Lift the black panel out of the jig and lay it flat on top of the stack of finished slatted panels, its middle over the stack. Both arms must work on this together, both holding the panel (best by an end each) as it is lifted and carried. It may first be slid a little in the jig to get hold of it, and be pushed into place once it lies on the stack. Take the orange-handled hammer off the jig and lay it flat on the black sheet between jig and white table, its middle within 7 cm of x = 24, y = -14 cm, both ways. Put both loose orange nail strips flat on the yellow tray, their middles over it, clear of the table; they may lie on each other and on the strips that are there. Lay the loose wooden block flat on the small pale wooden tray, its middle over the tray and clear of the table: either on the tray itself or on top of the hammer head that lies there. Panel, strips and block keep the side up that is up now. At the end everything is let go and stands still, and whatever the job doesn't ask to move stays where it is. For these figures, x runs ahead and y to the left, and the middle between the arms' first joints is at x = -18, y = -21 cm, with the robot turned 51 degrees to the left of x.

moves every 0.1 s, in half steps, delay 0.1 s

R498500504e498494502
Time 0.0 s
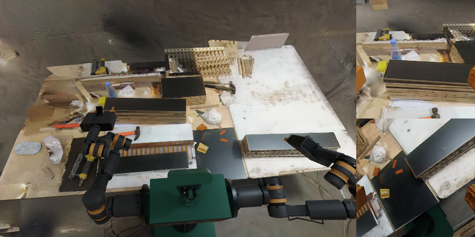C559 R631705334497582557580536451072e684687256 L404705388497536593600500504072e407745362

R493502518494502502500e493482510
R484506535488504503500e483460523
R477510553484504505500e474444534
R470518568482506505500e465430550
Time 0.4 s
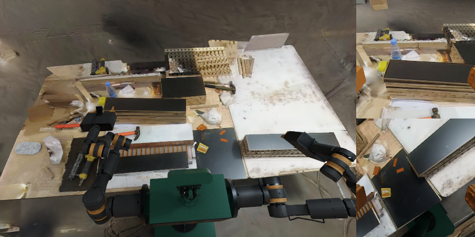C559 R627705339496585553578535449072e681681260 L404705388497536593600500504072e406745362

R465530584478508505500e456420569
R458544598474510504500e444416589
R455560609474512504500e435418610
R453580617474512502500e428430628
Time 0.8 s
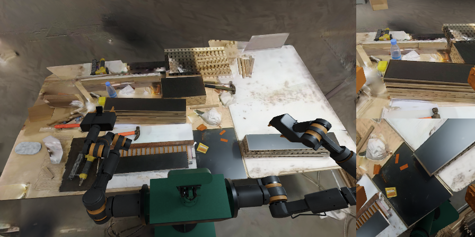C559 R618712358495592539573530439072e671665276 L404705388497536593600500504072e406745362

R451602619474512500500e419444645
R449624617474512498500e412464657
R449642611476510497500e408486665
R450658599478508497500e406510664
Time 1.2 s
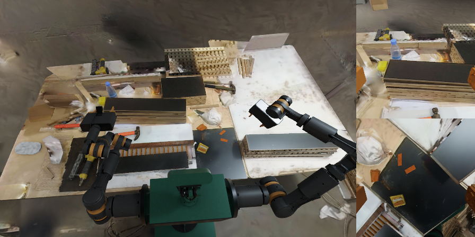C559 R606734383496597522567519429072e653655306 L404705388497536593600500504072e406745362

R451672583480506497500e406532658
R452678567482504495500e406552650
R451676551484502495500e409566637
R454668533486500495500e417576617
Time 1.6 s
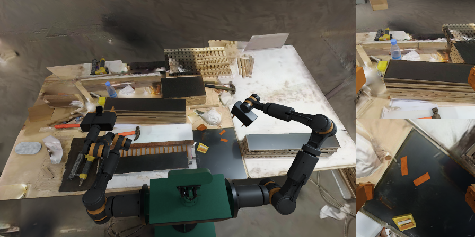C559 R595764399498599511565510424072e636659335 L404705388497536593600500504072e406745362

R457656519488498495500e426578598
R461636508490498497500e437574578
R470612500492498500500e450564557
R480580497494498500500e466548538
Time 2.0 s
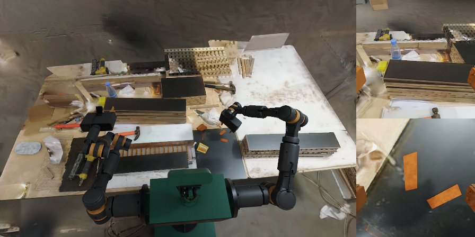C559 R583799404499600502565502424072e619676356 L404705388497536593600500504072e406745362

R492548498e481530521
R500518500e494512508
R506504500
R508500500
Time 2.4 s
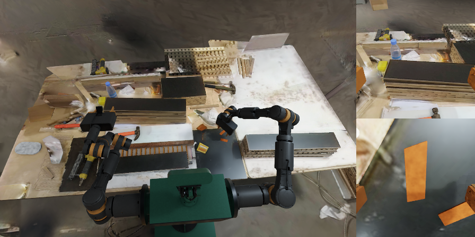C559 R580808404499600500565500424072e614682361 L404705388497536593600500504072e406745362

R508500500
R508502502
R508502502
R508500502
R508500500
R508500500
R506500502
R508502502
R508502500
R508500500
R508500500
R508504502500498498460
R508506504500500498460
R508508502500500500469
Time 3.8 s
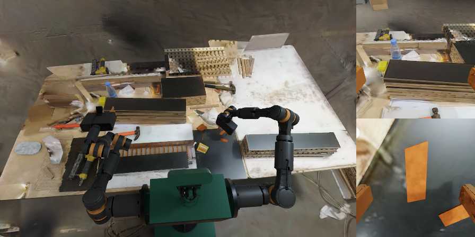C559 R580808404499600500566500425057e614682361 L404705388497536593600500504072e406745362

R510506503500500500480
R510506503500500498492
R508506502
R508506502
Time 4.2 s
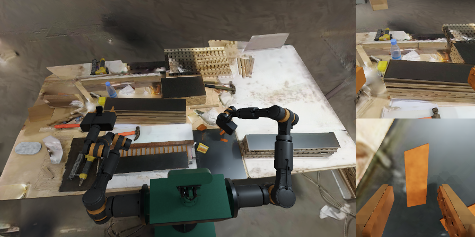C559 R580809404499600500566500424031e614683362 L404705388497536593600500504072e406745362

R508506502
R508506502
R508504502
R510504503
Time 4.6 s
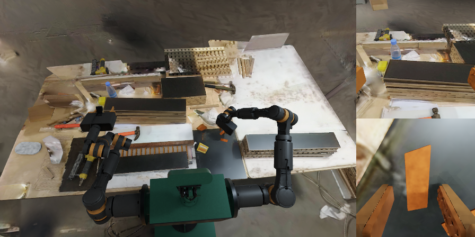C559 R580810404499600500566500425031e614683362 L404705388497536593600500504072e406745362

R508504502
R508506502
R508506502
R508506500
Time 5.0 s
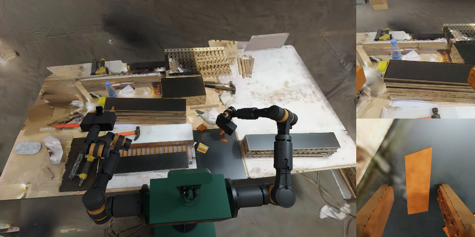C559 R580811405499600500566500424031e614684362 L404705388497536593600500504072e406745362

R508502500
R508500500
R508502502
R508502502
R508502500
R508500500
R508500500
R508500500
R508500502
R508500502
R504500500
R504502500
R504502502
R506500500
R504500500
R504500500
R506502502500500500495
R506506502500500500495
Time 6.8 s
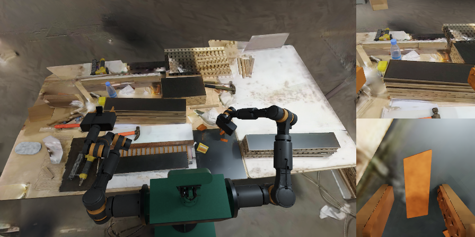C559 R581812405500600500566500425031e614684363 L404705388497536593600500504072e406745362

R504506502500500500495
R504504502500500500495
R504502500500500500495
R506500500500500498495
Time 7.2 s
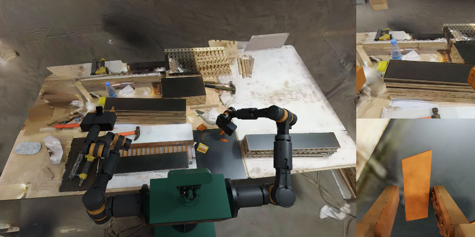C559 R581812405500600500566500424023e614685363 L404705388497536593600500504072e406745362

R504500502500500498495
R504500502500500500495
R504500502500500500495
R506502500500500500495
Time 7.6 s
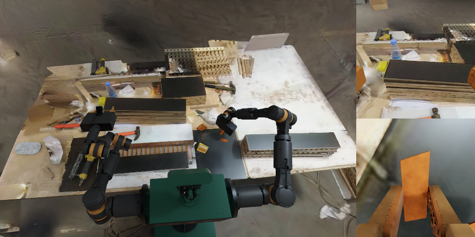C559 R581812405500600500565500424016e614685363 L404705388497536593600500504072e406745362

R506502500500500500495
R504500500500500500509
R504488502
R504478502
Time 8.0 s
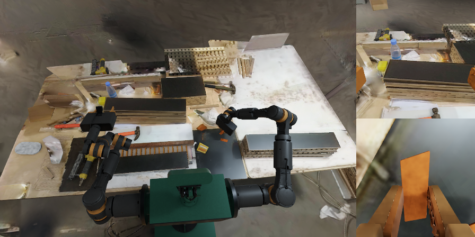C559 R581812405499600500565500424016e614685363 L404705388497536593600500504072e406745362

R504472502
R504472502
R504478504
R504490502
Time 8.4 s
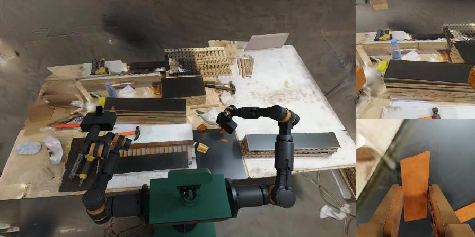C559 R581807405499600500565500424016e615682361 L404705388497536593600500504072e406745362

R504498502
R504500500
R504500500
R506500500
R506500500
R504502502
R504500502
R504500500
R504500500
R504500500
R506500500
R506502502
hold
R473498488500494498500e484496499
R401490452500482500500e444486495
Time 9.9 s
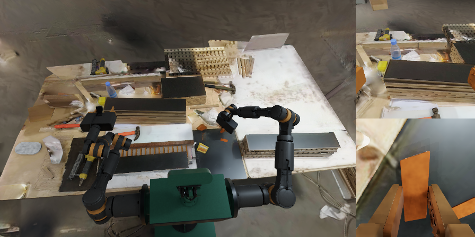C559 R581806405499600500565500424016e615682361 L404705388497536593600500504072e406745362

R332484403500468500500e407478486
R310486366500458500500e387476479
R337492358500460500500e395482473
R400496398500474498500e431488480
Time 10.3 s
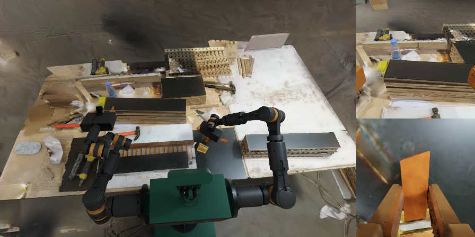C559 R547804383499600500581500442016e597678358 L404705388497536593600500504072e406745362

R465498458500488498500e473496490
R496500494
hold
hold
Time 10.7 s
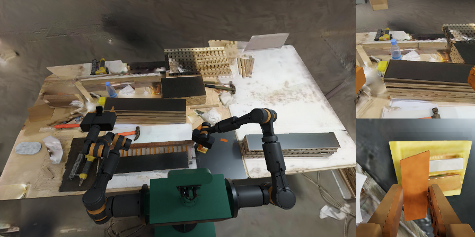C559 R538803374500600500586500449017e589677356 L404705388497536593600500504072e406745362

hold
R502512502e498506504
R502536500e487518509
R502540498e485520511
R502522498e494510506
R502506500
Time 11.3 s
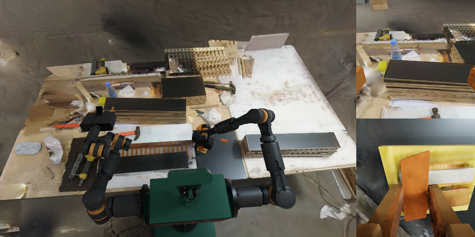C559 R539809374500600500586500449017e588679357 L404705388497536593600500504072e406745362

hold
hold
hold
R500500500500500500516
R500500500500500500516
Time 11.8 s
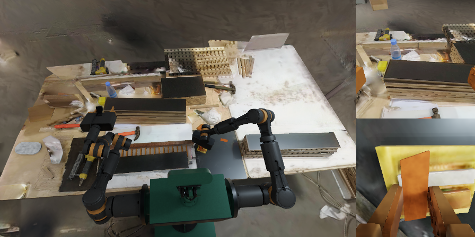C559 R539809374500600500586500449020e587680357 L404705388497536593600500504072e406745362

R500500500500500500509
hold
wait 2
R500488500
R500476502
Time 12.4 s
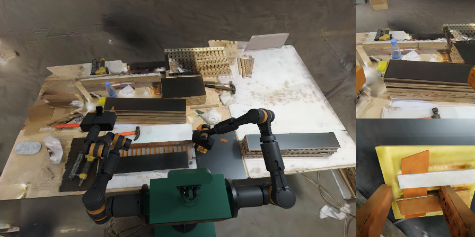C559 R539809374500600500586500449032e588679357 L404705388497536593600500504072e406745362

R498470502
R498470502
R498478502
R500492500
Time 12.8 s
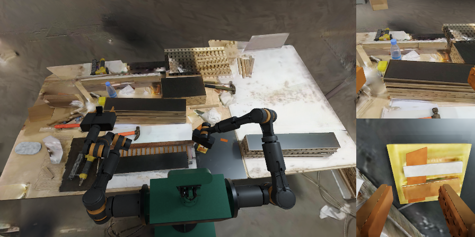C559 R538803374500600500586500449032e590677356 L404705388497536593600500504072e406745362

hold
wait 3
R512502505500510500500e506498500
R543510515498536498500e512494497
R582516527496568498500e520488495
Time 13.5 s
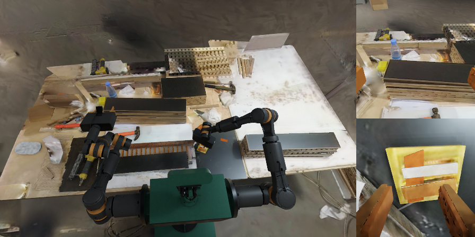C559 R539803374500600500585500447032e590677356 L404705388497536593600500504072e406745362

R612518537496592498500e531484492
R628516544498606496500e535484490
R631512546502610496500e535484490
R622506544506602498500e535484490
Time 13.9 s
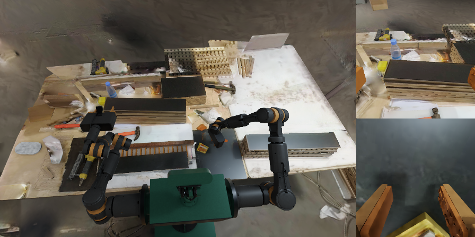C559 R564807382501600496524496403032e597673354 L404705388497536593600500504072e406745362

R602502534506582500500e529488490
R565500522504550500500e518492493
R525498510502518500500e508498499
R504500502
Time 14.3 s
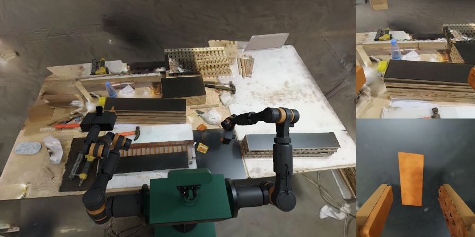C559 R582808388500600499475499403032e602671353 L404705388497536593600500504072e406745362

hold
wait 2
R500508500e498506504
R502524500e493516514
R504530500e493518516
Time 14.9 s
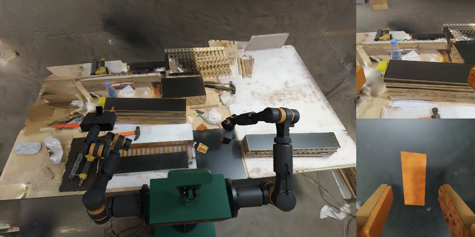C559 R582809389500600500473500404032e602672353 L404705388497536593600500504072e406745362

R502516498e496510508
hold
hold
hold
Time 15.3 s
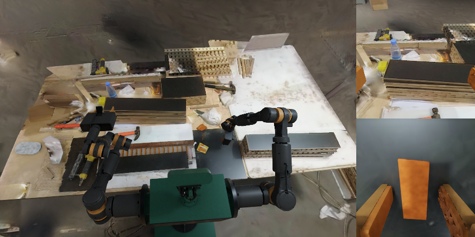C559 R582812389500600500473500404032e601674355 L404705388497536593600500504072e406745362

hold
R502502502500500500495
R502502502500500500495
R500502502500500500495
R500504500500500500495
R500502500500500500495
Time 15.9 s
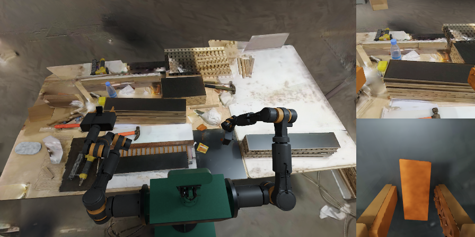C559 R582812389500600500473500404025e601674355 L404705388497536593600500504072e406745362

R500500500500500500495e510502503
R500500500500500500495e510502503
R498500500500500500495
R500500500500500500495
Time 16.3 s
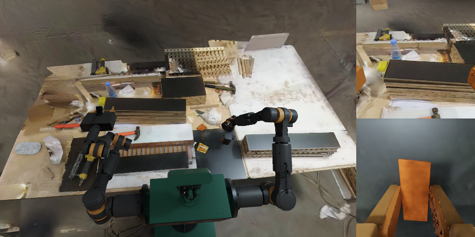C559 R582812390500600500474500404019e602674355 L404705388497536593600500504072e406745362

R500500498500500500495
R500500500500500500495
R500500500500500500509
R500490500
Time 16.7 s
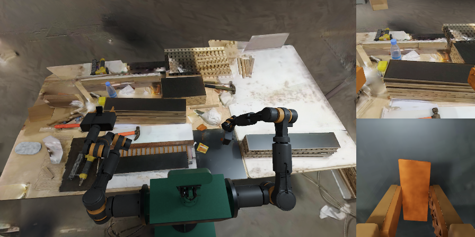C559 R582812389500600500474500404018e602674355 L404705388497536593600500504072e406745362

R500478500
R498472502
R498470502
R498478502
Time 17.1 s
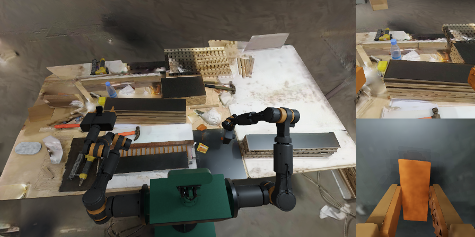C559 R582808389500600500474500404018e603672353 L404705388497536593600500504072e406745362

R500490502
hold
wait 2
R492500498498494500500e496500500
R474496492498478500500e490500499
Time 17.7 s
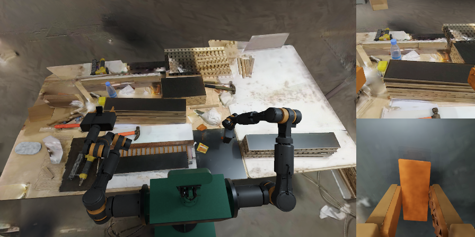C559 R582806390500600500474500404018e604670352 L404705388497536593600500504072e406745362

R451492485500458500500e482498497
R431490478500440500500e474496496
R418488469498428500500e468496494
R410484462498420500500e464496494
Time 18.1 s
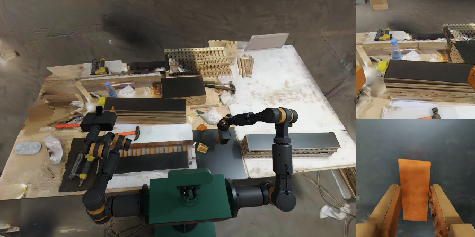C559 R571804386500600500510500401018e600670351 L404705388497536593600500504072e406745362

R409484456500416502500e464496492
R411484454500418502500e464496492
R421486457500426500500e466498492
R432488462502436500500e472498492
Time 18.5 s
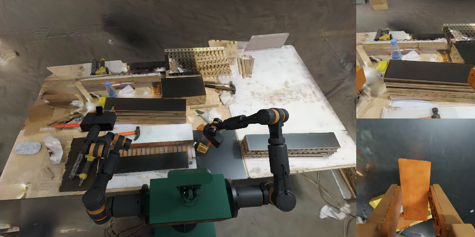C559 R552800377500600499566500425018e593669350 L404705388497536593600500504072e406745362

R450490469502450500500e480498493
R469494480500472500500e488498495
R489498491500490500500e496500498
hold
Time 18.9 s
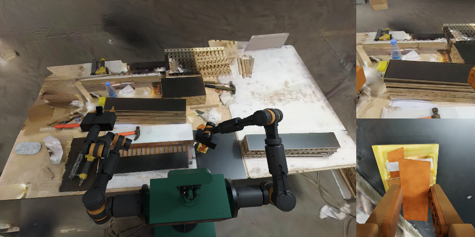C559 R543799372500600500586500448018e589669349 L404705388497536593600500504072e406745362

hold
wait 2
R500520502e492512507
R502560502e475532520
R502568498e471538522
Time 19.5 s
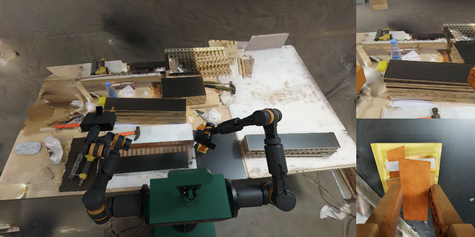C559 R543802372500600500586500449018e588670350 L404705388497536593600500504072e406745362

R502536496e483520511
R500508498
hold
hold
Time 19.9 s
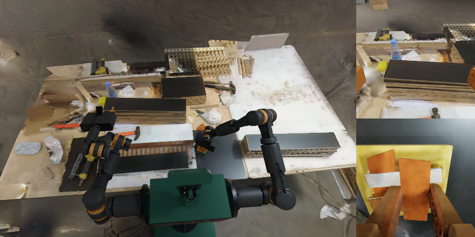C559 R543809371500600500586500449018e584675352 L404705388497536593600500504072e406745362

hold
R500500500500500500515
R500500500500500500515
R500500500500500500508
hold
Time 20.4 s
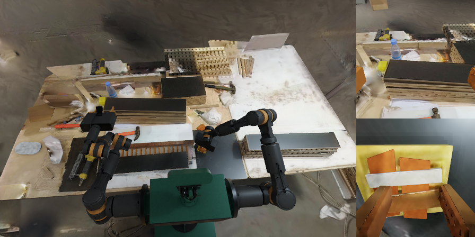C559 R543809371500600500586500449033e584675352 L404705388497536593600500504072e406745362

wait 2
R500488502
R500476502
R498472502
R498472502
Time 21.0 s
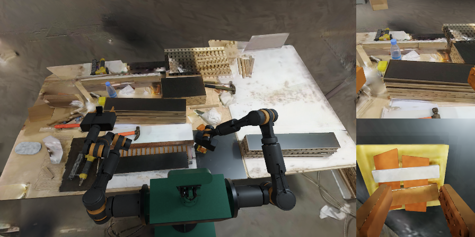C559 R543806371500600500586500449033e586673351 L404705388497536593600500504072e406745362

R500478502
R500490502
hold
hold
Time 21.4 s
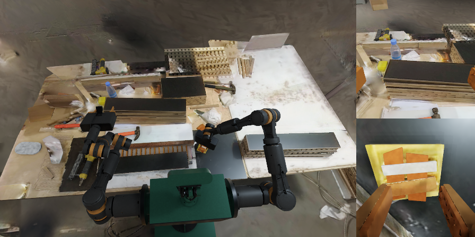C559 R543802372500600500586500449033e587671351 L404705388497536593600500504072e406746362

hold
L496504502e496504500
L484514505496496498500e480514497
L465528510492492496500e460526492
L447542513490488493500e441540484
L431556512489484491500e421552475
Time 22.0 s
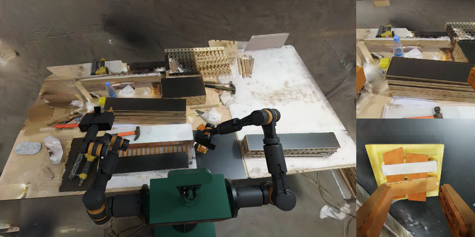C559 R543802372500600500586500449033e587671351 L399709389494538592600497507072e400749360

L417566509487480491500e406560464
L406576504485478489500e393562451
L398582496483476489500e382562435
L391584485481474489500e377556418
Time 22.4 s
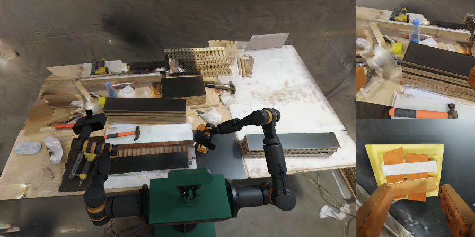C559 R543802372500600500586500449033e587671351 L382723391485548587597491522072e380761351

L387584473481472489500e372546404
L388582463481470489500e373534388
L393574451481470491500e375516376
L401564442482472493500e382494370
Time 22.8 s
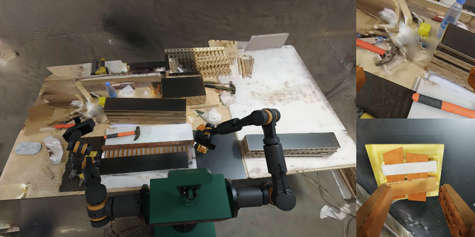C559 R543802372500600500586500449033e587671351 L360740385474561575590486542072e354768331

L410552436482472493500e392474367
L422540433482470493500e404448372
L436526434484472495500e417428379
L452518437484474497500e431412387
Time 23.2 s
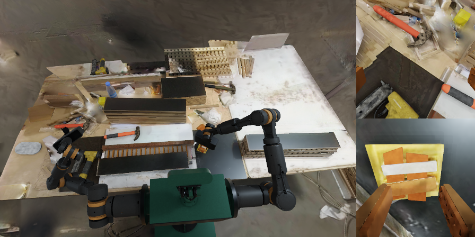C559 R543802372500600500586500449033e587671351 L345749374466570563579486559072e334764307

L466510442484476497500e446396404
L479502449484478499500e463388422
L493498457486480499500e476384438
L504496464488482499500e487386455
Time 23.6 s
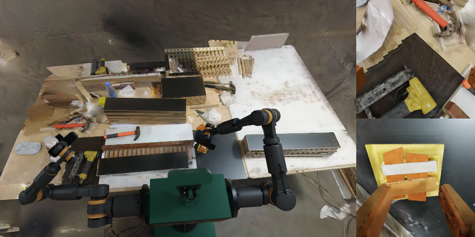C559 R543802372500600500586500449033e587671351 L338752362459578548567490573072e323743287

L512498469488484499500e498392472
L517500477488486501500e505398484
L523502483490488501500e510408497
L523504485490492501500e512424503
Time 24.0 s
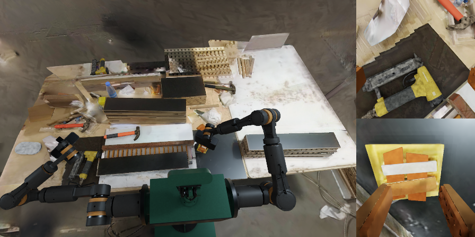C559 R543802372500600500586500449033e587671351 L341751355455582535556496582072e322719280

L519498489494494500500e512440505
L514500493496494500500e512458507
L510500497e508476506
L504502498e504490504
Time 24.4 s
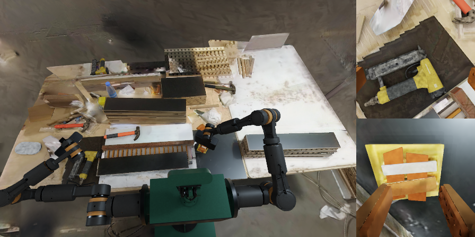C559 R543802372500600500586500449033e587671351 L345752353454584529552499585072e324708280

hold
hold
hold
hold
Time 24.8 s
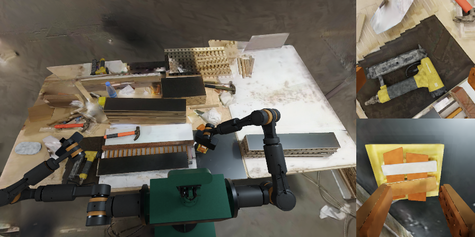C559 R543802372500600500586500449033e587671351 L345752353453584529552500585072e324707280

L500502506498502500500e500498502
L497512516498506496500e498516506
L492528530499510492500e492544505
L488542539497514486500e488566505
L475554541497518484500e488584497
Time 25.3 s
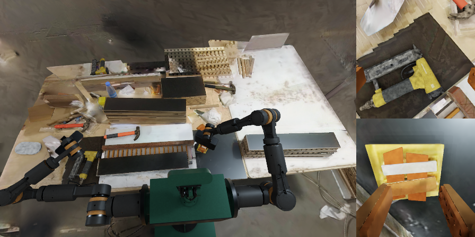C559 R543802372500600500586500449033e587671351 L344755358459586531558498582072e323713281

L458566535497516484500e489598485
L440574522497512484500e496602470
L418584501497508488500e501604452
L397586478499504490500e508600432
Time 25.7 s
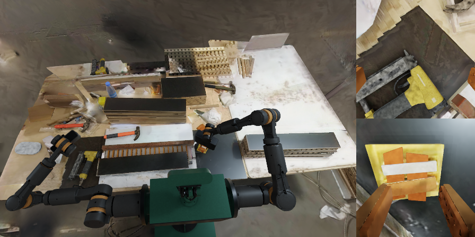C559 R543802372500600500586500449033e587671351 L334768365472590534567493574072e322732276

L381588451496498494500e515588417
L370584424494494500500e520570411
L372574404492494503500e524554407
L379560390492492505500e526538411
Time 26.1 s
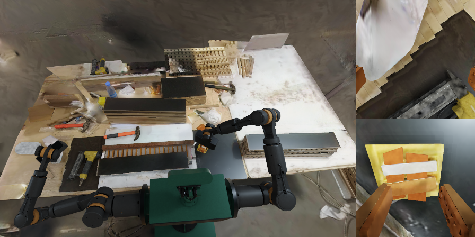C559 R543802372500600500586500449033e587671351 L309785354474591532567493574072e325749261

L398544395492492507500e525524423
L425530413492494505500e520512441
L457516445496496504500e512504465
L483506477e505502484
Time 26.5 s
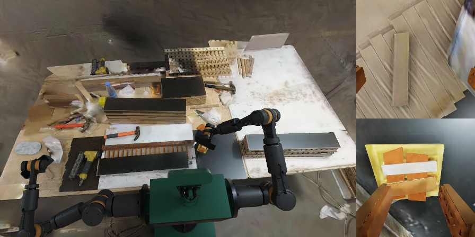C559 R543802372500600500586500449033e587671351 L289793335468591526564500577072e329754247

L496502494
hold
hold
hold
L500512500500502500462
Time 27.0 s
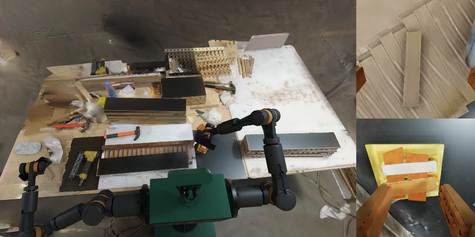C559 R543802372500600500586500449033e587671351 L288793334468591526563500578072e329755245

L498522498500502500462
L498526496498502500471
L498524498500502500483
L498516498500500500494
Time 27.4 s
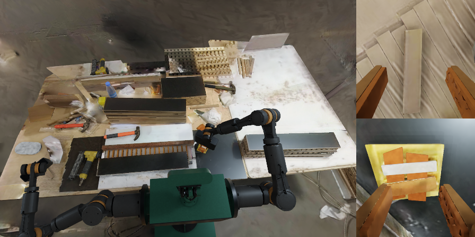C559 R543802372500600500586500449033e587671351 L287797334468591526564500577038e330755244

L498516498
L498518500
L498518498500502498500
L500516498
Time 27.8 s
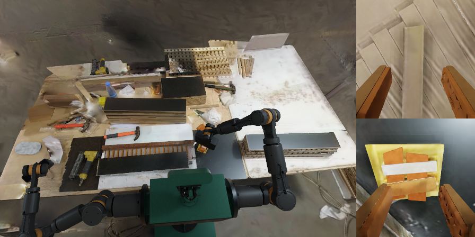C559 R543802372500600500586500449033e587671351 L287800334468591526564500577035e330756243

L498514498
L498512498
L500510498
L500508500
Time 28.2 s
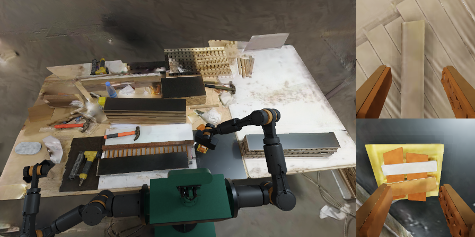C559 R543802372500600500586500449033e587671351 L287803334469591527565500576035e331756242

L500508500
L500508500
L500508498
L500508498
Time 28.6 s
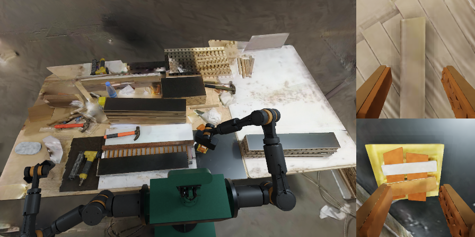C559 R543802372500600500586500449033e587671351 L287805333469591527565500576035e331756242

L500506500
L500506500
L500506500
L500506500
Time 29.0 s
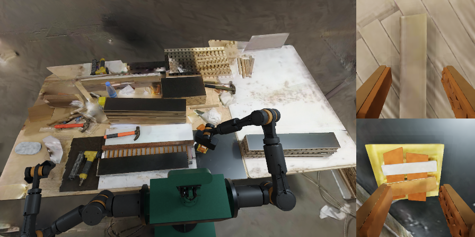C559 R543802372500600500586500449033e587671351 L287806333469591527565500576035e331756242

L500506498
L500506498
L500504500
L500504500
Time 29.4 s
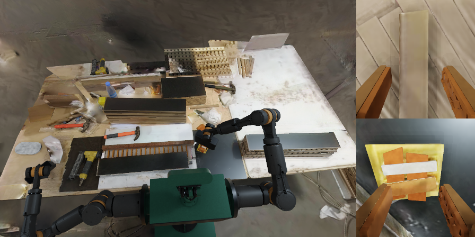C559 R543802372500600500586500449033e587671351 L287807333469591527565500576035e331757241

L500506500
L500506500
L500504500
L500504500
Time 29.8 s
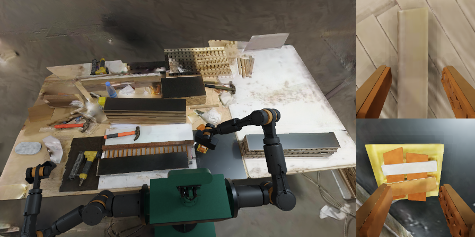C559 R543802372500600500586500449033e587671351 L287808333469591527565500576035e331757241

hold
hold
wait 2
L500500500500500500495
L500500500500502500495
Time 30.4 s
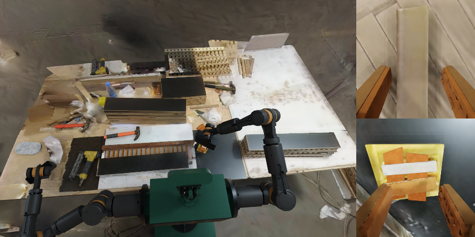C559 R543802371500600500586500449033e587671351 L287808333469591527565500576033e331757241

L500500498500500500493
L500500498500500500493
L500500500500500500493
L500500500500500500493
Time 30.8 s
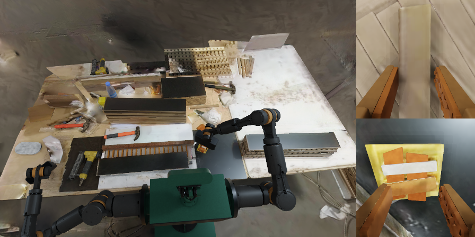C559 R543802371500600500586500449033e587671351 L287809333469591527565500576024e331757241

L500500500500500500493
L500500500500500500493
L500500500500500500495
L500500500500500500506
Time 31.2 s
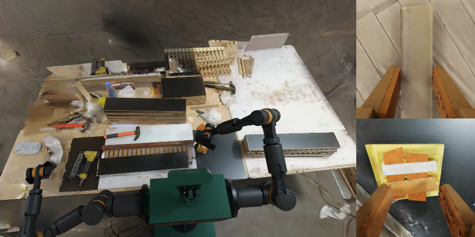C559 R543802371500600500586500449033e587671351 L287809333469591527565500576021e331757241

L500488502
L500476502
L500470502
L500470502
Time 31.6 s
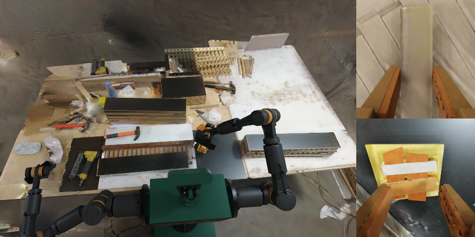C559 R543802371500600500586500449033e587671351 L287806333469591526565500576021e331756241

L500472504
L498472502
L498478502
L500478502
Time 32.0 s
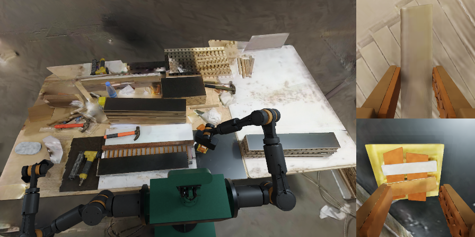C559 R543802371500600500586500449033e587671351 L287801333469591526565500576021e331756243

L500474500
L500472502
L500472502
L500470500
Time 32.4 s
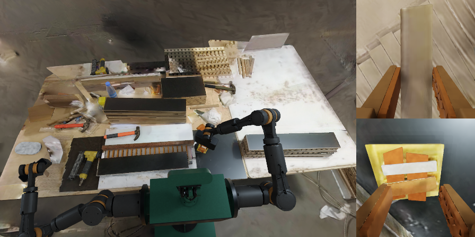C559 R543802371500600500586500449033e587671351 L287795333469591526565500576021e330755244

L500470500
L500482502
L500494502
hold
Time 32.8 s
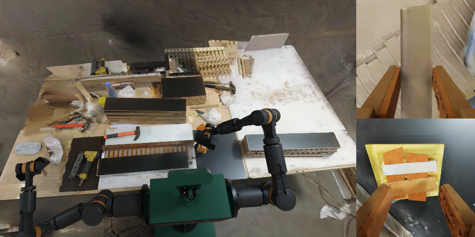C559 R543802371500600500586500449033e587671351 L287790333469591527565500576021e329754246

hold
L500500506498504502500e498494504
L500494526496514502500e491482515
L505488552494526502500e482466533
L513484577494538502500e477452551
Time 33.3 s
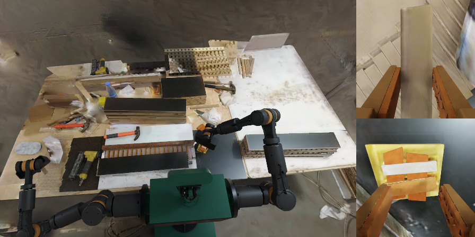C559 R543802371500600500586500449033e587671351 L287789337470592527571502571021e328751249

L524484600492548503500e476444569
L537488619492556503500e477440587
L556496636492560501500e482442603
L575504645494562500500e491448616
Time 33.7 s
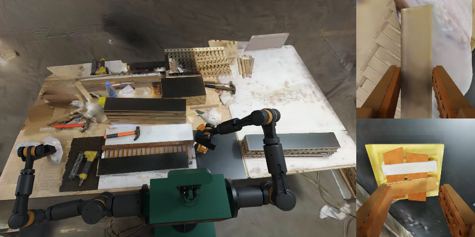C559 R543802371500600500586500449033e587671351 L294787360480593532592506539021e323740264

L593514650496564498500e500458622
L607522649498564496500e512470625
L618532638500560496500e520484622
L623538624504554494500e527496610
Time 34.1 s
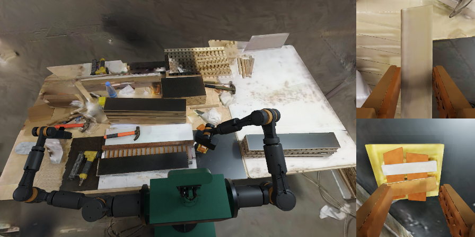C559 R543802371500600500586500449033e587671351 L314790391498593536600505492021e324732289

L620540606504546492500e532504598
L603538583502536494500e531508582
L580530559502526496500e526508560
L548520533502516496500e516506533
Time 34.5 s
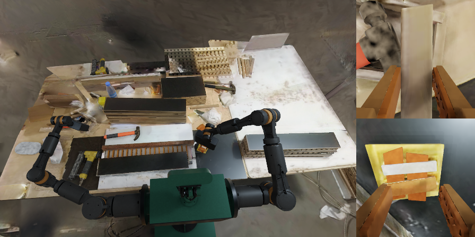C559 R543802371500600500586500449033e587671351 L337797412514592537592501462021e330733308

L519508511502506498500e505504512
L504502502
hold
hold
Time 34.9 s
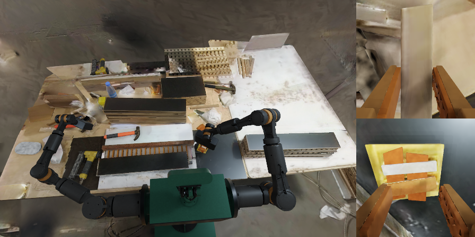C559 R543802371500600500586500449033e587671351 L341798415517591537590501457021e331734311

hold
L500518500e502506502
L500552500e502516502
L500558498e502518502
L498532496e502510502
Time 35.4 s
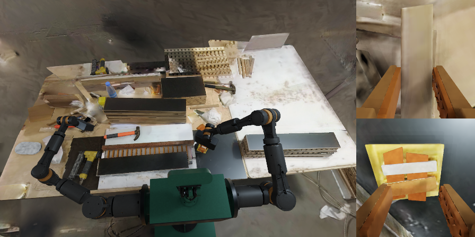C559 R543802371500600500586500449033e587671351 L341803415517591538590501457021e331735311

L500508498
hold
hold
hold
L500500500500500500514
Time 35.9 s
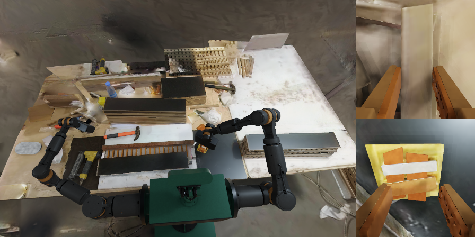C559 R543802371500600500586500449033e587671351 L341808414517591537590500457021e331736311

L500500500500500500510
hold
hold
hold
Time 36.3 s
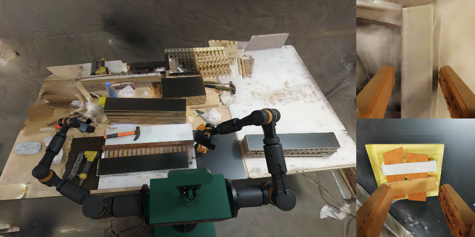C559 R543802371500600500586500449033e587671351 L341808414517591537590500457031e331736311

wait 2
L500488500
L500476502
L500470502
L500470502
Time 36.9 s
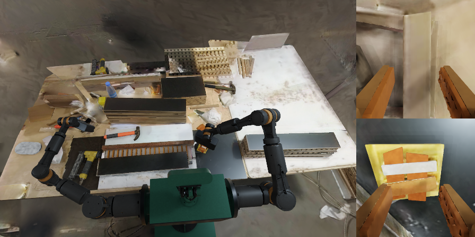C559 R543802371500600500586500449033e587671351 L341805414517591537590500457031e331735311

L500470502
L500472502
L500478502
L500490502
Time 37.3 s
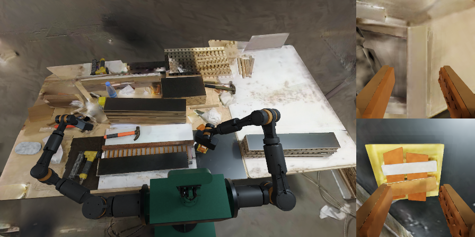C559 R543802371500600500586500449033e587671351 L341799415517591537590500457031e331734311

hold
hold
hold
R498500498500498502500e502496498
R493496490503488508500e503486488
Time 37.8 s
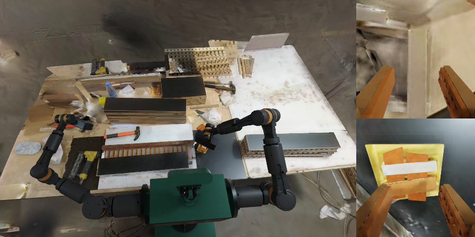C559 R543802371500600500586500449033e587671350 L341798415517591537590500457031e331733311

R487490479507476514500e503472476
R486482469509466519500e506462464
R485476459513460521500e507456454
R485472451517458523500e507452446
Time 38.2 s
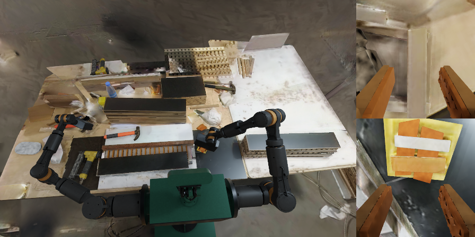C559 R539800366487599504594514469033e588665344 L341798415517591537590500457031e331733311

R486466443516456525500e508452440
R488460439518458525500e508454438
R490458441520464525500e508458438
R493460443519468521500e509464444
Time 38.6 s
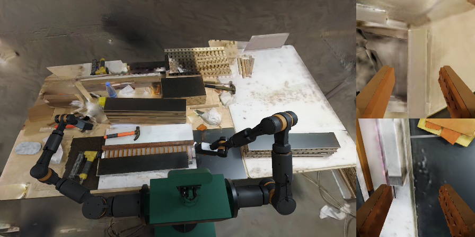C559 R536792354466593510594534503033e590656333 L341798415517591537590500457031e331733311

R495464452517474517500e507472452
R496470464513480515500e506480462
R499482478507490508500e503488476
R502494492e501496490
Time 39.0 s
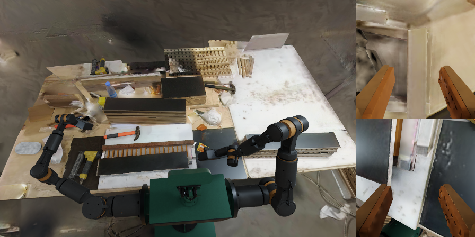C559 R534786346452587513587544523033e591650324 L341798415517591537590500457031e331733311

hold
hold
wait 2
R498502498500500502500e498502504
R490506495498500508500e493510516
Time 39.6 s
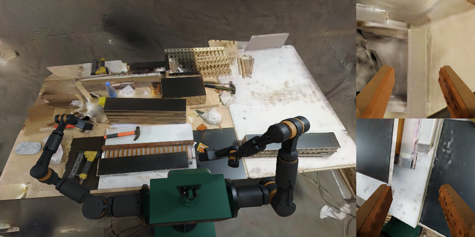C559 R534785345451586513586545524033e591650323 L341798415517591537590500457031e331733311

R483514491493502514500e490518531
R479520489491504517500e485528545
R477520487491506521500e483538553
R477520487490508525500e480544559
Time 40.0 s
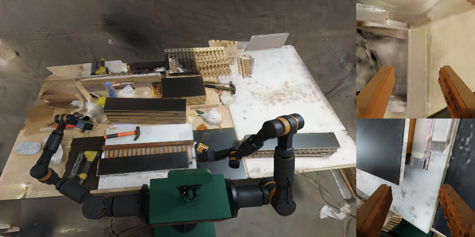C559 R530787343441580511580556520033e589655330 L341798415517591537590500457031e331733311

R479518487490508525500e478552561
R485516487493510524500e478554557
R489512491493510524500e479556555
R492510494493510522500e481552547
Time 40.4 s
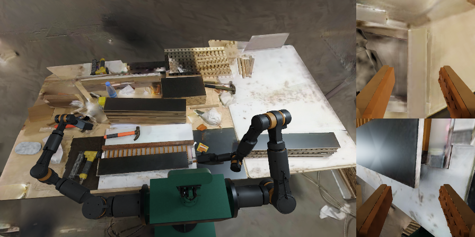C559 R525789341429569511570570513033e585663341 L341798415517591537590500457031e331733311

R496506496495510518500e484546539
R498504496497508512500e488534527
R500504498498504506500e493520516
Re498508506
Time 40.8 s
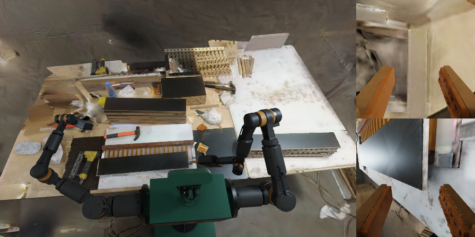C559 R524790341421559514560580505033e582673349 L341798415517591537590500457031e331733311

hold
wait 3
L501496490498498498500e498496496
L500486464492492496500e488490475
L498476428489484489500e477484448
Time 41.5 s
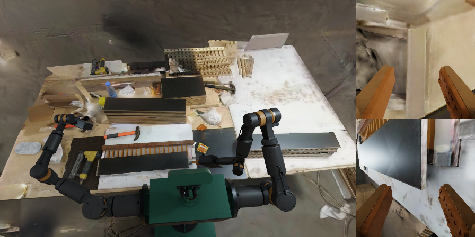C559 R524790341420559514560580505033e581674349 L341797413517592536591499459031e330732309

L504472396485478485500e469484422
L514474367479474481500e468490404
L530480348475474476500e471500392
L546488337474474474500e477516386
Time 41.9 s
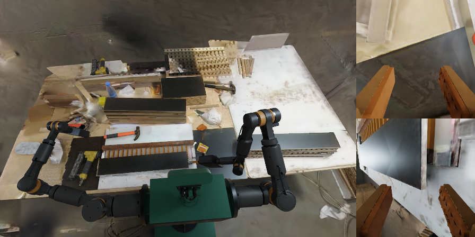C559 R524790341420559514560580505033e581674349 L343793393522593527595485473031e325730296

L566494338472474474500e485532389
L580500347474478474500e494546399
L583504363475486476500e501552412
L575508382477490481500e506554432
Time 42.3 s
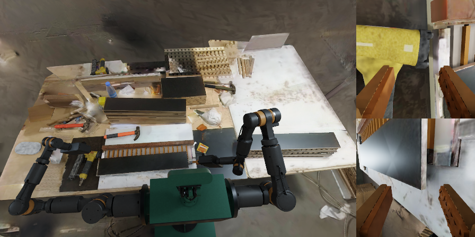C559 R524790341420559514560580505033e581674349 L359792354538592511592462499031e322737272

L565494422489494485500e509550452
L539496456495498492500e506532472
L515500485e503512490
hold
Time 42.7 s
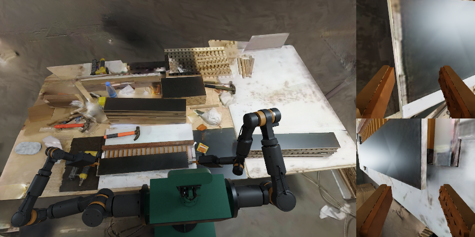C559 R524790341420559514560580505033e581674349 L370793339546589503588454506031e323745263

hold
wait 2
L500512498
L500524498
L500526498
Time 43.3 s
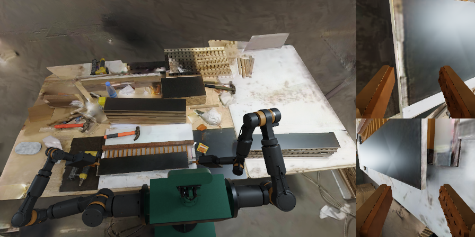C559 R524790341420559514560580505033e581674349 L370793339546589504588454506031e323745263

L500520498
L502516498
L504510498
L506506498
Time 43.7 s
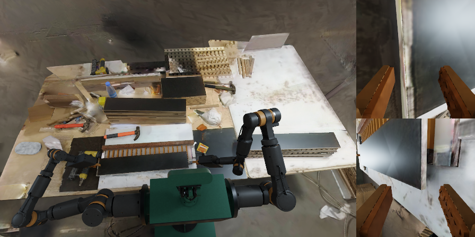C559 R524790341420559514560580505033e581674349 L370798339546589504588454506031e324746262

L510502499
L512500497
L518500499
L522500501
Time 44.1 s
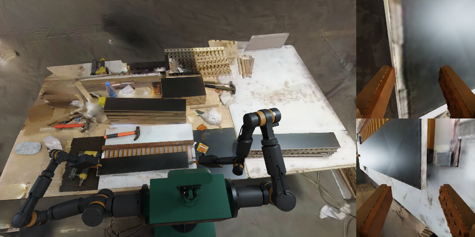C559 R524790341420559514560580505033e581674349 L373799339546589504588454506031e324746262

L522500501
L520500501
L520500501
L518500501
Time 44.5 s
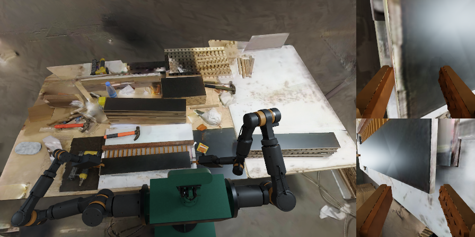C559 R524791341420559514560580505033e581674349 L377799339546589504588454506031e323745263

L516500501
L514500501
L512500499
L506500498
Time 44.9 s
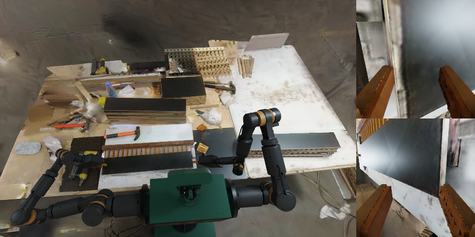C559 R524791341420559514560580505033e581674349 L380799339546589504588454506031e323744264

L498498500
L492494501
L490484499501500488500
L490476497501500476500
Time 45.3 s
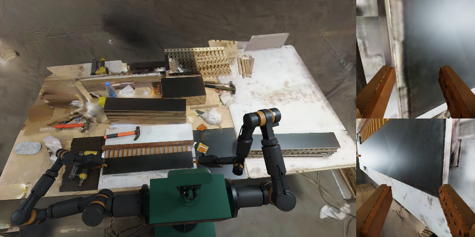C559 R524791341420559514560580505033e581674349 L380798339548588503588452506031e323744264

L490478497501498476500
L494488500503498488500
L498496502
hold
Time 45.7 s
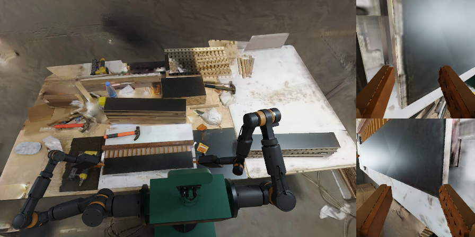C559 R524791341420559514560580505033e581674350 L378794338558581505581442507031e324747260

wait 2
R500508500 L501504488500500492504
R498516500 L501508478501500486500
R498518498 L499510476499500486500
R498514498 L499506484501500490500
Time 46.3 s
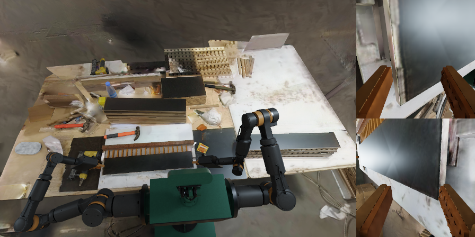C559 R524792340420559514560580504033e580676351 L379795336563578505577437505034e325750257

R498512500500502500500 L501504486501498490500
R498514500 L501504484501500490500
R498514500 L499504484501500490500
R498514500 L501504486501500490500
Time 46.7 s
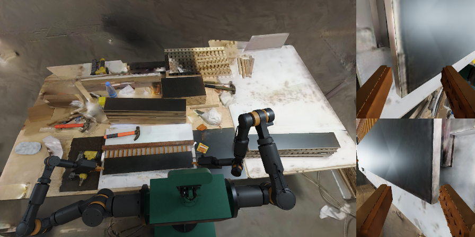C559 R524795340420559515560580504033e578680353 L379796332569573505572431505034e327753253

R498510500 L501504490500500492500
R496508498 L502508494
R494508500 L504510498
R494510500 L504510500
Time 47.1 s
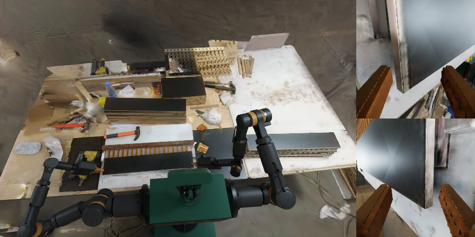C559 R523797340421559515560580504033e577682354 L379797331572569505569428505034e328755251

R494508500 L504508500
R496508498 L504508500
R496506498 L504508500
R496504500 L502506498
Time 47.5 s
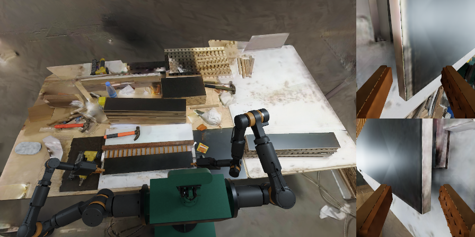C559 R522799340421559515560580504033e575684355 L380799331572569505569428505034e328755251

R496504500 L502504500
R496504500 L504504500
R496504500 L504504500
R496502500 L504504500
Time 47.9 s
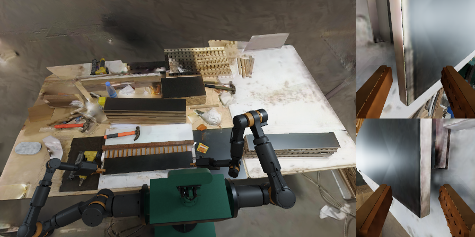C559 R521800340421559515560580504033e574685355 L380800331572569506569428505034e328755250

R496502500 L504502500
R496504500 L504502500
R496504500 L504504500
R496502500 L504504498
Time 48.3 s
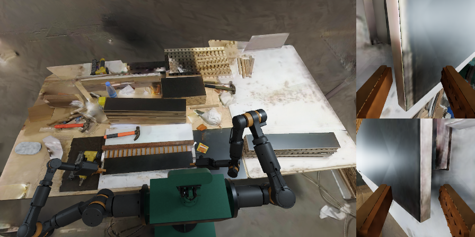C559 R521801340421559515560580504033e573686355 L381800331572569506569428505034e328755250

R496502498 L504504498
R496504498 L504504500
R496504500 L502504500
R496502500 L502502500
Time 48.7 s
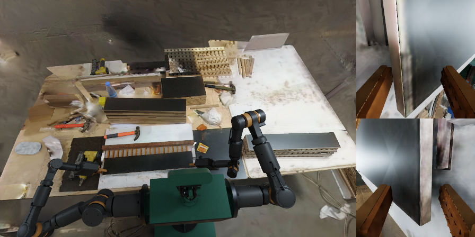C559 R520801340421559515560580504033e572687355 L382801331572569505569428505034e328755250

R496502500 L504502500
hold
hold
hold
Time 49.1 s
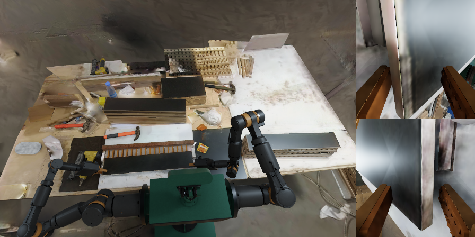C559 R519802340421559515560580504033e572687355 L382802331572569505569428505034e328755250

hold
R500500500502500500495 L498500500500500500495
R500500500502500500495 L500500500500500500495
R500500500500500500489 L500500500500500500489
R500500500500500500489 L500500500500500500489
R500500500500500500489 L500500500500500500489
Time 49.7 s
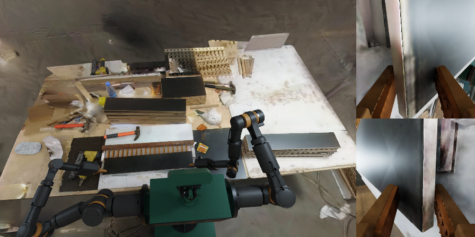C559 R519801340420559515560580505023e571687355 L382802331572570506569428505024e328755250

R500500500500500500489 L500500500500500500489
R500500500500500500495 L500500500500500500495
R500500500500500500495 L500500500500500500495
R502488504500500500495 L502488506500500500495
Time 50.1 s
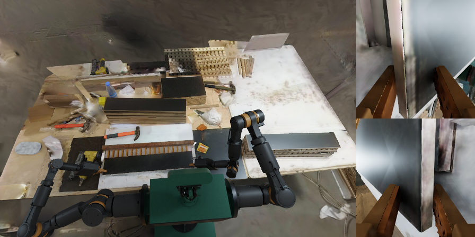C559 R519802340421559515560580505021e572687354 L382802331572569505569428505023e328755251

R501478510500500500505 L501478510500500500505
R501474514 L501474512
R501472514 L501474512
R503472514 L503474512
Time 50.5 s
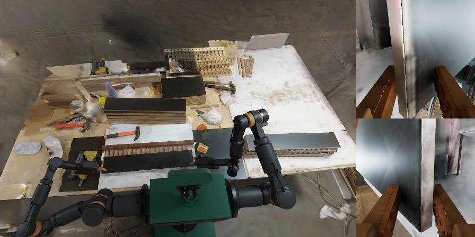C559 R520798342421559515560580504021e574682353 L382798332572569505569428506023e327754252

R501474514 L503474512
R501482510 L501484510
R500492504 L500494504
hold
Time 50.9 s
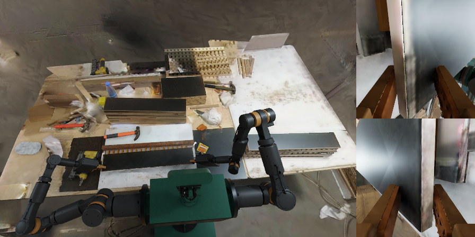C559 R520794344421559515560580504021e578676350 L383794334572569505569428506023e326753255

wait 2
R510494503 L510494505
R520486505 L520486507
R524484507 L524484505
R524484507 L522484507
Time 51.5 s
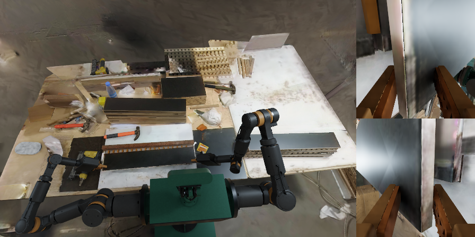C559 R523792345421559515560580504021e581675350 L385792335572569505569428506023e326752256

R524484507 L522484507
R521484509 L524484507
R523484509 L524484507
R524484507 L522484507
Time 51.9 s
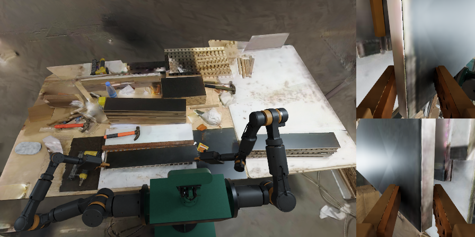C559 R527789346421559515560580504021e588671349 L390789337572569505569428506023e325750258

R514490505 L512492503
R514490505 L514492503
R520488505 L522488505
R524486507 L524486507
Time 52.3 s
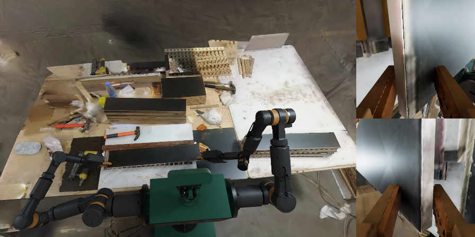C559 R530787347421559515560580504021e593668348 L393787338572569505569428506023e324748260

R524486507 L524486507
R524484507 L524486507
R524484507 L524486505
R524484507 L524486505
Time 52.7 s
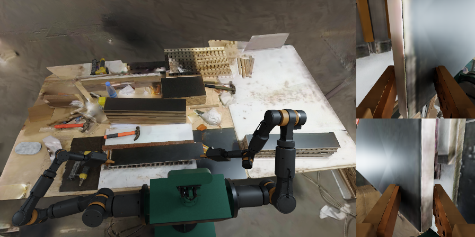C559 R536784348421559515560580504021e600665346 L398784339572569505569428506023e323746264

R522486507 L522488507
R524488507 L522488507
R526488506 L524488505
R526486506500502500500 L526488506
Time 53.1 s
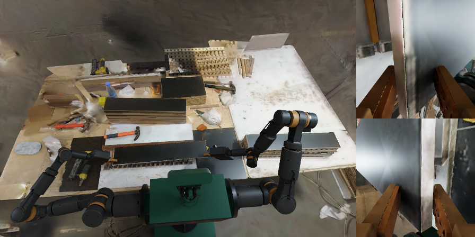C559 R541780350421559515560580504021e609662343 L404781341572569505569428506023e323742267

R526486508 L526488506
R524488507 L524488505
R524488507 L524488505
R526486508 L524488507
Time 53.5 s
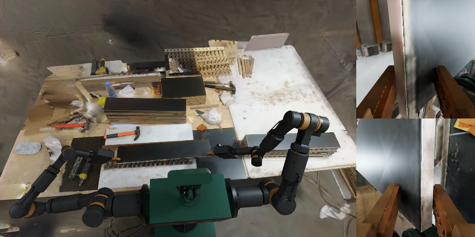C559 R546778351421559516560580504021e616659339 L409778342572569505569428505023e322739271

R522488505 L522490505
R522490505 L522490505
R526490506 L526490506
R526490508 L526492506
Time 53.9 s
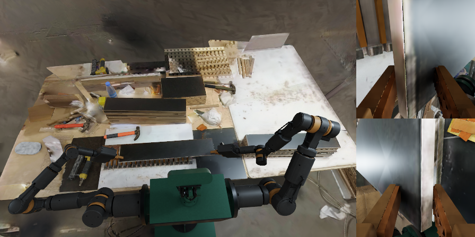C559 R551776352421559516560580504021e623658335 L414776343572569505569428505023e322735275

R526490508 L526492506
R528490508 L526490506
R528490508 L526490504
R526490506 L526492504
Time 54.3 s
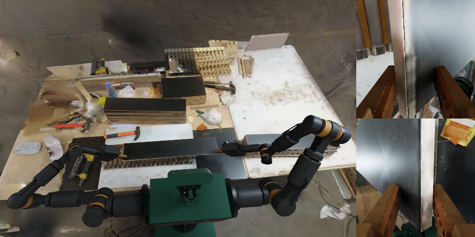C559 R556774353421559516560580503021e630657331 L419774345572569505569428506023e322731279

R520492505 L520494505500502500500
R522494505 L522494503
R526494506 L526496504
R528494506 L528496504
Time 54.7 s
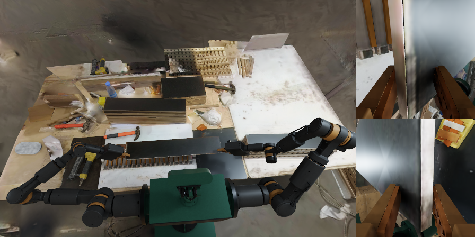C559 R562772354421559516560580503021e635656326 L425773346572569505569428506023e323726284

R528494506 L528496504
R528494506 L526496504
R528494506 L526496504
R528494506 L528494504
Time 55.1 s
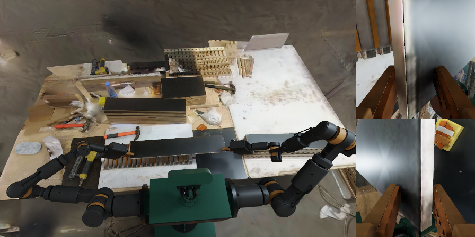C559 R568771355421559516560580503021e638655323 L430771347572569505569428506023e324721289

R520496503 L520496503
R520496503 L520498503
R524496505 L524498503
R528496506 L528498504
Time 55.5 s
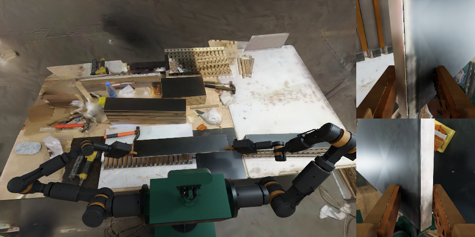C559 R573770356421559516560580503021e640655320 L435770348572569505569428505023e326717294

R528498504 L528498504
R528498506 L528498504
R528496506 L528498504
R528496504 L528498504
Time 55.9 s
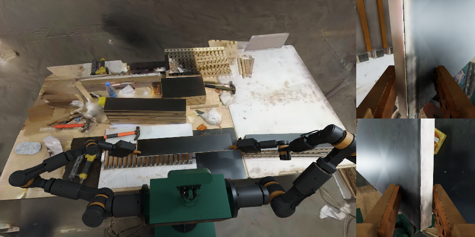C559 R578770357421559516560580503020e641655318 L441770349572569505569428505023e328712299

R522498503 L520498501
R522498503 L520500501
R526498504 L526500504
R528498506 L528500504
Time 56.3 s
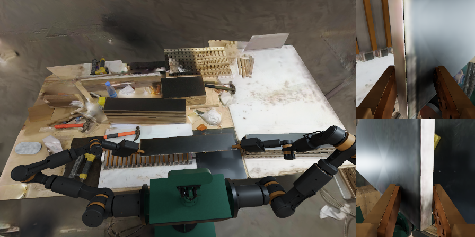C559 R584769357421559516560580503020e642655317 L446769350572569505569428505023e331708304

R528498506 L528498504
R528498504 L528498502
R528498504 L528498502
R528498504 L528498504
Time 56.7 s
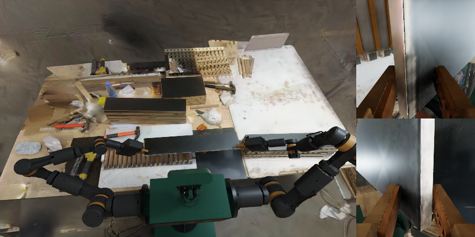C559 R589769358421559516560580503020e643655316 L451769351572569505569428505023e334704309

R524498503 L524500503
R524498503 L524500501
R528500504 L526500502
R528500504 L528500502
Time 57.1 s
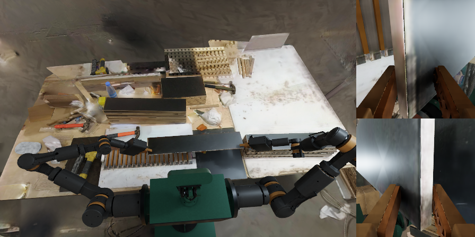C559 R594768359421559516561580504020e644655316 L457769351572569505569428505023e339700314

R528500504500502500500 L528500502
R528498504 L528500502
R528498502 L528500504
R530500502 L528500504
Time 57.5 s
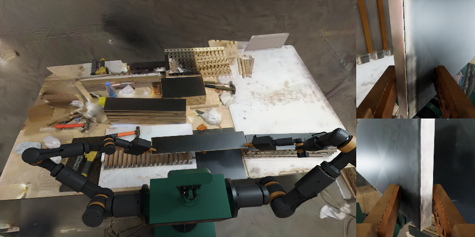C559 R601768360421559516561579504020e646656315 L463768352572569505569428505023e344695319

R524500503 L524500501
R524500503 L524500501
R526500502 L528502502
R528500502 L528502502500502500500
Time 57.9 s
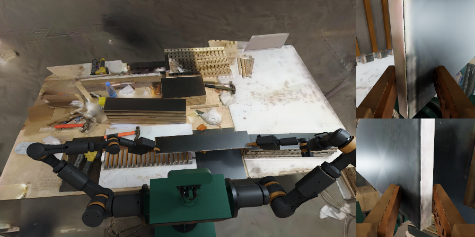C559 R606768360421559517561579504020e648657315 L469768352572569505569428506023e350692323

R528500502 L528502500
R528500502 L530500500
R528500500 L528500502
R528500500 L528502502
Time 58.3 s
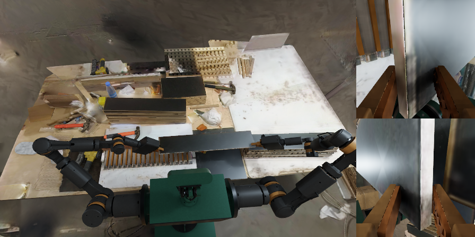C559 R612768361421559517561579503020e650658315 L475769353572569504569428506023e356688328

R522500501 L524502501
R522500501 L522502501
R526500500 L526500502
R528500500500502500500 L528502502
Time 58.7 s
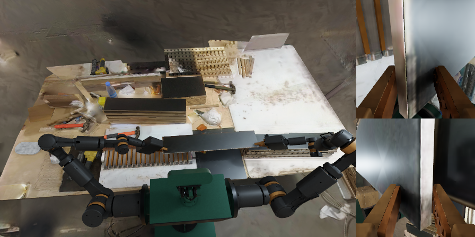C559 R617768361421559517561579503020e651659315 L479769353572569504569428506023e361686330

R528500502 L528502502500504502500
R528500502 L528502502
R528500500 L530502502
R528500500 L528502502
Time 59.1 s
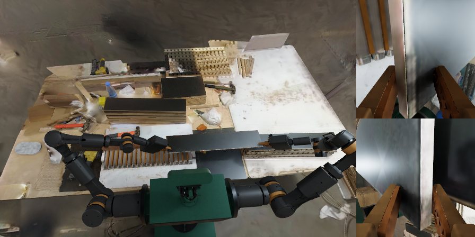C559 R623768361422559518561579503020e653660315 L485769354572569504569428505023e368684334

R524500501 L524502501
R522500499 L524502501
R526500500 L526502502
R528502500500502498500 L528502502502502498500
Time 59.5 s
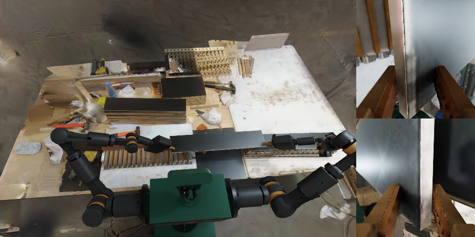C559 R629768361422560518561579503020e655661315 L491769354572569503569428505023e374682336

R528502500 L528502504
R528500500 L528504502
R528502500 L530502502
R528502500 L528502502
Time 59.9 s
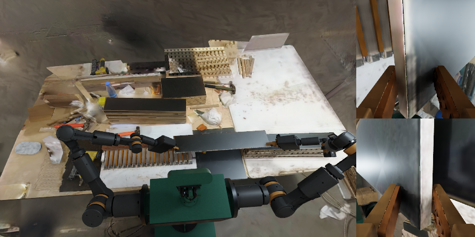C559 R635768361422560518562579503020e657663315 L497770355572569503569427505023e381680339

R522502499 L524502503
R522500499 L524502503500504500500
R526500500 L526502504
R528502500 L530502502e532496508
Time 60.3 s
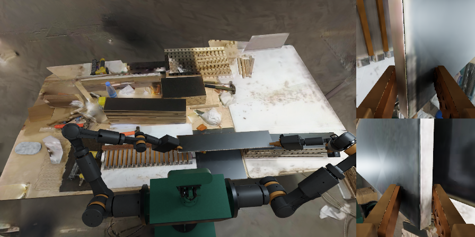C559 R640768361422560518561579502020e659665315 L503770356572569502569428504023e386680341

R528502500502502500500 L530502502e536492506
R528500500 L528502502
R528500500 L528502502
R528500502 L528504504
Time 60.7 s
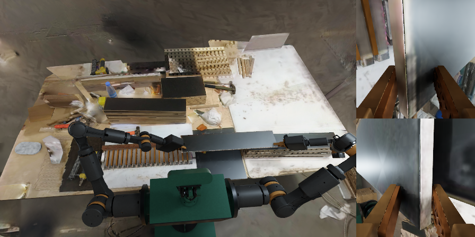C559 R647768361422560519562579502020e662667315 L509771356572569502569428504023e393680342

R522502499 L524504503
R522502499 L524502501
R526500500 L528502502
R528500500500502498500 L530504502500502498500
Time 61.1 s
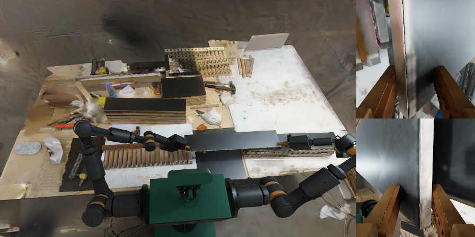C559 R652768361422560520562579502020e664669316 L514771357572569502569428503023e398680344

R528502500 L528504502
R528502500 L528502504
R528502500 L530502504
R528502500 L530504502
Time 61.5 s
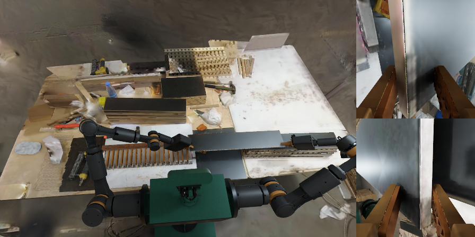C559 R658768361423561520562578502020e666671316 L520772358573568501568427503023e403681345

R522500499 L524502501
R522500501 L524502501
R526502502 L526504502
R526502500500500500505 L528504502500502500500
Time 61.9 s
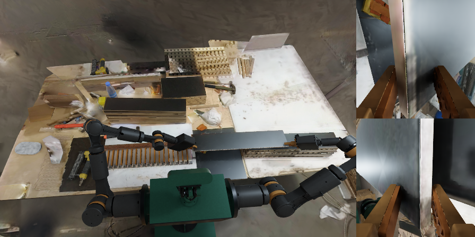C559 R663769361423561520562578502020e669674316 L525772358573568501568427503023e408682346

R526502500 L530504502
R528502502 L530504502
R528500502 L528502502
R526500500 L528502502
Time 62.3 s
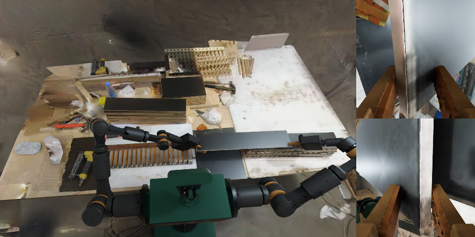C559 R669769361423561520562578501020e672677316 L531773359573568501568427502023e414684347

R522502499500502498500 L524502501
R522502501 L524504501
R524502501 L528504502500502498500
R526504502 L528506500
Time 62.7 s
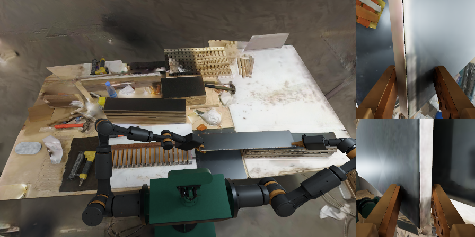C559 R674769361424562521563578501020e674680317 L536774359573568501568427502023e418686348

R526502502 L528506500
R528502502 L530504500
R528504502 L530504500
R526504502 L528504502
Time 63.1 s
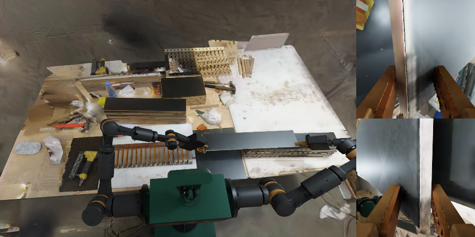C559 R680770362424562521563578501019e677684317 L542775360573568500568427502023e423688349

R520502501 L522504501
R518504499 L520506499
R518506501 L520506499
R516506501 L520506499
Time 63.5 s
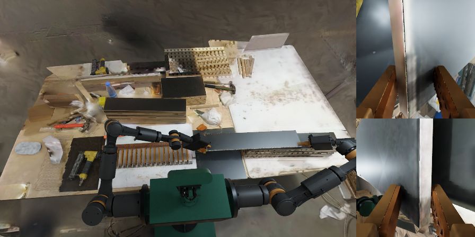C559 R685771362424562521563577501019e679688317 L547776360573568500568427502023e427690349

R514504501 L518506501
R514504501 L516506501502500498500
R512504501 L514506499
R510504499 L512506499
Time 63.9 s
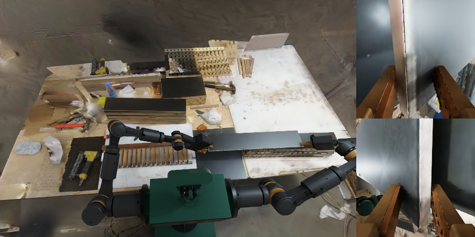C559 R688772362424562521563577501019e681692318 L550778360574568501568426502023e430692349

R510502501 L512504501
R508502500 L510502501
R506504500498500498500 L510502501
R506504498 L510502501
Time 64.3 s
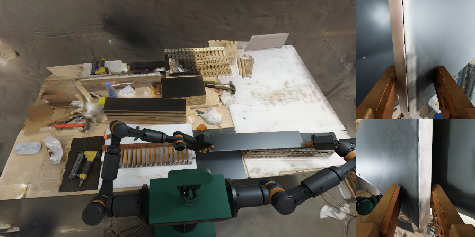C559 R690772362424562521564577501019e682694318 L552778360574568501568426502023e433692349

R506500500 L508502500
R506500500 L508502500
R504502500 L508502500
R504502500 L506502500
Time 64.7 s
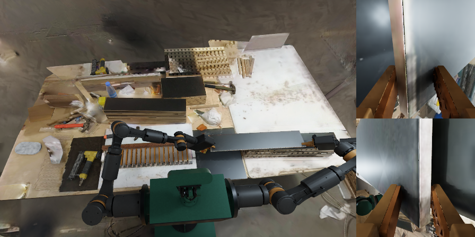C559 R692773363425563521564577501019e682695318 L553779360574568501568426502023e434693349

R504500500 L506500500
R504500500 L506500500
R504502498 L506500500
L506502500
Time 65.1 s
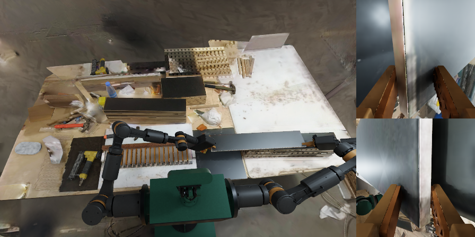C559 R693773363425563521564577501019e683696318 L554779360574568501568426502023e435694349

R502500500 L506502500
R504500500 L506500500
R504502500 L504500500
L504500500
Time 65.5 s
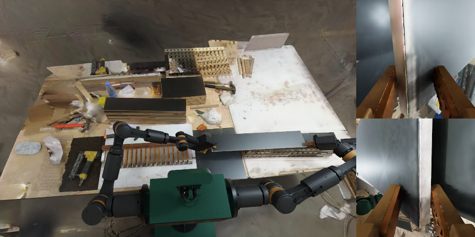C559 R694774363425563521564577501019e683697318 L555780360574568501568426502023e436695349

R502500500 L506500500
R504500500 L506500500
hold
hold
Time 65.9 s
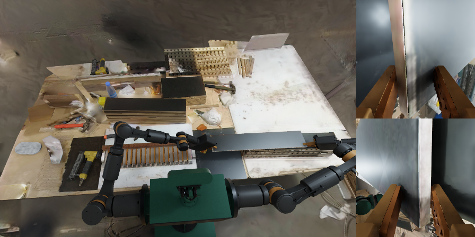C559 R694774363425563521564577501019e684698319 L556780360574568501568426502023e436695349

hold
hold
R498500500500500500514
R498500500500500500511
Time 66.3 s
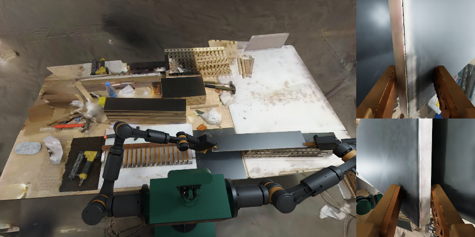C559 R694774363425563521564577501019e684698319 L556780360574568501568426502023e436695349

R500498500500500502505
L500500500500500498505
hold
hold
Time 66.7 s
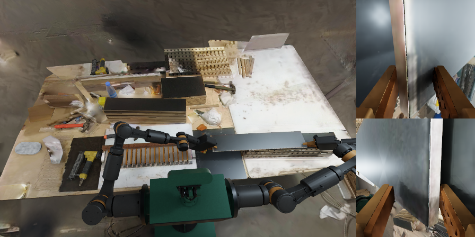C559 R694774363424562520564577501030e684699319 L557780360574567501567426502022e436695349

R508492500
R518486501
R522486499
R520488499
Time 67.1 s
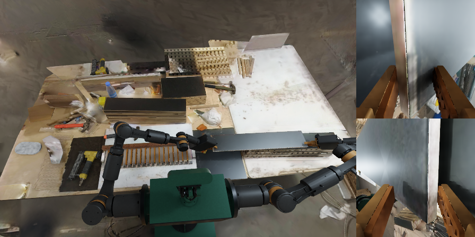C559 R696771363424562520563578501030e685700318 L557780360575566501566425501022e436695349

R510482501
R504476498 L500502500500500500505
R502472500
R502474500
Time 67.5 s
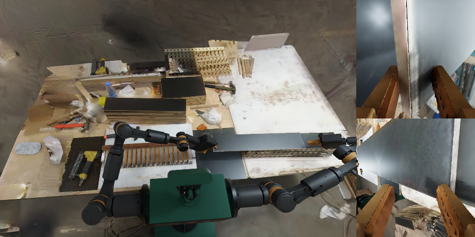C559 R698768363424561521563578501030e686701317 L557779360575566501566425501020e436695349

R502482498 L512498501
R502488494 L524498499
R502488492 L528500500500500502500
R502488494 L528500498
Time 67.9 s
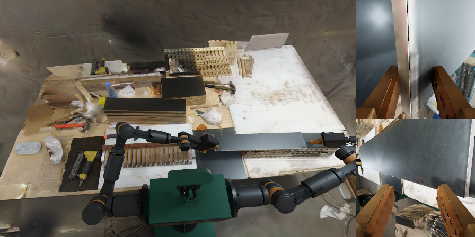C559 R699763362424561521563578501030e686700316 L560779361575566501566425501020e439696349

R504490494 L528498498
R504490492 L528498500
R502490494 L526500500
R502490494 L526500498498500502500
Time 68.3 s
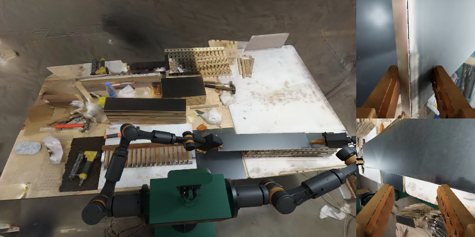C559 R699761361424561520563578501030e686699314 L566779361574567501567426501020e443699348

R504490494 L528498498
R504488494 L528498500
R502488492 L528500500
R502490492 L528500498
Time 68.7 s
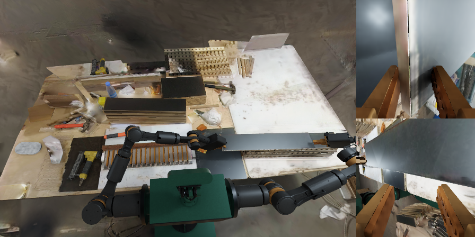C559 R700758359424562520563578501030e686698313 L571779361574568501568426502020e448702347

R502490494 L526500498500500502500
R504492494 L524500499
R502496496 L516500499
R502496496 L514500499
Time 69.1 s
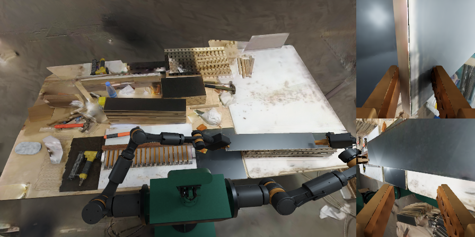C559 R700756358424562520563578501030e686697312 L577778361573568501568427502020e452705346

R502494496 L516498499
R502494496 L516500499
R502494496 L514500499
R502494496 L514500499
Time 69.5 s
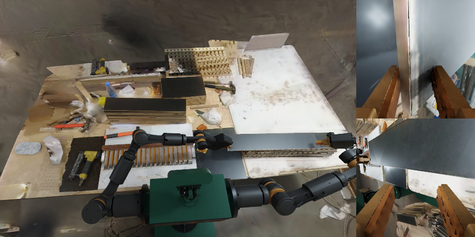C559 R700755357424561520563578501030e686697311 L580778361573568501568427502020e455707345

R502496498 L514500499
R502496498 L512500499500500502500
R502496498 L510500499
R500498498 L508500499
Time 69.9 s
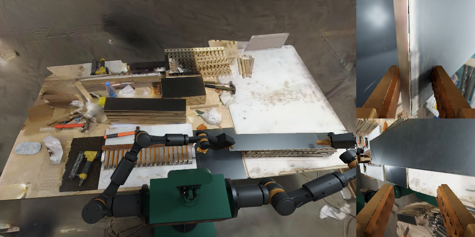C559 R701754357424562520563578501030e686697311 L582778361573569501569427502020e458709344

R500498496 L508500500
R502498498 L508500500
R502498498 L506500498
L506500498
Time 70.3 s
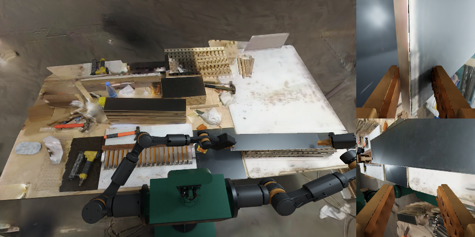C559 R701754356424562520563578501030e686697310 L584778361573569501569427502020e459710343

R500498498 L506500500
L506500500
R500498500 L504500498
R502498498 L504500498
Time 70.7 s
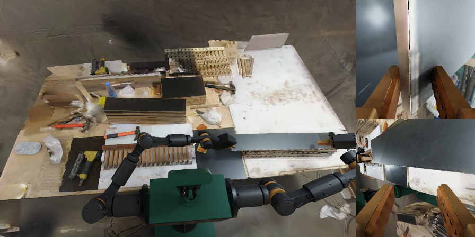C559 R701753356424562521563578501030e686696310 L585778361573569501569427502020e460711343

L506500500
L506500500
R500498500 L504500498
R500498498 L504500498
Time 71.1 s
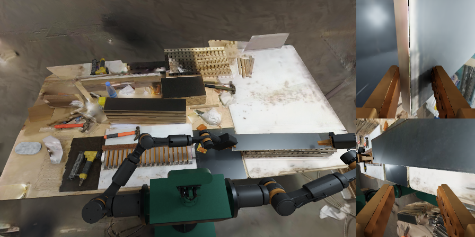C559 R701753356424562520563578501030e686696310 L586778361573569501569427502020e461712342

L506500500
R502498498 L506500500
hold
hold
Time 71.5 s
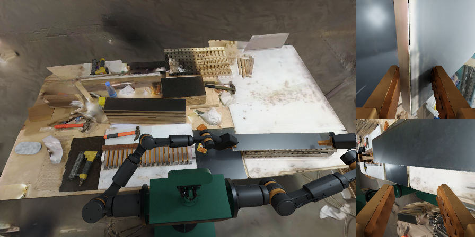C559 R701752356424562520563578501030e686696309 L587778361573569501569427502020e462712342

hold
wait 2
L500500500502500502529
L500498500502500502530
L500498500500500500521
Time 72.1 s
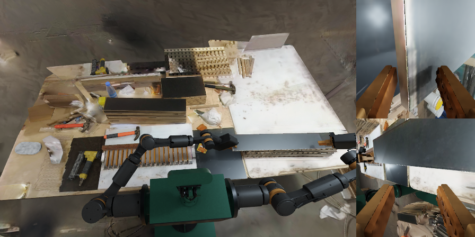C559 R701752356424562520563578501030e686696309 L587779361572569501569428501027e462712341

L500500500498500500510
hold
hold
hold
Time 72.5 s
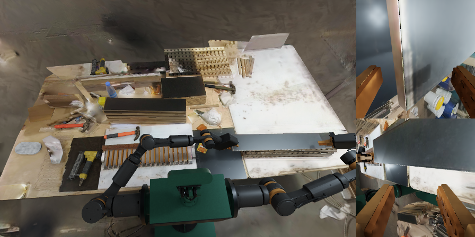C559 R701752356424562520563578501030e686696309 L587778361572570501570428501048e462712341

L492490500
L484482501
L480478503
L486486501
L490482503
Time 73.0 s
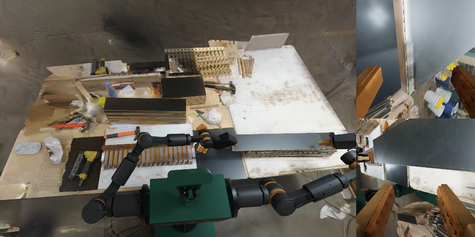C559 R701752356424562520563578501030e686696309 L584775361572570501570428501048e460709342

L490478501
L490474501
L488472499
L488474499
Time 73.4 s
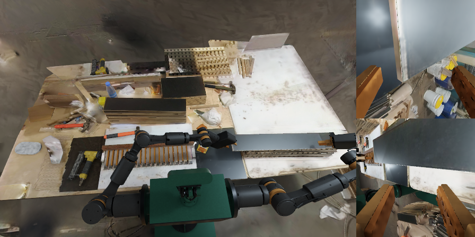C559 R701752356424562520563578501030e686696309 L582771361572569501569428501048e457706343

L494486502
hold
hold
hold
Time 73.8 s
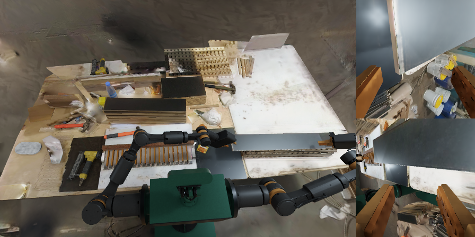C559 R701752356424562520563578501030e686696309 L581768361572569501569428501048e456704343

L498500502e496500502
L491498509502502498500e490500505
L483494521506504498500e481498511
L472490532508506500500e473498514
L461488540508508500500e465500520
L453486547510508499500e454502525
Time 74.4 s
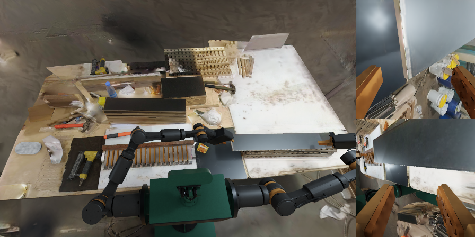C559 R701752356424562520563578501030e686696309 L576767366572569501569428494048e451703346

L444484555514508499500e446504527
L434486560516512501500e438506528
L424488565516514499500e432508528
L416490569516514499500e424510527
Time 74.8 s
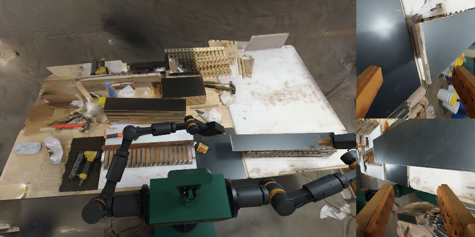C559 R701752356424562520563578501030e686696309 L564764377572569503568430480048e439704351

L405492570518514501500e418514525
L397494570520514499500e410518522
L390500567520516499500e405520520
L382506567522518501500e403524514
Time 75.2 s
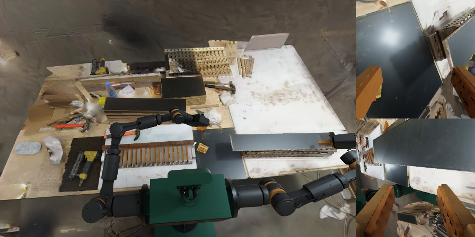C559 R701752356424562520563578501030e686696309 L546762390572569504565433464048e424706356

L374510562522518501500e399528510
L368514556522516501500e396532504
L363518552524518503500e394534495
L359524545524520503500e396536490
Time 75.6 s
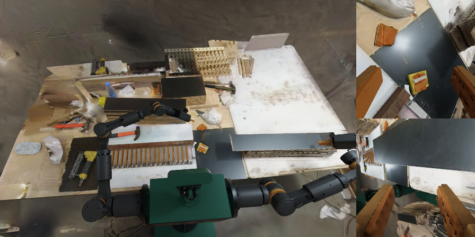C559 R701752356424562520563578501030e686696309 L516765404572569506559444441048e401713358

L357528537522518501500e395536481
L356532527522518503500e397536476
L354534521524518505500e400538468
L357536511522518505500e404538462
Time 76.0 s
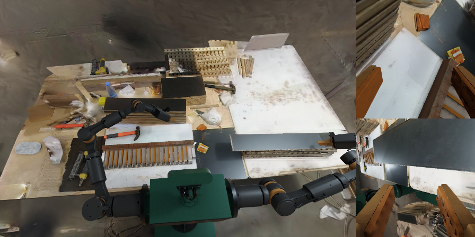C559 R701752356424562520563578501030e686696309 L490770410571570507551456426048e382719355

L360538503522518505500e409536456
L364538498522518505500e415534451
L369538488520518505500e421532449
L375536482518518505500e427530445
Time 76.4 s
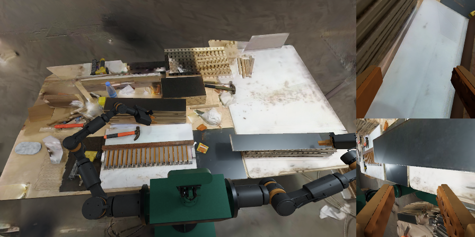C559 R701752356424562520563578501030e686696309 L457779411569572509538475411048e360728344

L381536479516516505500e433528444
L391534475516514507500e441526444
L400532472516514507500e447522445
L410528470514514505500e453518447
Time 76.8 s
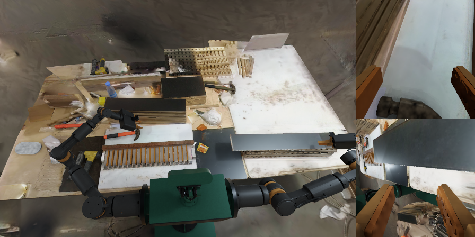C559 R701752356424562520563578501030e686696309 L433786406566574509527488404048e347733333

L420526471510512505500e461514453
L432522474510510505500e469512458
L443518476508508504500e474510462
L457514479506506502500e480508471
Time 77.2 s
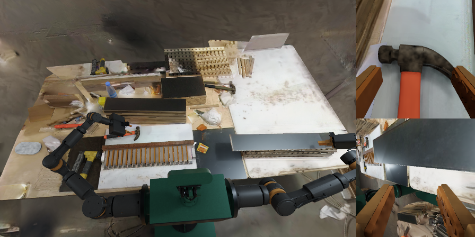C559 R701752356424562520563578501030e686696309 L419790401564576510518497402048e340736324

L469510486504504502500e485506479
L482504493e493504488
L494502498e498502496
hold
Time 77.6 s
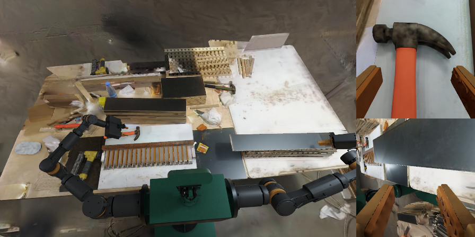C559 R701752356424562520563578501030e686696309 L412792398563577510515500401048e337737320

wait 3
L498528508e504510502
L491580519502498500500e509530509
L489594517e509536509
L496552504e506520504
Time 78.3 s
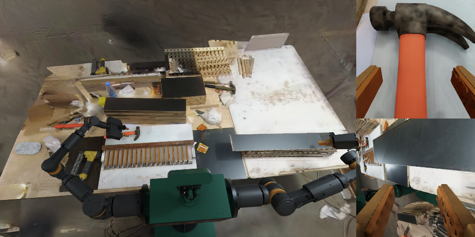C559 R701752356424562520563578501030e686696309 L410802400563577511515501401048e337740320

L500512500
hold
hold
hold
L502498500500500500460
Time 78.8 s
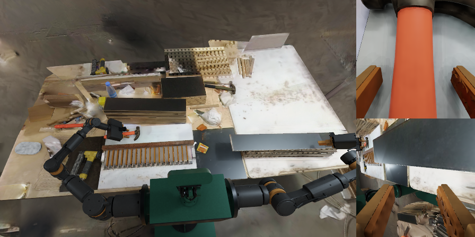C559 R701752356424562520563578501030e686696309 L410806400563577511516500401048e338743321

L502500500500500500460
L500500500500500500461
L500500500500500500473
L500500500500500500475
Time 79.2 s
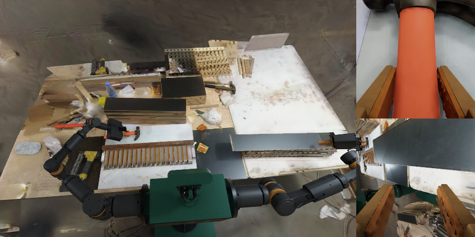C559 R701752356424562520563578501030e686696309 L410806400563577511516500401026e338743321

L500500500500500500475
L500500500500500500475
L500488500
L500476502
L500472502
L500470502
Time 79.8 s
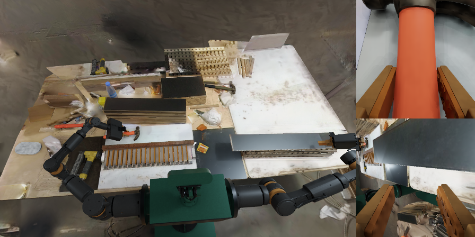C559 R701752356424562520563578501030e686696309 L410804400563577510516500401026e338742321

L500468502
L500470504
L500472502
L500472500
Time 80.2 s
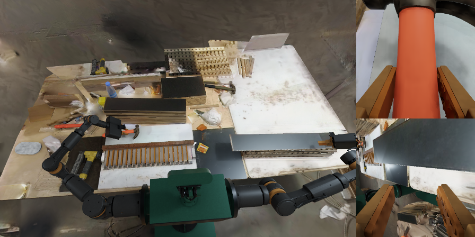C559 R701752356424562520563578501030e686696309 L410799400563577510515500401026e338740321

L502470502
L502468502
L500470502
L500478502
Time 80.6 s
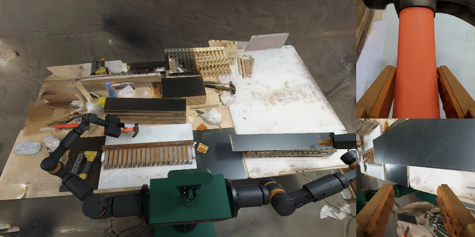C559 R701752356424562520563578501030e686696309 L410793400563577510515500401026e338737321

L500478500
L500474500
L500470502
L500468502
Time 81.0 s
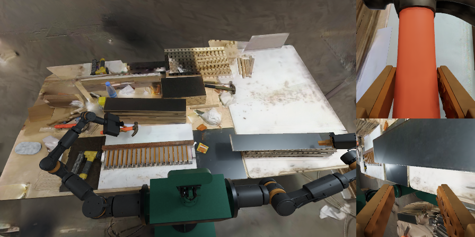C559 R701752356424562520563578501030e686696309 L410788400563577510516500401026e337736321

L500468502
L500478502
L500490502
L500498500
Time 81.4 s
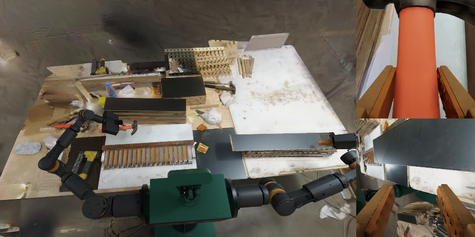C559 R701752356424562520563578501030e686696309 L410783400563577510515500401026e338733322

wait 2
L510498503e504498504
L533494512500500498490e513494519
L567488520498502496490e528488538
L601482526498504494490e545482557
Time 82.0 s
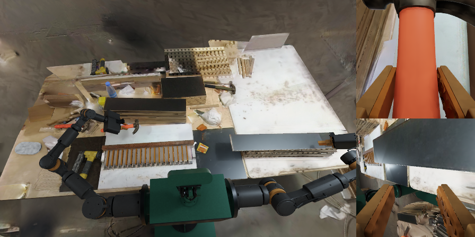C559 R701752356424562520563578501030e686696309 L415782402564577510516500401026e340732325

L630480530498506494490e560476568
L655478526498508494490e575468577
L679476519498508494490e593460580
L696476508498508496490e609454581
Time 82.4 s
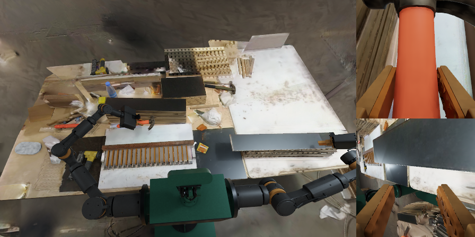C559 R701752356424562520563578501030e686696309 L444778407568573506512498401026e354727339

L711480493496508498490e628450576
L718486477496506498490e642448567
L721494460498506500490e653446552
L716504443498506502490e664446538
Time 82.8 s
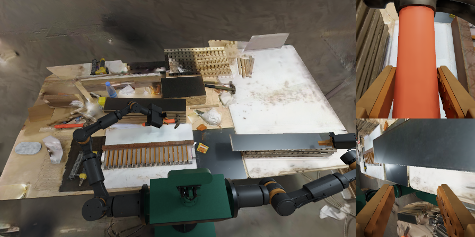C559 R701752356424562520563578501030e686696309 L488775405570572502508495400026e381717353

L707514429498506504490e671450521
L693526418500504506490e670456503
L680538409502504506490e669462486
L664546404504504506490e662470470
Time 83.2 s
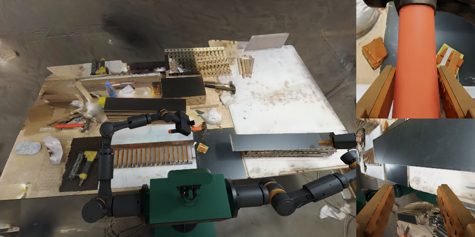C559 R701752356424562520563578501030e686696309 L531778390568573499506493400026e415707356

L642552405504502506490e651480459
L622558405504500506490e637488450
L602560412506500506490e622496445
L583558421508502504490e606502446
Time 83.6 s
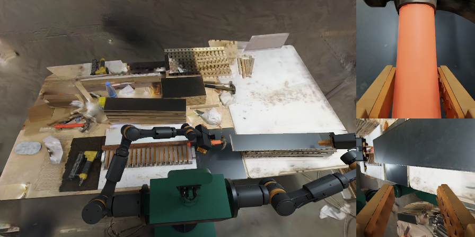C559 R701752356424562520563578501030e686696309 L560790371565576501506496400026e446703348

L564552432506502504490e585506449
L548544445e567508458
L532532462504500502490e546506467
L517518479e525504482
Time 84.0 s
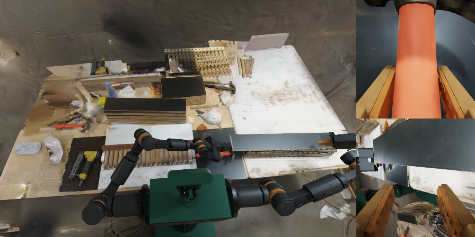C559 R701752356424562520563578501030e686696309 L572800357563577503505499400026e463705339

L506506492e508502493
hold
hold
hold
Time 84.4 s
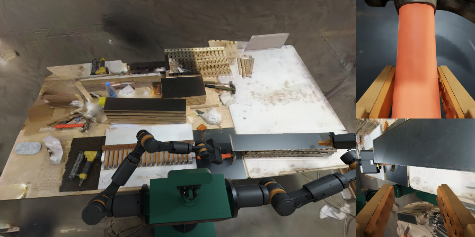C559 R701752356424562520563578501030e686696309 L574802355563578503505500400026e466706337

hold
L512512503e508518499
L536540504e528556494
L554558501e543582487
L545548493e537568484
L521522491e517530491
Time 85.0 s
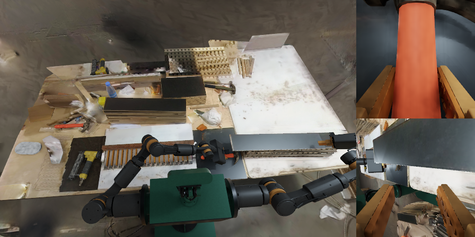C559 R701752356424562520563578501030e686696309 L581809357563577504506500400026e471715335

L504506494
hold
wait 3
L500500500500500500521
L500500500500500500521
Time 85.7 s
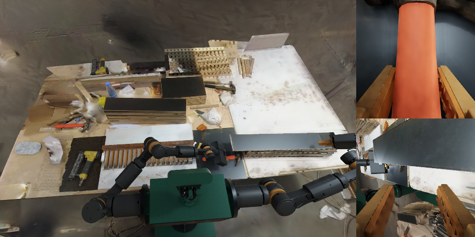C559 R701752356424562520563578501030e686696309 L583811355563577503505500400027e473718334

L500500500500500500518
L500500500500500500507
hold
hold
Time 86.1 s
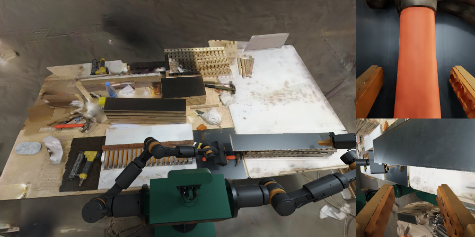C559 R701752356424562520563578501030e686696309 L583810355563577503506500400046e472718334

hold
L492492500
L482484501
L478480503
L480480501
L480480501e473480518
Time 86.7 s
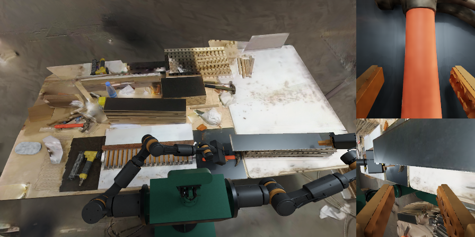C559 R701752356424562520563578501030e686696309 L580807356564577504505500400046e470714336

L478480501e471482518
L484484499
L490482501
L490476501
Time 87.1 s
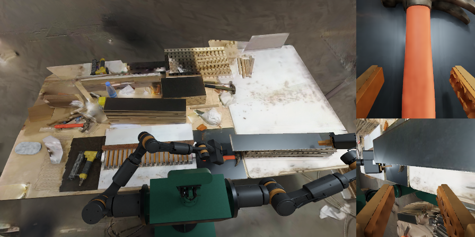C559 R701752356424562520563578501030e686696309 L576804355563577503505500400046e466710338

L490472499
L492478500
L496490502
hold
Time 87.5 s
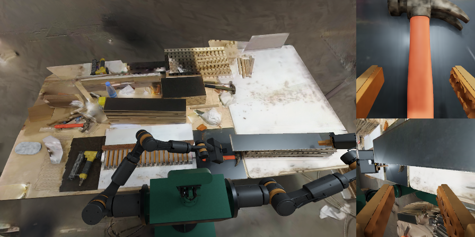C559 R701752356424562520563578501030e686696309 L575799356564577504505501400046e464705338

hold
hold
hold
hold
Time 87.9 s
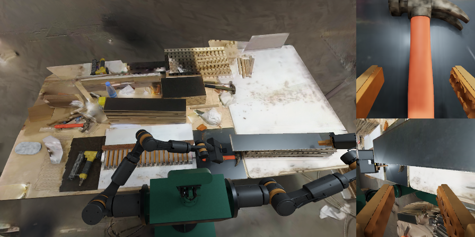C559 R701752356424562520563578501030e686696309 L575799356564577504506501400046e464705338

hold
hold
hold
hold
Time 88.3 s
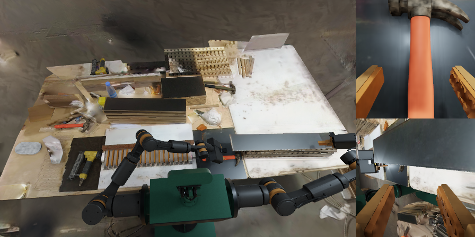C559 R701752356424562520563578501030e686696309 L575799356564577504506501400046e464705338

hold
hold
hold
hold
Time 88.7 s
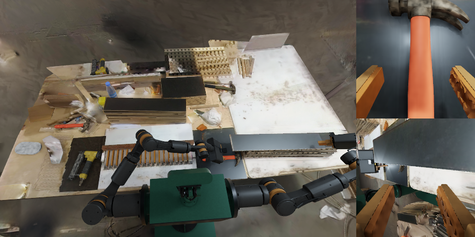C559 R701752356424562520563578501030e686696309 L575799356564577504506501400046e464705338

done
